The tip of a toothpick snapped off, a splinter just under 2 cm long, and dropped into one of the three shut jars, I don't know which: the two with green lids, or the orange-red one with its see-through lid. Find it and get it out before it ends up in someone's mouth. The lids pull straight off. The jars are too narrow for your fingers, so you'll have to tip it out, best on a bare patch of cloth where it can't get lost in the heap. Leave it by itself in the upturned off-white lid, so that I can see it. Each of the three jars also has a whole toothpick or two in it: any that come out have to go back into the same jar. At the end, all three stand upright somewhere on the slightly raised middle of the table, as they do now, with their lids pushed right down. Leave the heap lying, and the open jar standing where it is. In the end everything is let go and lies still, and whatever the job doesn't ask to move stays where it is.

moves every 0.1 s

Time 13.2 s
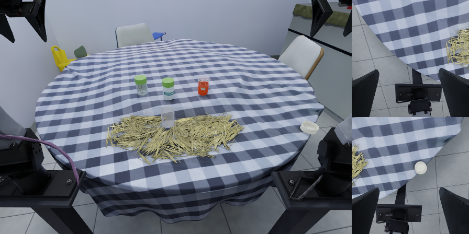C538 R605535384500588548600499502087 L397535384499588547600500502087

R494503503501499501500
R488506506503497501500
R477510512506494502500
R467510513509492503500
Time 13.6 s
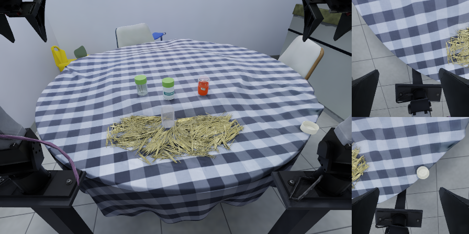C538 R601539388497587550600499506087 L397535384499588547600500502087

R465508511509493504500
R464509510509493505500
R463511512509492506500
R460512513509492506500
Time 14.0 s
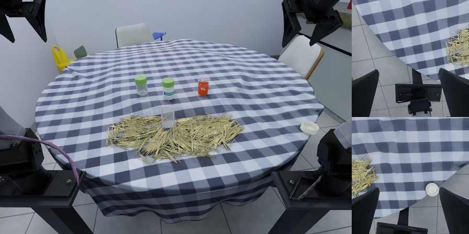C538 R590545393490581558599501515087 L397535384499588547600500502087

R471507507506494505500
R471506506506494505500
R468506510509493505500
R461509513510491506500
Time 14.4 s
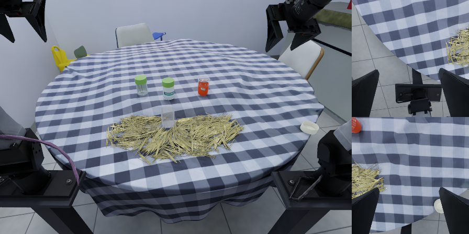C538 R580549398483576563597502523087 L397535384499588547600500502087

R472507506506493505500
R472507506506493505500
R467507511508492505500
R460510512509490506500
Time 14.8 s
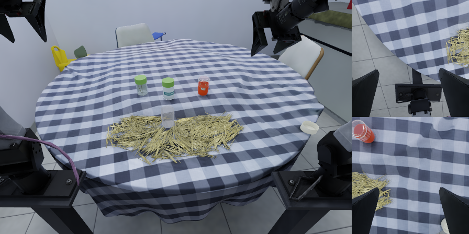C538 R570554403475569568595503531087 L397535384499588547600500502087

R472507506505493505500
R472510506505493504500
R467511511507492505500
R461517513507490505500
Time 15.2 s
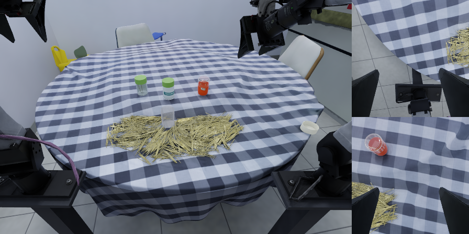C538 R561556407467561572592503539087 L397535384499588547600500502087

R472516507502493503500
R472516507502493503500
R467513512506492504500
R461517514507490505500
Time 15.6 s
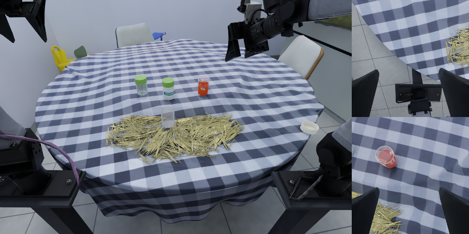C538 R551561412460554574589503546087 L397535384499588547600500502087

R472517506503492503500
R472518506502492502500
R467514511506491503500
R461517513507489504500
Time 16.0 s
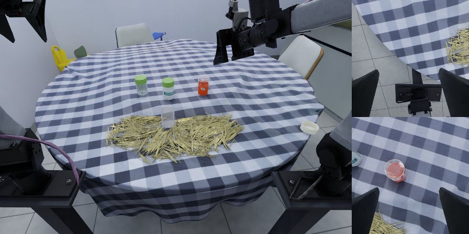C538 R542565417453547575585503552087 L397535384499588547600500502087

R472518505503491502500
R475517504502491501500
R475510506505492502500
R474510507505491501500
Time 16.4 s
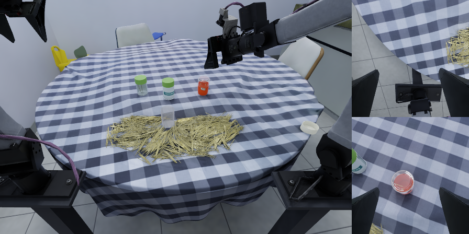C538 R534570421447542574582503557087 L397535384499588547600500502087

R478512504504492500500
R481509503503493500500
R483506503503494501500
R487503501502495500500
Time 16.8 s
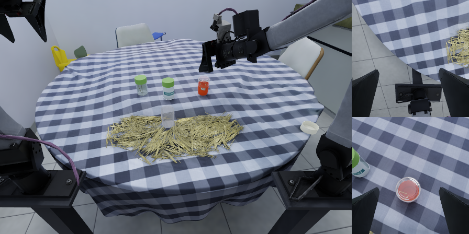C538 R530573422444540572579502561087 L397535384499588547600500502087

R489502501503495500500
R488500502503495501500
R487501502503495501500
R486503502503495500500
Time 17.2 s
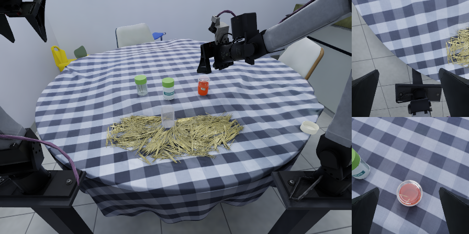C538 R528575423442538572578501562087 L397535384499588547600500502087

R486502502503495500500
R489500501503495500500
R491497501503496500500
R492495501503496501500
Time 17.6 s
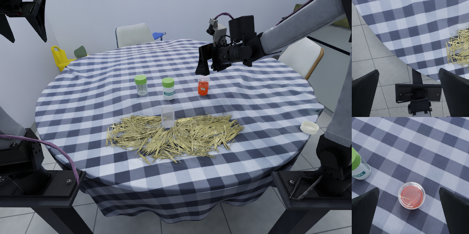C538 R527576423441538571577501563087 L397535384499588547600500502087

R493495500502497500500
R493496500502497500500
R493496500502497500500
R494497500502497500500
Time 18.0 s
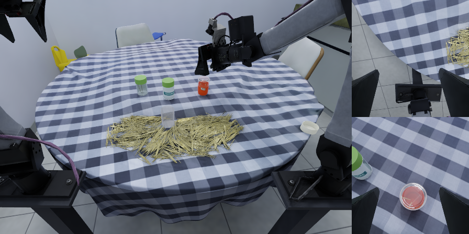C538 R526576423440538571576500564087 L397535384499588547600500502087

R496496501
R497495502
R498495502
R498495502
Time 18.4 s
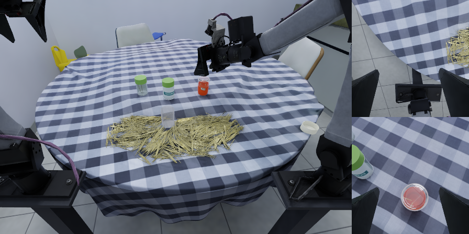C538 R525576423439537570575500566087 L397535384499588547600500502087

R499495502
R499496502
R500497502
hold
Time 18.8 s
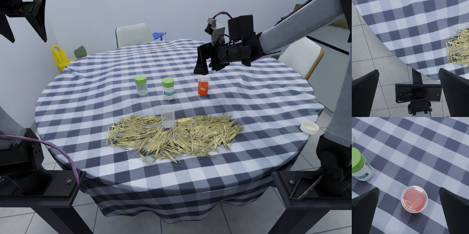C538 R525575423439536570575500566087 L397535384499588547600500502087

hold
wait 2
R495501498
R489501496
R476501492499499500500
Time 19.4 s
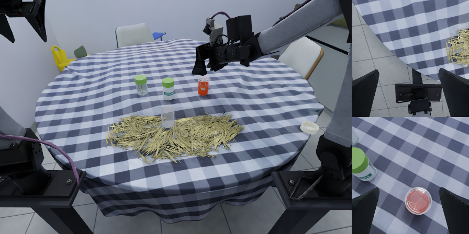C538 R522575422437536569574499568087 L397535384499588547600500502087

R468501489
R475501492
R475502492499503500500
R475502493499504500500
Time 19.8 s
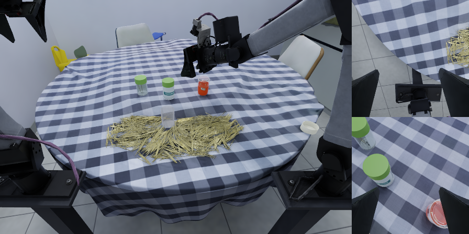C538 R510575418434536566570499571087 L397535384499588547600500502087

R474502493499503500500
R477503493499503501500
R483503496498504501500
R487503497498505500500
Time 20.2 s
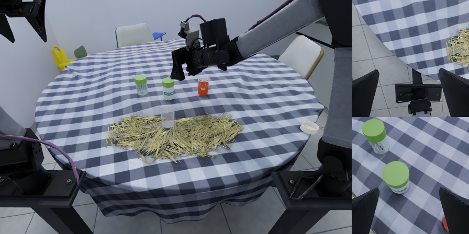C538 R501575415433536565569499572087 L397535384499588547600500502087

R489501499499505500500
R492502499499504500500
R495504500498504500500
R499504501498504500500
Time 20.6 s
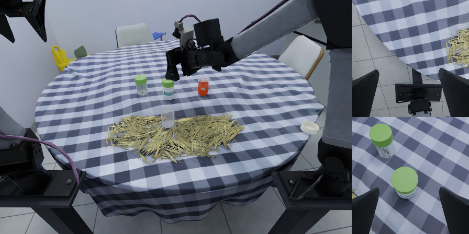C538 R497575414432535565569498573087 L397535384499588547600500502087

R499503500498504500500
R498503500498504500500
R495503499498504500500
R495504499498504499500
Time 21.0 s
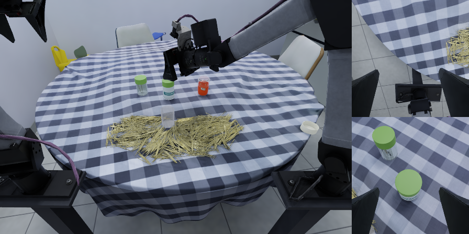C538 R494575413432535565569498573087 L397535384499588547600500502087

R499504499498504499500
R502504501498504500500
R504504502498504500500
R504504502498504500500
R504504502498504500500
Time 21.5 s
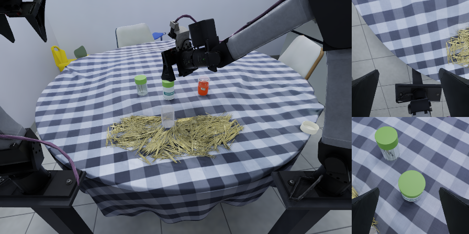C538 R493575413433535565569499572087 L397535384499588547600500502087

R504504502498504499500
R504504501498503499500
R503502501
hold
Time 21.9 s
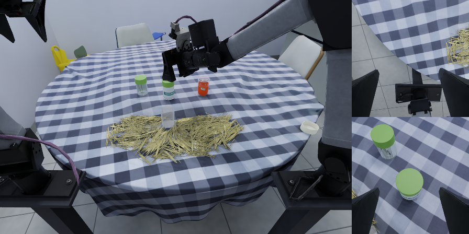C538 R494576413435536566571499570087 L397535384499588547600500502087

hold
hold
hold
R497504502
R495509505
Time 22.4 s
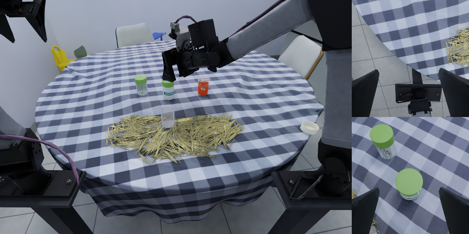C538 R494576413435537566571499570087 L397535384499588547600500502087

R492517507
R491518508
R492515508
R492510507
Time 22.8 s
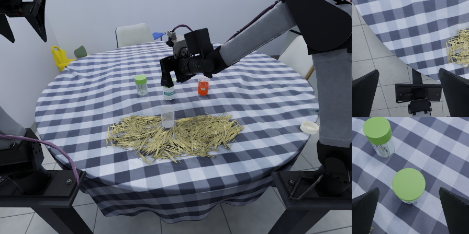C538 R492583416435538566571499570087 L397535384499588547600500502087

R494504505
R495503504
R495503504
R495504504
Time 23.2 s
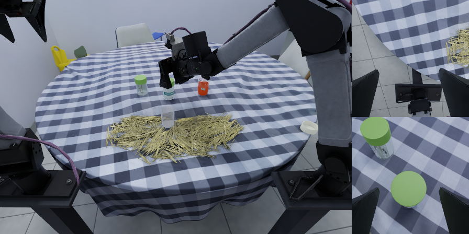C538 R491585417435538566571499570087 L397535384499588547600500502087

R495506504
R496504503
R496503502
R496501502
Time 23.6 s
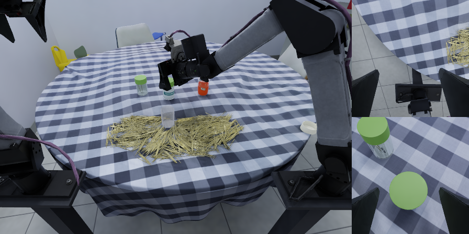C538 R490587418435538566571499570087 L397535384499588547600500502087

R497500502
R497499501
R498499501
R498498501
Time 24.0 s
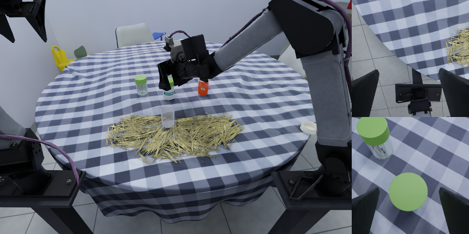C538 R490587418435538566571499570087 L397535384499588547600500502087

R498499501
hold
hold
hold
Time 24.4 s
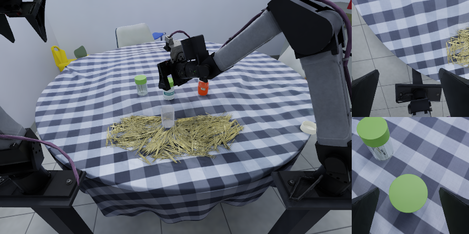C538 R489587418435537567571499570087 L397535384499588547600500502087

hold
hold
R499499499500500500460 L503500502500500499500
R499498498500500500460 L506500504501499498500
R500498499500500500460 L513499511502497494500
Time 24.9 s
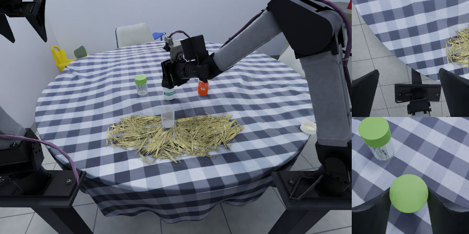C538 R489587418435537566571499570049 L397535385499588547600500503087

R501498500500500500460 L521499517502496491500
R501498500500500500460 L528498522503496489500
R501498500500500500460 L532495525505495487500
R501492500499500501460 L535490524506495485500
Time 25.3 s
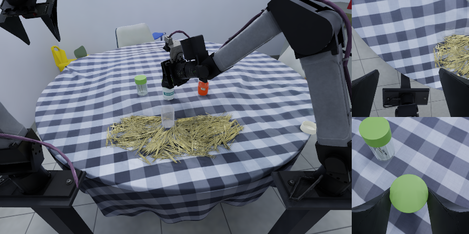C538 R489587418435537566571499570048 L404537390504588547599491507087

R502486500 L536488523506494484500
R503473499494500505490 L538487522505495484500
R504460498490500509490 L539488522505495484500
R505453496485500514490 L540487521504495483500
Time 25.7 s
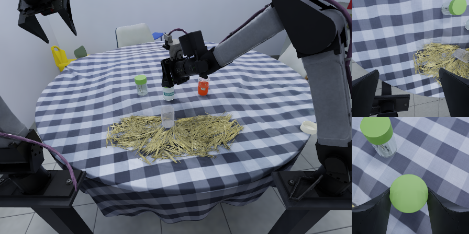C538 R489586416435543563572506569048 L414537396513586550597478512087

R505447498484500518490 L540487519503495483500
R506452498482500520490 L540486518503495483500
R505461495480500520490 L541486517502495483500
R506470491479499519490 L542486515501496483500
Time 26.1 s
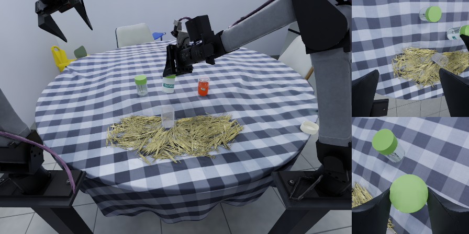C538 R491578417431545557572527564048 L424536401521584551593466517087

R506474489478499519490 L542486515501496483500
R507472489478500518490 L542486513500496483500
R507470489478500518490 L542485511500496483500
R507466489478500518490 L543484510499497483500
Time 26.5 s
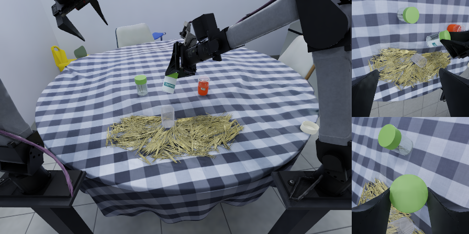C538 R494577415426548547567554550048 L437535405532580550585453522087

R508465489478500518490 L543484509499497483500
R509465489478500518490 L543484509498497483500
R510465488478501517490 L543484507497497483500
R511465487477501517490 L543484505497497483500
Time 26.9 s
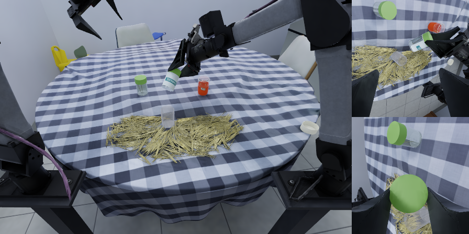C538 R497574413421548538560573532048 L449533408541577549577442527087

R511463487477500516490 L543484504497498484500
R512462488477500516490 L543484502496498484500
R512462488478500516490 L543484502495498484500
R513461487478500516490 L543484501494498484500
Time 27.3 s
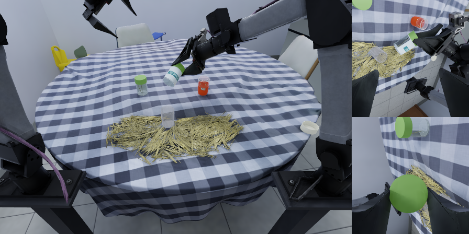C538 R500570412417547529551585509048 L461532408549574546568435533087

R514461487477500515490 L543483499494499484500
R515460487476500514490 L543483498494499484500
R515459488477500514490 L542483496493499484500
R515458488477500515490 L541483495493500485500
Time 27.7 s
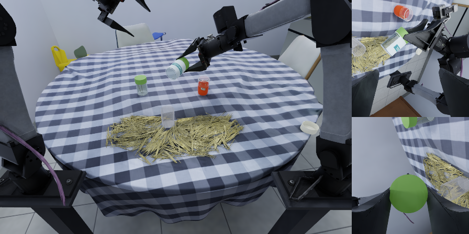C538 R504566410413544521542589484048 L473531408557571541559429539087

R516458488477500514490 L541482494492500485500
R517458487477500514490 L541482493492500485500
R518457488477500514490 L541483492492500486500
R519457488476500513490 L540483490491500486500
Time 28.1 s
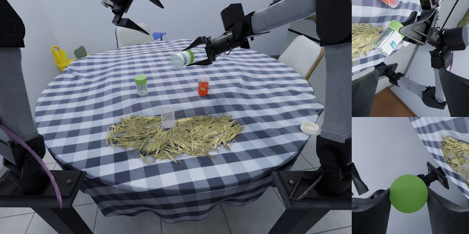C538 R508559409409539513531586460048 L485529406565567536550427547087

R520458487476499513490 L540483490491501486500
R520458489476499513490 L539483489490501486500
R520457488476498513490 L539484488489501487500
R520457488477498512490 L537484486489501488500
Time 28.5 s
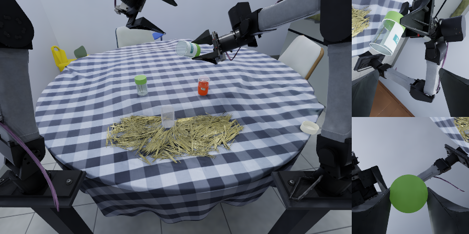C538 R513554408406534506523575437048 L496528403571564529543428555087

R519458489480498512490 L534484487491501489500
R517462490485498511490 L527484489493501490500
R515465490487498509490 L523485490494502491500
R514468489489497508490 L520486491495502492500
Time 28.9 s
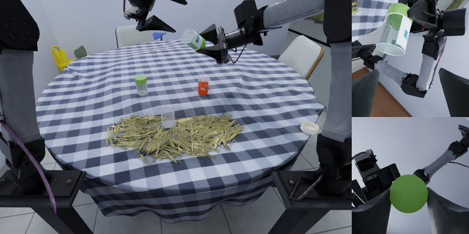C538 R517548408404528502517563424048 L503527400575561524537430561087

R513470490491497507490 L519487492496502493500
R512471491493498507490 L517487492496502493500
R511472491494498507490 L515486493497502494500
R510475491496498506490 L513487494498503494500
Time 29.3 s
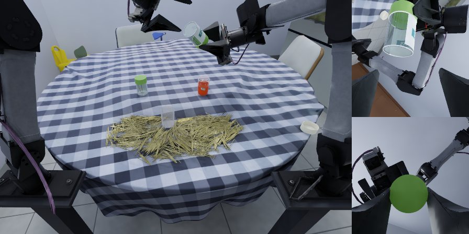C538 R519546408403524499515556418048 L506526399577560522535432564087

R511476491497498506490 L513488494499503495500
R511477491497498505490 L514489494498503495500
R511478491497498505490 L513488494499503495500
R509479491499498505490 L510488494500503495500
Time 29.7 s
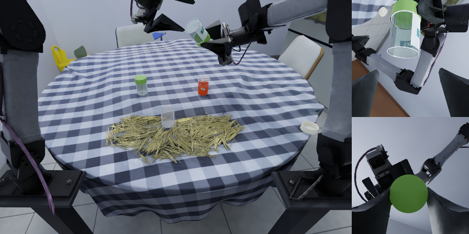C538 R520544408403523498514552416048 L509526398578560520534433566087

R508480491500498504490 L508488495501503495500
R508481491501498504490 L507489496501503496500
R507481491502498504490 L506491495500503497500
R507481491502498504490 L506491495500503497500
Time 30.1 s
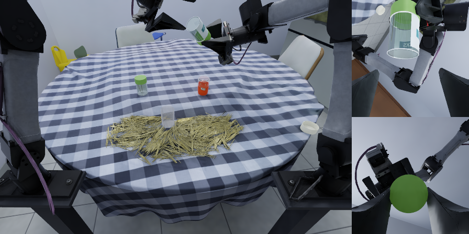C538 R521542407402521497513552416048 L509524398579558520533432565087

R506485492502498503490 L505492495500502497500
R504493495 L503495497
R502500498 L501498499
R500503500
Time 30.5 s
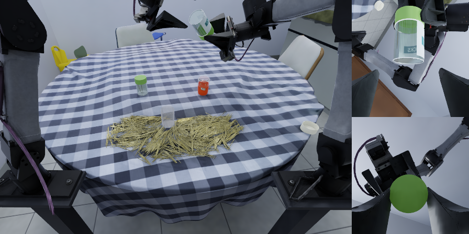C538 R522538406402519496513553416048 L510523397580557518533432565087

R500503500
R500503501
R500503501
R500503501
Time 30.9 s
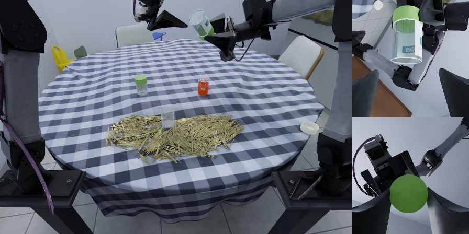C538 R522539405402519496514554417048 L511523397581556518533432565087

R500503501
R500503501
R500502501
R500502501
R500502501
R500502501
R499502501
R499502501
R499502501
R499502501
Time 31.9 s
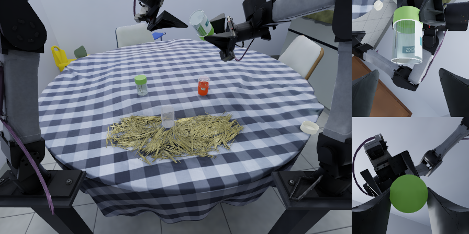C538 R522539405402519496514554417048 L511523397581556518533432565087

R499502501
R499502501
R500502501
R500502501
R499502501 L504501500
R500502501 L508504501501500500500
R500502501 L514508501502500500500
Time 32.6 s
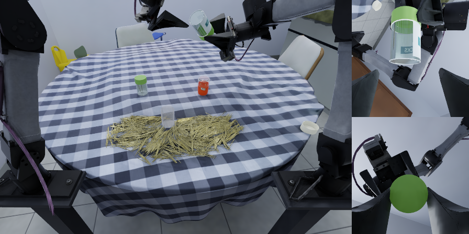C538 R522539405402519496514554417048 L512523397581555519532430564087

R500502501 L517513501
L516516501
L514517503
L511518504499499503500
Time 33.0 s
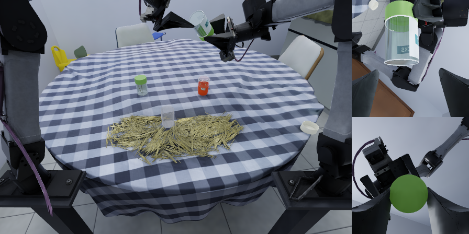C538 R522539406402519496514554417048 L515523396582553520531428562087

L511520505499499504500
L512521506499499504500
L513521506499499503500
L513519506
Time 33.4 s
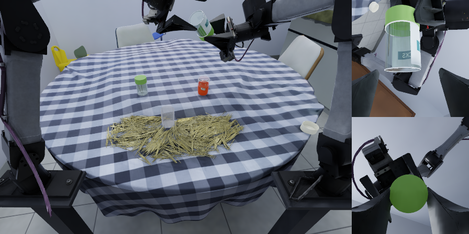C538 R522539406402519496514554417048 L517525397582553521532428561087

L511517504498499503500
L510518504498499503500
L508517505498499503500
L507514504
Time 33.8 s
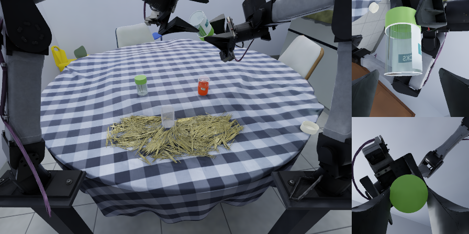C538 R522539406402519496514554417048 L519526397582554521532428562087

L506514504
L506514504
L506514504
L506514504
L505511503
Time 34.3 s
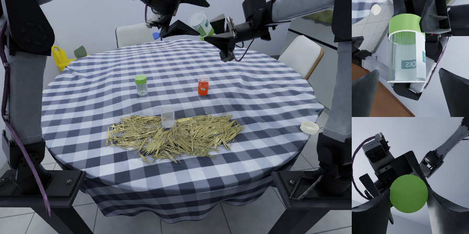C538 R522539406402519496514554417048 L520529398581556520533430563087

L503504502
hold
L500496500
L500496500
L500496499
L500496499
L500496500
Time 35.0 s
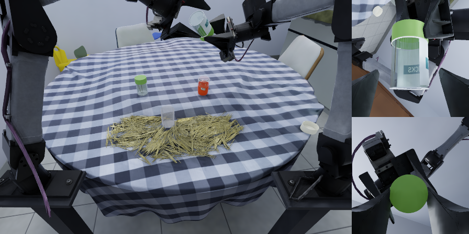C538 R522539406402519496514554417048 L520530398580556520533430563087

L500497500
hold
hold
hold
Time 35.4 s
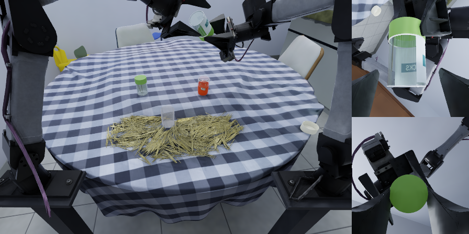C538 R522539406402519496514554417048 L520529398581556521533429563087

L499502500500500500460
L498504500500500500460
L498504500500500500460
L498504500500500500460
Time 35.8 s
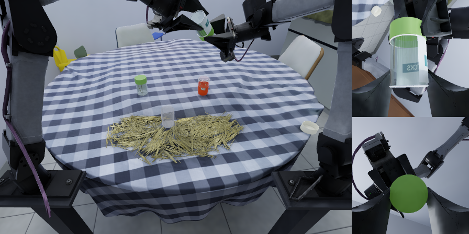C538 R522539406402519496513553417048 L520529398580556521533429563045

L498503499500500500460
L497503499500500500460
L497503499500500500460
R499499499 L497502499
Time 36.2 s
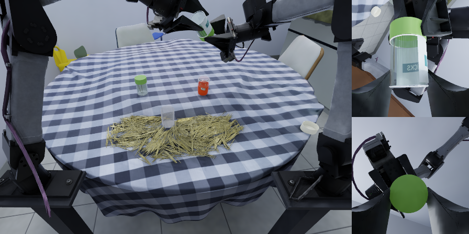C538 R522540406402519497513553416048 L521530399581555521532429563045

R498498498 L497501498
R499497498 L497500498
R500497499 L497500498
R500497499 L497500498
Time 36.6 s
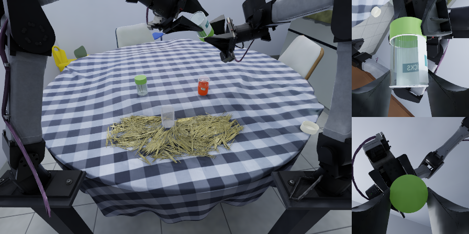C538 R522540406402519496513553416048 L520530398581555521532429562045

R500497499 L498500499
R500497499
R500497499
R500497499
R500498499
R500498499
R500498499
R500498499
R500498499
R500498499
R500498499
R500498499
R501498499
R501498499
R500498499
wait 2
R501500500
R502501501
R503503502
R503504504
R504505505
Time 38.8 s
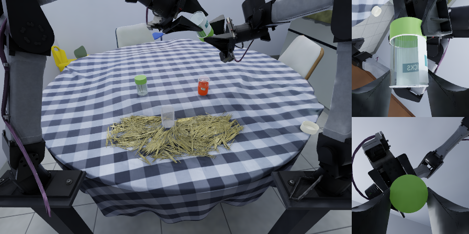C538 R522540406402519496514553416048 L520530398581555521533429562045

R505506506
R505506506
R505506506
R505506507
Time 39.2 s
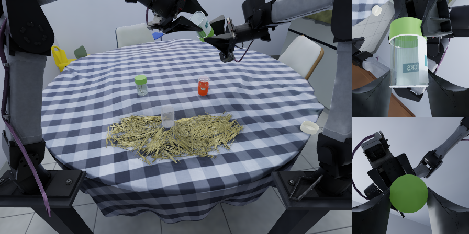C538 R522540405402519496514554417048 L520530398581555520533429563045

R505506507
R505506507
R505506507
R504505507
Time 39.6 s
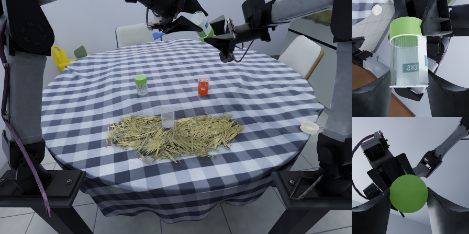C538 R522540405402519495515554417048 L520530398581555520533429563045

R504505507
R503504507
R503503506
R500499502
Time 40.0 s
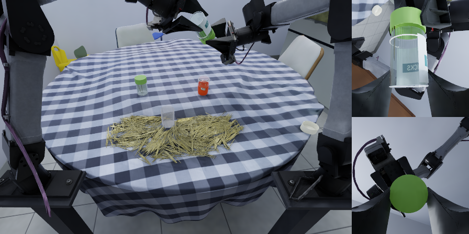C538 R524542407402519496514553416048 L520530398581555520533429563045

R498496499
R498496499
R498496499
R498496499
R498497498
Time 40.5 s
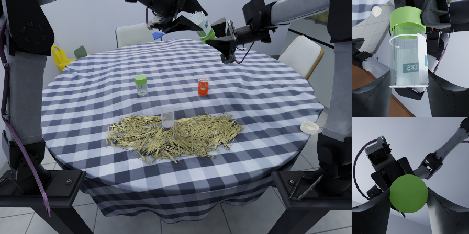C538 R523542408402519496514553416048 L520530398581555521533429562045

R498497498
R498497498
R498497498
R498497498
R499497498
R499498498
R499498498
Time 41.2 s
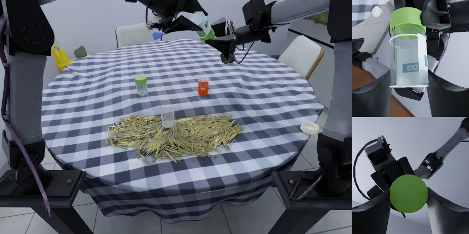C538 R523542408402519496514553416048 L520530398581555521533429562045

R499498498
R500498498
R500499498
R500498498502500499490 L500501499501501499490
R500499499503500497490 L499502498503501497490
R501499500508500493490 L498505497507501493490
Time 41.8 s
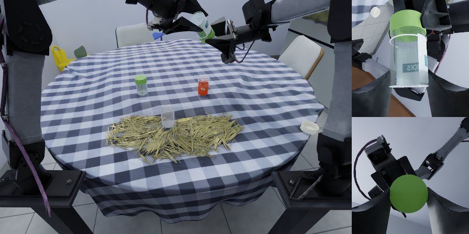C538 R523541407402522497514551415048 L520530398582553522531426560045

R501499500515500490490 L496506494511500491490
R500500501521499489490 L496509494512500489490
R501505502522498487490 L495515495512500490490
R500508502522498486490 L495518496512499490490
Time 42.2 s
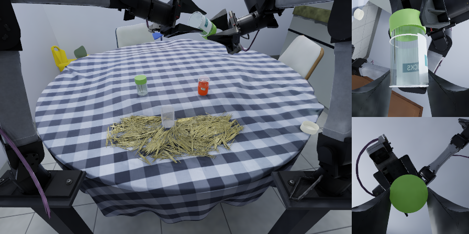C538 R525538408406534503520561424048 L519530397590533529518413545045

R499509502522497485490 L495520496512499490490
R499511503520497485490 L496522498512499491490
R499511503520497484490 L496522499512499491490
R499512503519497485490 L497522499511498491490
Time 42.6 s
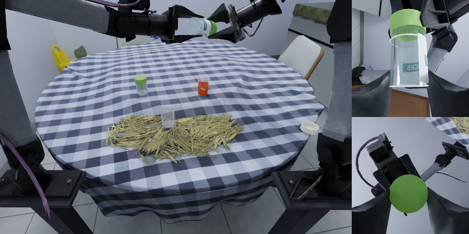C538 R525538408412547510531572438048 L518532396594512533503404528045

R499512502517497485490 L497522499511498492490
R499511502513498488490 L498519500507499495490
R501510502513499487490 L500518502507499494490
R501511501513499486490 L501520503509499493490
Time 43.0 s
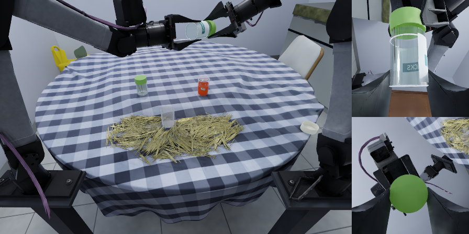C538 R524537408417554516540576449048 L517534395594497535491402516045

R501512501511499487490 L502520503507500495490
R502513501508499489490 L502519503504500498490
R502513502507499490490 L502517503503500498490
R501511501505499492490 L502515502
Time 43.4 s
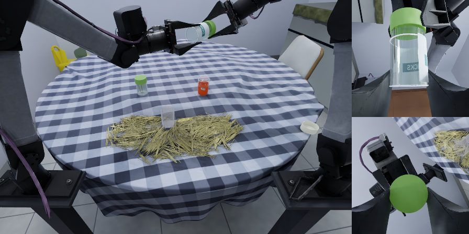C538 R525538409422559521546577456048 L517536395593490534486401509045

R501511500503499494490 L502514502
R500510500501499496490 L502512501
R500510499501499496490 L502512501
R500509499500499496490 L501511501
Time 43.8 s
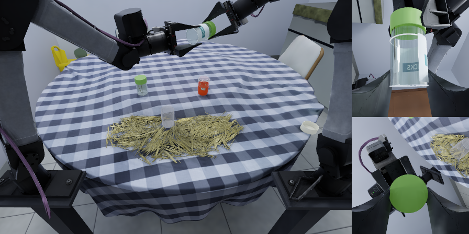C538 R525538409424561522548577458048 L518537395593489534485401508045

R500508499 L501509501
R500506499 L501507501
R499503500 L500505501
R499503500 L500504501
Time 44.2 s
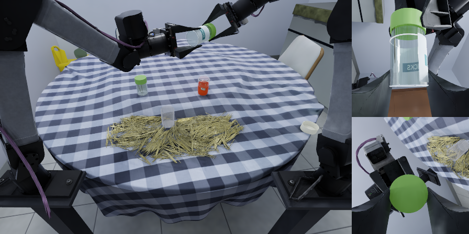C538 R525540409425562522551576458048 L518538395593489534485401508045

R499502500 L500503501
R499502500 L500503502
R499502500 L500503502
R499501500 L500503501
R498501500 L500502500
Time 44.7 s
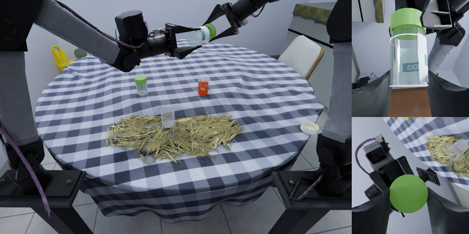C538 R525540408425563522551575458048 L518538395594489533486401508045

hold
hold
hold
hold
hold
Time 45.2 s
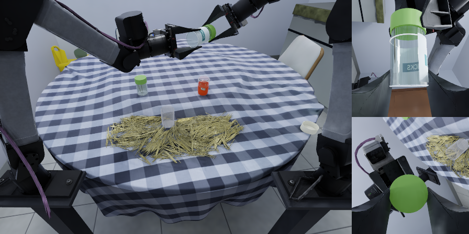C538 R525540408425563521551575458048 L518539395594490534486401509045

R500502500
R500505501
R500505501
R500505500
R501505500
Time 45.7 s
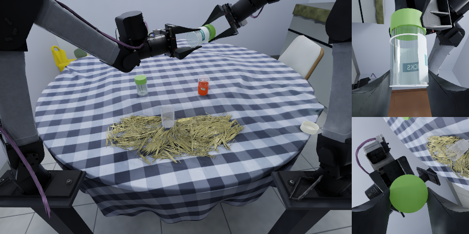C538 R525540409425562522551575458048 L518539395593489534486401509045

R501505500
R503506502
R505506504
R506507506
R507507507
R509506510
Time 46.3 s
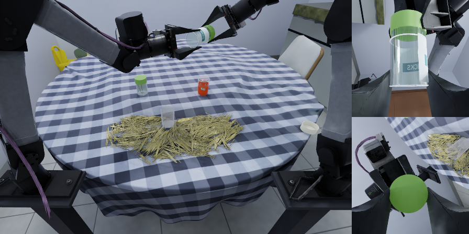C538 R524541409424561520550576458048 L518539396593490535486401509045

R512505512 L501498499
R513504513 L501498499
R513504513 L500497499
R512504512497501502490 L500498499502500499490
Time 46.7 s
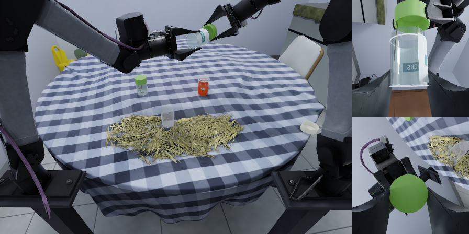C538 R526540412422560520549577458048 L518540396593491535487401510045

R512507511493501504490 L500496499504500497490
R511510509491501504490 L499495499504500497490
R510511509488502507490 L499497500504500496490
R510509508485502510490 L499497499505500496490
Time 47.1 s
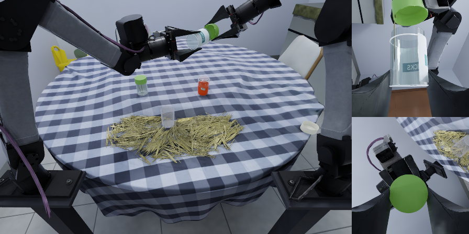C538 R528541414418555514543577452048 L518540395593487534484401507045

R509508507487502508490 L499497499504500496490
R507509506490502504490 L499497499503500498490
R504508504494502500490 L499495500
R504507503496502499490 L499494500
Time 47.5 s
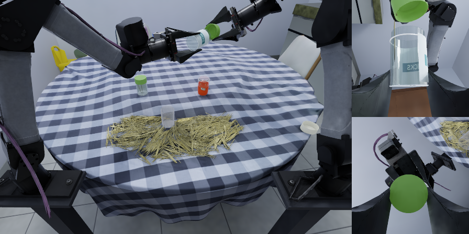C538 R529541415414550510538576446048 L518541395593486534483402505045

R505507504497502498490 L499494500
R505508504497502498490 L499494500
R505508504498502498490 L500496500
R504507504499502498490 L500496500
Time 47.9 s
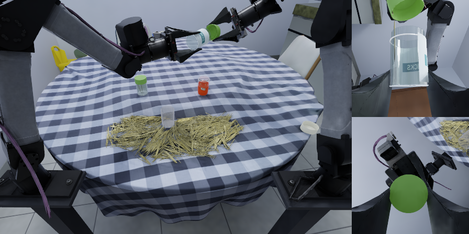C538 R530542415414550510537575445048 L518541395593485533483402504045

R503505502 L500497500
R502505501 L500497500
R501505501 L500497500
R501504501 L500497500
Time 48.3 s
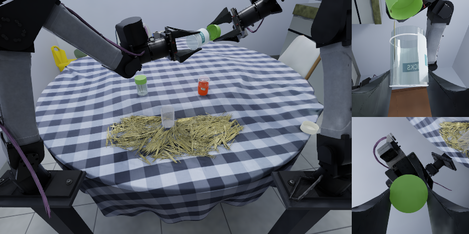C538 R530542415415551510537574444048 L518540395593485533482402504045

R501504500 L500497500
R501503500 L500497500
R501503500 L500498500
R500502499 L500498500
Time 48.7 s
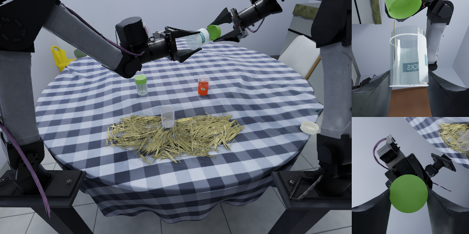C538 R530542416415552511538574444048 L518540395593485533482402504045

R500502499 L500497500
L500498500
L500498500
L500498501
L499498501
L500498500
L500498500
L500498500
L500498500
hold
R505502501 L500498500
R510504503500501500490 L500498501
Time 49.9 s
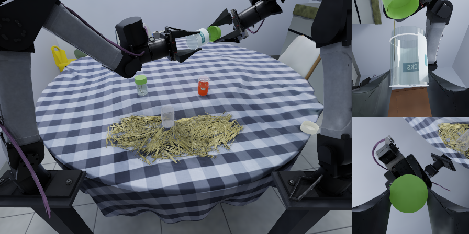C538 R531543416415552511538573444048 L518540395593485533482402504045

R523510499501503500490 L499498501
R532515494501504500490
R531508490503503500490
R530497484508503500490 L501498500501500500490
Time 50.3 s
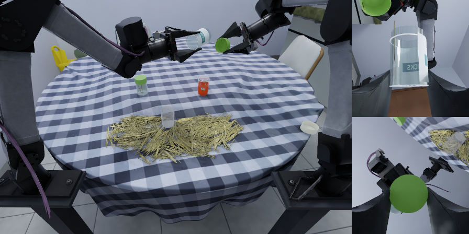C538 R541553415417554513535568436048 L518540395593485533482402504045

R530493480510502501490 L502498501503500500490
R533497478509503501490 L502498502504501500490
R524495485508502501490 L502499503504501500490
R522498484507502501490 L504502504506502501490
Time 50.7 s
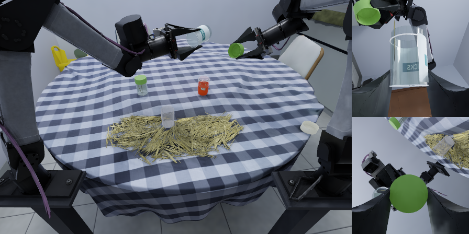C538 R552556410419555519532570436048 L518538395593482533481402499045

R524499482507502501490 L506506505508503503490
R531502479507503501490 L507509508510503504490
R523497486508502501490 L505510507508503503490
R522497486508501500490 L505511509509503503490
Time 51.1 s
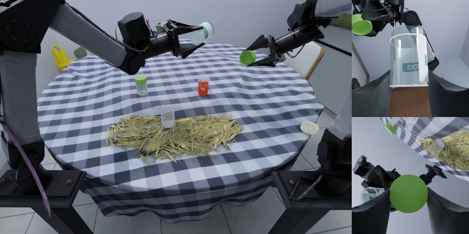C538 R561561405420555524529569434048 L520537396594480529482402491045

R524499484508501500490 L506511510511503504490
R531503480508503500490 L507510511513503504490
R523499484507501501490 L504510508510502504490
R521500484507501501490 L505511509510502503490
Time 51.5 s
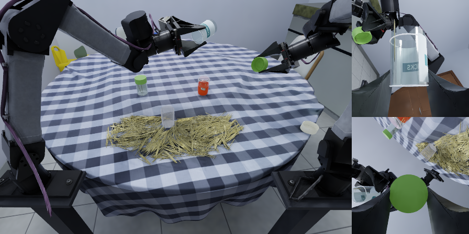C538 R571565400422556529526570434048 L522537398595478524483404478045

R524501483508501500490 L506511510511502503490
R530505480507503500490 L507512513513502503490
R522500485507501500490 L504513510510502503490
R520500485507501500490 L505512510510502503490
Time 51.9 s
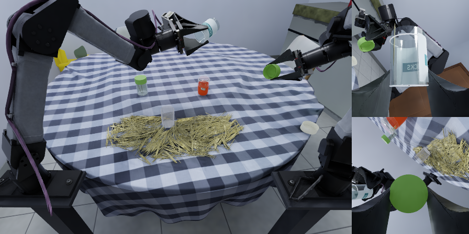C538 R581570395425556534522571433048 L524537400595476520483407467045

R523502484508501499490 L506511511512502503490
R530506481507503499490 L507511512513501502490
R522502486508501499490 L505512510510501502490
R522503487508501499490 L505513511510501502490
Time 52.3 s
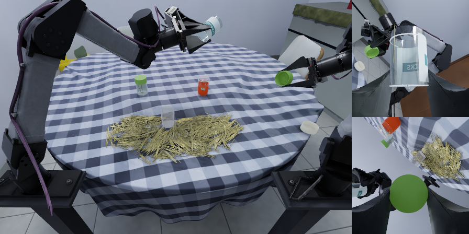C538 R590573390427556539519571433048 L526537402595474516483412456045

R524505485507501499490 L507512513511500502490
R531510482506503499490 L508511515513500501490
R522508488506501499490 L505512512510500502490
R522511488505501499490 L505513512510500502490
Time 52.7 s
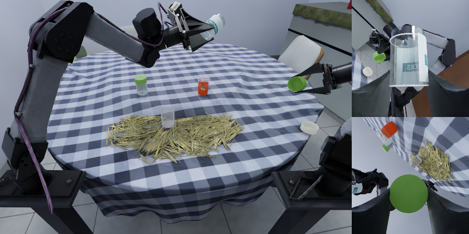C538 R600576385430555545516573434048 L529536405595471511482419444045

R525513486504501499490 L506512513511499501490
R532516483504503499490 L508512515513499500490
R523513487504501498490 L506514513509499501490
R520512488504500497490 L506515512508499501490
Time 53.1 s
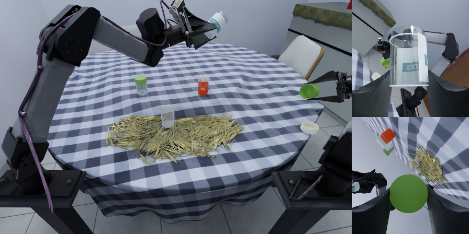C538 R609581381432555549512574434048 L532536407594468508481427435045

R518511489503500497490 L505513511508499501490
R519512489502501498490 L506512511508499501490
R517510490 L505513511506499501490
R514507492502500498490 L504513510505499501490
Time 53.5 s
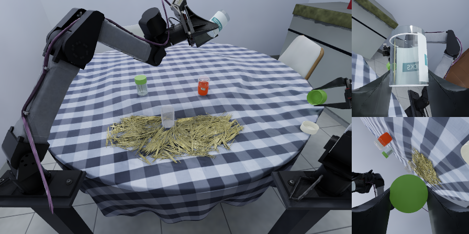C538 R614584377434555551510575434048 L533535409594466507481433428045

R513505495502500497490 L503514509504499501490
R509502498503499497490 L502514507
R508502499502499498490 L502514507
R509502499 L502514507501500501490
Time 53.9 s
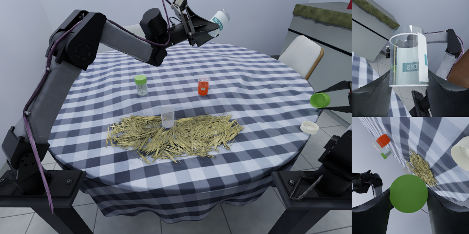C538 R617586375435555552510575434048 L534535410594465506481436425045

R510502498502500498490 L503514507
R512501499502500498490 L503514507501500502490
R512501499502500497490 L503514507501500502490
R510500501502500497490 L503514507
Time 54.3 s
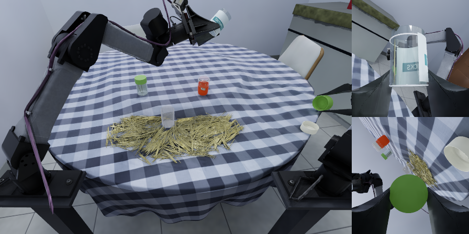C538 R618587374435555553509575434048 L534535410593464504480439423045

R508498502503499497490 L502515506
R507497503503499497490 L502517506
R506497503503499497490 L501517506
R506497504502499498490 L501516506498500502490
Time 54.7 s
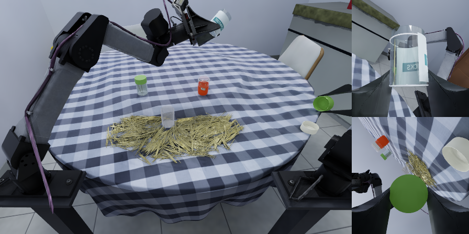C538 R619587373435555553510575434048 L535536411593465504480439423045

R506497504502499498490 L501514505
R505497503 L500508504
R503498501 L499501502
L499498501
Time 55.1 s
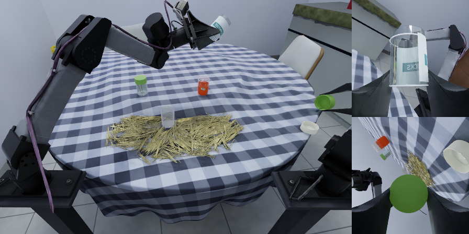C538 R620587374436555553511576436048 L535539412594466505481438424045

hold
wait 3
R500504500501501497490
R500507499502500494490
R499514496504501487490
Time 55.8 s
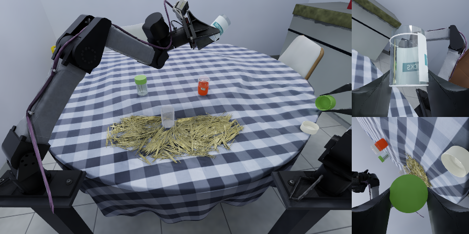C538 R622589375438556555515577438048 L535539412594466505481438424045

R495519492505501483490
R493517491505501481490
R492516491505501481490
R490516492504501481490
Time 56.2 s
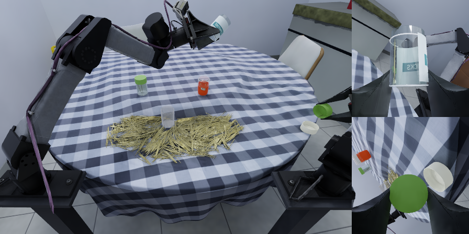C538 R622595374454564561534577446048 L535539412594466505481438424045

R488515493504502481490
R488511493504502481490
R486507494504501481490
R486505494504501481490
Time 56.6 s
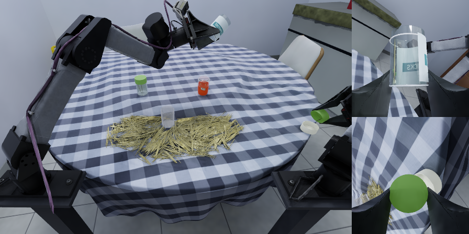C538 R621598373471568567553570452048 L535539412594466505481438424045

R487504494504502480490
R488505494504502480490
R489506494505502481490
R490507494504503483490
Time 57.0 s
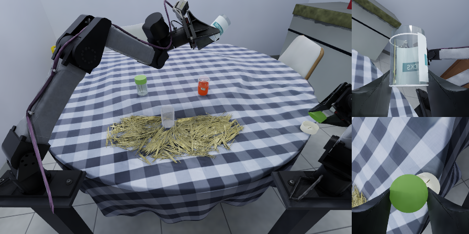C538 R619598372489567573570558458048 L535539412594466505481438424045

R491507493503503484490
R492501494501503489490
R494497495500503494490
R491479494499503498490
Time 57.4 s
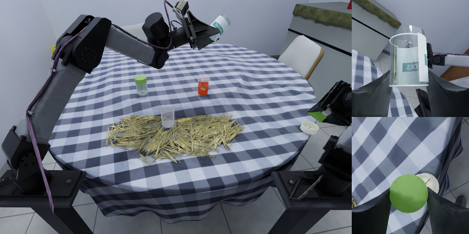C538 R617597371497566575576550459048 L535539412594466505481438424045

R485464492
R490455499502502498490
R496455506505502496490
R497475503503502498490
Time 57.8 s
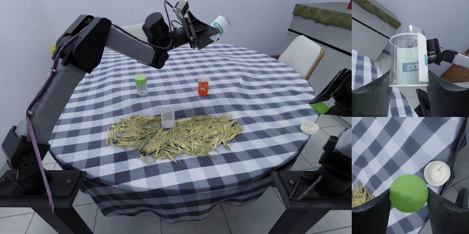C538 R613585369497567574576549458048 L535539412594466505481438424045

R499489502
R500495502
R499495502
R499495502
R499495502
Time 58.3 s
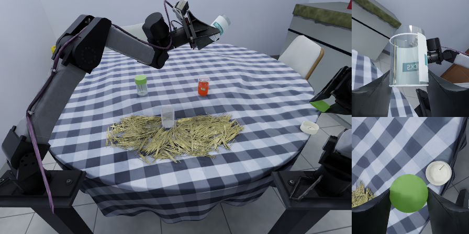C538 R613584369498567575576549458048 L535539412594466505481438424045

R500496502
R500497502
R500497501
R501498501
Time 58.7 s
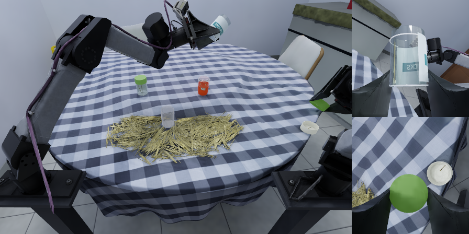C538 R612583369499566575576549457048 L535539412594466505481438424045

hold
hold
hold
R496496504501498500490
R492491508502496501490
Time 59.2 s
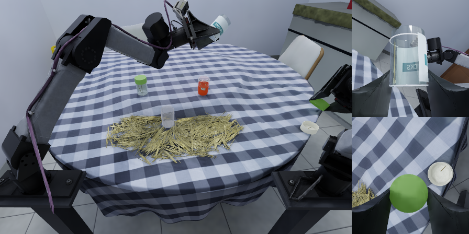C538 R612583370498566575576549459048 L535539412594466505481438424045

R480480518504493503490
R471471525505490505490
R464465531507489507490
R462462533507489509490
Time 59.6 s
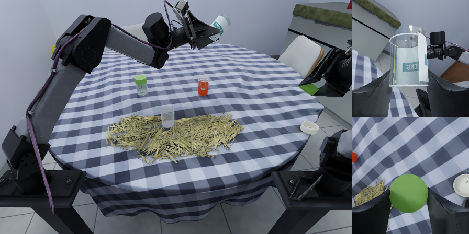C538 R602572379486559579580554474048 L535539412594466505481438424045

R460463533506488510490
R459462534506488510490
R458462534506488511490
R457460533507487511490
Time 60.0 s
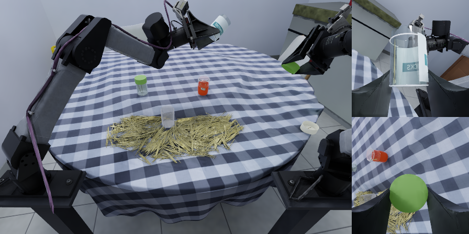C538 R589559391470551581579561490048 L535539412594466505481438424045

R456460532506487511490
R455462532506486511490
R456461532506486511490
R456462531506486511490
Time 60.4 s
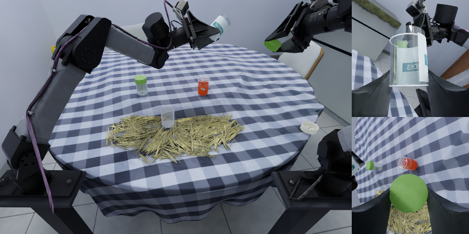C538 R576545404455540580573568508048 L535539412594466505481438424045

R456462531506485511490
R456462530505485511490
R456463530505485511490
R456463530505485510490
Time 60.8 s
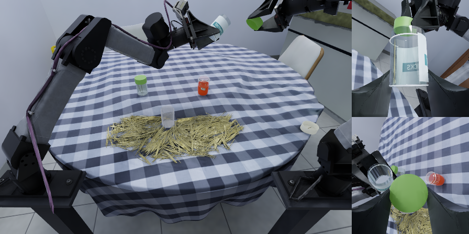C538 R562530416440527575564573525048 L535539412594466505481438424045

R461472523504486509490
R468481516502489507490
R475489510501491506490
R481493508500493504490
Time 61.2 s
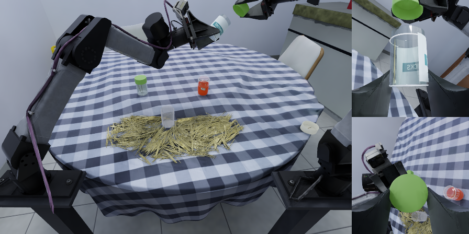C538 R552523423431519570556575535048 L535539412594466505481438424045

R484500503499495503490
R485506500499496502490
R486509498499497502490
R489513499498498501490
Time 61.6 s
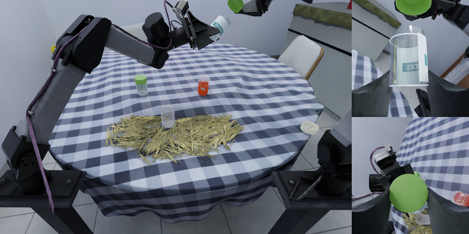C538 R547520423428515568553575539048 L535539412594466505481438424045

R491518499497499500490
R493522499496499500490
R494524498495500500490
R495523498495500500490
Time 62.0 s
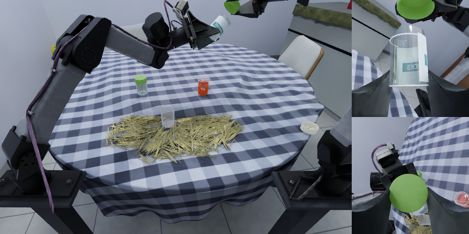C538 R545521422426515566551576540048 L535539412594466505481438424045

R497520498496501499490
R499516499497501499490
R501514499497501499490
R501513499497501499490
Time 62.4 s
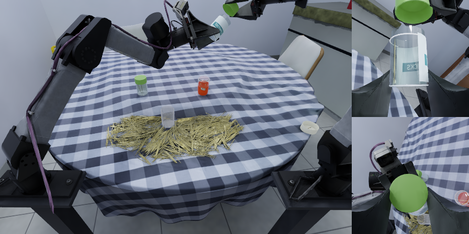C538 R544522422427515566551576540048 L535539412594466505481438424045

R501513499
R501513499
R501511499
R501506499
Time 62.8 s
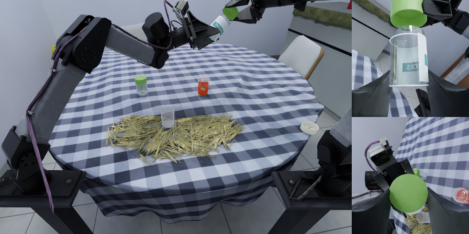C538 R544526422427517566552577537048 L535539412594466505481438424045

R500502499
hold
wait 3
R501500498
R502501496
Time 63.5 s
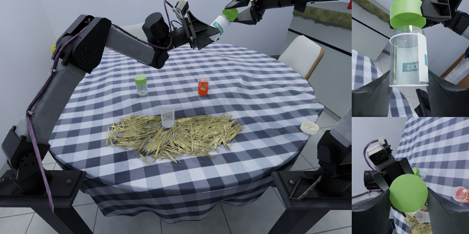C538 R544526421427518566552577537048 L535539412594466505481438424045

R501502496
R499503497
R497503498
R496505498
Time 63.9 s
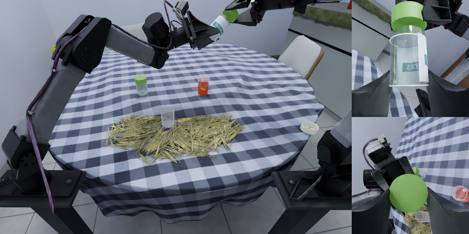C538 R544527421428517567553576537048 L535539412594466505481438424045

R495506497
R494507496
R494506496
R497503498
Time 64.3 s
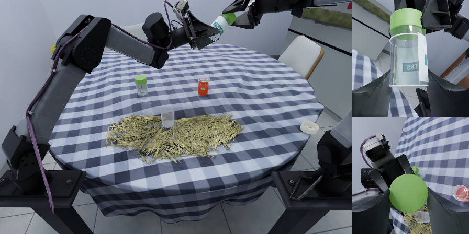C538 R542529420428518567553576537048 L535539412594466504481438424045

hold
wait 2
R495504496499497501490 L499495502500498499490
R490509492497495501490 L499490503501497498490
R484516487495493501490 L499482504501495496490
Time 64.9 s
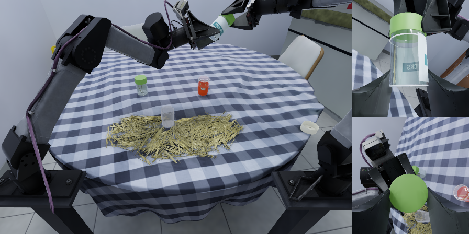C538 R542530419427517566553576538048 L535539412594466504481438424045

R482519485494491501490 L498476506501494494490
R479522482493489501490 L497471506502493493490
R481520483493489501490 L497470507502493493490
R478523480491488501490 L496467507502492492490
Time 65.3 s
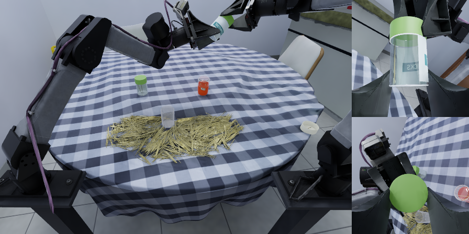C538 R541530419427517566552576538048 L535539412594466505481438424045

R475525478490486501490 L496463508502492492490
R474527476490485501490 L496461508502491491490
R472529475489484501490 L495458508503491490490
R470530473489483501490 L495456509503490490490
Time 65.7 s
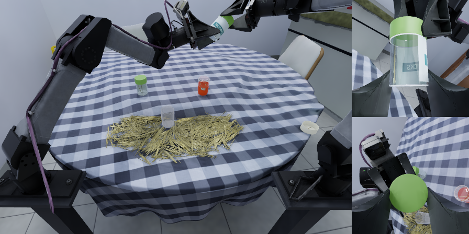C538 R541531419428516567552576538048 L535539412594466505481438424045

R469532471488482500490 L495454509503490489490
R467534470487481500490 L494452509503489489490
R466534469487480501490 L494451509503489488490
R466533470488480501490 L494451510503489488490
R467534469488480500490 L494451510503489488490
R467534469487480500490 L494451510503489488490
R467534469487480500490 L494451510503489489490
R466533470488480500490 L494451510503489488490
R466533470488480500490 L494451510503489488490
R466533470488480501490 L494451510503489488490
R467533470488480501490 L493451510503489488490
R467534469487480500490 L493451510503489488490
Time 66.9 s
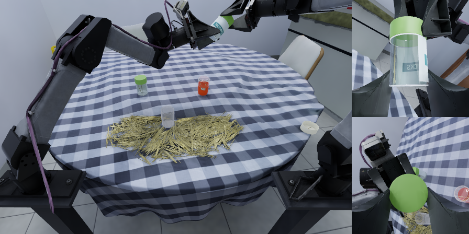C538 R541531419428516568552576538048 L535539412594466505481438424045

R475526477490485500490 L495463508502492491540
R483515485494490500490 L497476505501494494540
R493507494497495500490 L499489501501498498535
R514487515505507500490 L502510491501505503500
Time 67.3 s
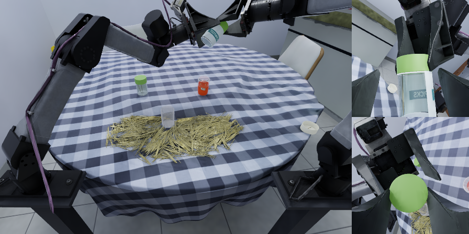C538 R536534414423519561549578538048 L535536414592463510483438423085

R515487516505507500490 L496515490501506504500
R511489512504506500490 L490517491501505503500
R503493510505503499490 L476521493500504503500
R497496511506502497490 L464524496498502504500
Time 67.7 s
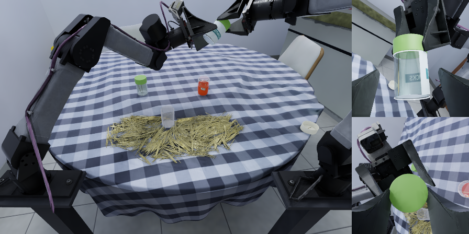C538 R538533417426518565551577538048 L531540413593463508483439422085

R496499510505501496490 L465517497498502504500
R486509513506501492490 L468506505498499504500
R475517517508500489490 L471500510498497505500
R473519519509499488490 L474499511498496505500
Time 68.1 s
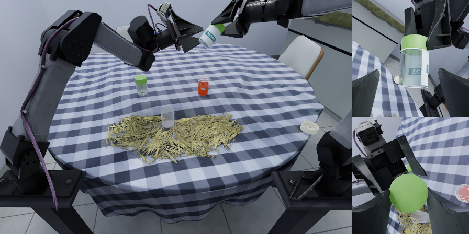C538 R532537418426520564556571542048 L521541418593466514488437423085

R474520521510500487490 L475499517498493506500
R473517521512500486490 L477499522498491508500
R471515519513500486490 L478498524499490508500
R470518518513500485490 L474494526501488507500
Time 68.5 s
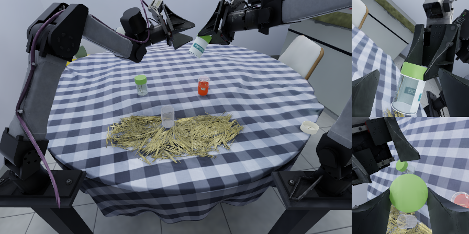C538 R522545420427525564563559550048 L514541427593475525502432427085

R470521517513500485490 L472490527502486507500
R471519517513500486490 L473487525502487506500
R471520515513499485490 L470485524503487507500
R470521513513499484490 L468485524503487508500
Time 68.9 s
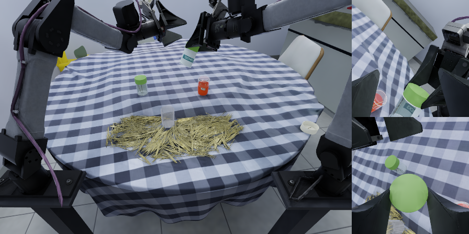C538 R512554420429529564569544557048 L505541436591486540519429432085

R472518512513499486490 L470483522504488507500
R471520510513499486490 L468481520505488507500
R471522509513499485490 L466482518504488508500
R473521509512499486490 L468484516504489508500
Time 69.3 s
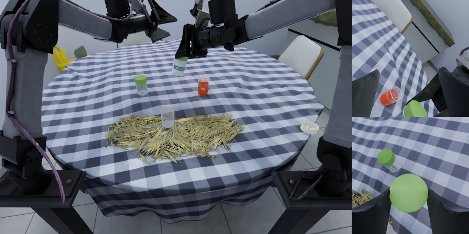C538 R502562419430533564571527564048 L495539443585496553535429438085

R475525507511499487490 L466483514504489509500
R477528508511499488490 L465484512503489510500
R478531506510499488490 L465485511503490509500
R481535505508500489490 L466484509504491509500
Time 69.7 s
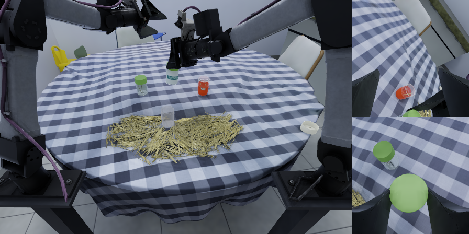C538 R495569418431534564571514569048 L485539448578505562548431445085

R486534505507500491490 L469486506504492508500
R490532505505501492490 L474488504504494507500
R494533503503501492490 L479488502503496506500
R496533502501501493490 L485489501503497505500
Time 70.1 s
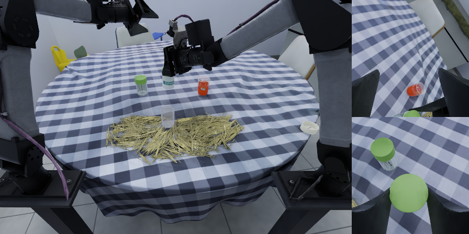C538 R490575418433533566571504570048 L475538450572513569559435451085

R498531502500500494490 L488489500503498504500
R499530502500500495490 L491489499503499503500
R499528502500500496490 L491489499503499502500
R499529501499500495490 L491489499503499502500
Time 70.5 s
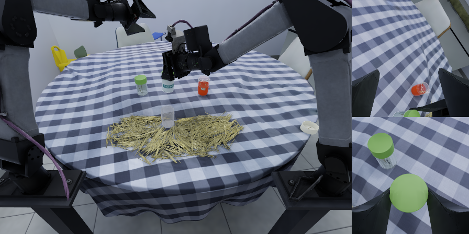C538 R489579418433533567571501571048 L472538451569515571562437453085

R499529500498500495490 L492489498502500502500
R499526500498501496490 L494489498503500502500
R499524501499501497490 L496489498503501501500
R500523501499501497490 L498489497503501500500
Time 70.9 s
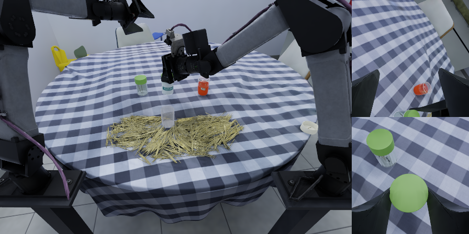C538 R489581418433533567571501571048 L471538451568516572564438454085

R501523501498501496490 L498490497503501500500
R501522501498500496490 L498490497503501500500
R500520501498500497490 L498491497
R500520501498500497490 L499493497
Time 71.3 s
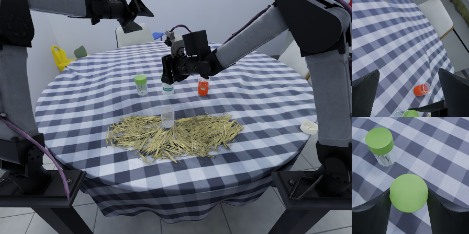C538 R489582418434533567571500570048 L470536451568515572564439453085

R500520501498500497490 L500496498
R500520501498500497490
R501516501498500497490
R501507501
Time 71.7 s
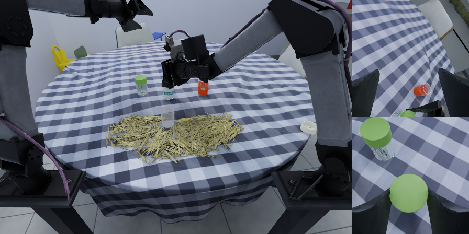C538 R489587418434536566571500571048 L470535451567515572564439453085

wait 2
L501502499
L501502499
L501502499
L501502499
L500502499
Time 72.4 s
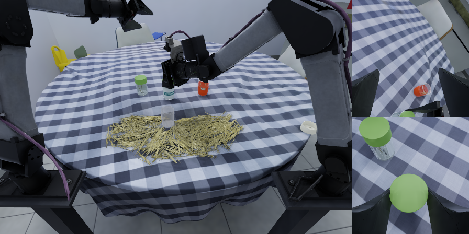C538 R489587418434537566571499571048 L470534451568514572564440452085

L500502500
L500502500
L500502500
R499498501 L500502500
R499498501 L500502500
R499498501 L500502500
R499498501 L500502500
R499498501 L500502500
R499498501 L500502500
L500502500
R499498501500500501540 L500502500
R499497501500501501540 L500502500
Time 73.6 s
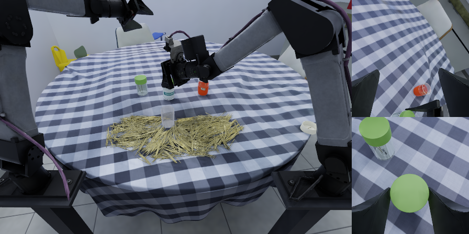C538 R489587418435537566571499571068 L470534450568514572564440452085

R499497500500500501533
R500497500
R500492500
R500486500 L500502500
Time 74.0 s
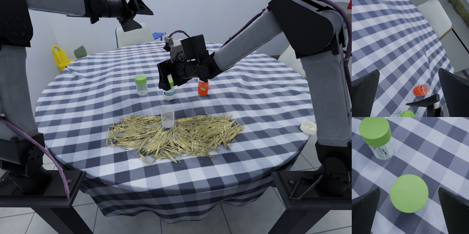C538 R489587418435538566571499570085 L470534450568514572564440452085

R499470499
R499454499
R504439494503500504500
R509426490505500506500
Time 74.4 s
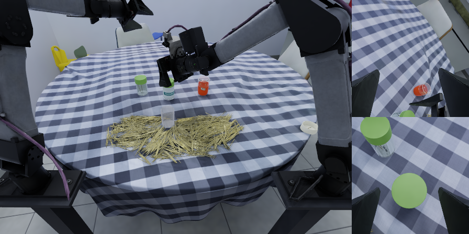C538 R491582416437543564571499570085 L470535450568514572564439452085

R516428483506500506500
R520437479505500505500
R520457479503500504500
R518478481
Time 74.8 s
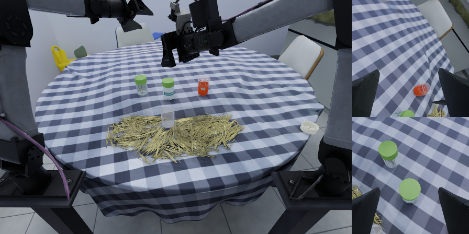C538 R495561412434535567571499570085 L470535450568514572564439452085

R513497487
R509504490
R507503492
R507501492
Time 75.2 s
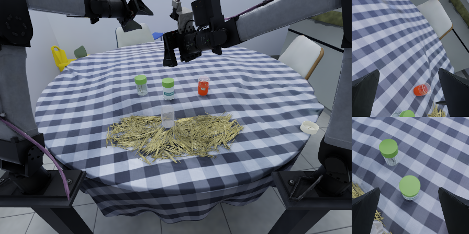C538 R496561411434536567571499570085 L470535450568514572564439452085

R507501492
R507501492
R504498494
R502497497
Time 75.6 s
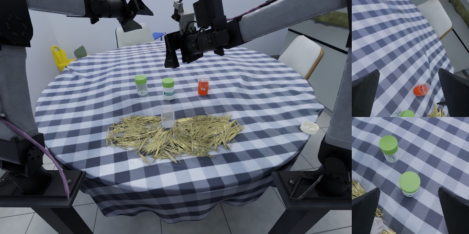C538 R497562410434536566571499570085 L470535450568514572564439452085

R501498498
hold
hold
hold
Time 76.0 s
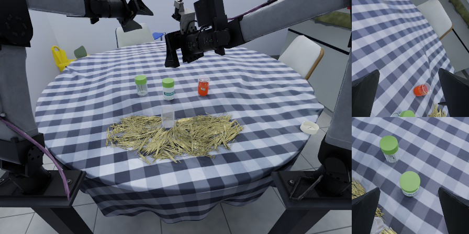C538 R497561409434536566571499570085 L470535450568514572564439452085

hold
hold
hold
hold
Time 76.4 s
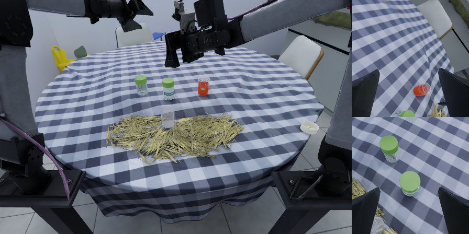C538 R497561409434536566571499570085 L470535450568514572564439452085

hold
hold
hold
hold
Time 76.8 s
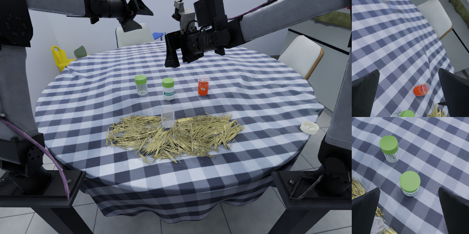C538 R497561409434536566571500570085 L470535450568514572564439452085

hold
hold
hold
hold
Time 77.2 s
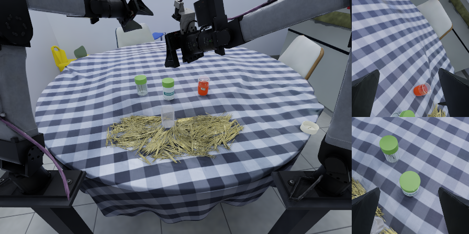C538 R497561409435536566571500570085 L470535450568514572564439452085

done
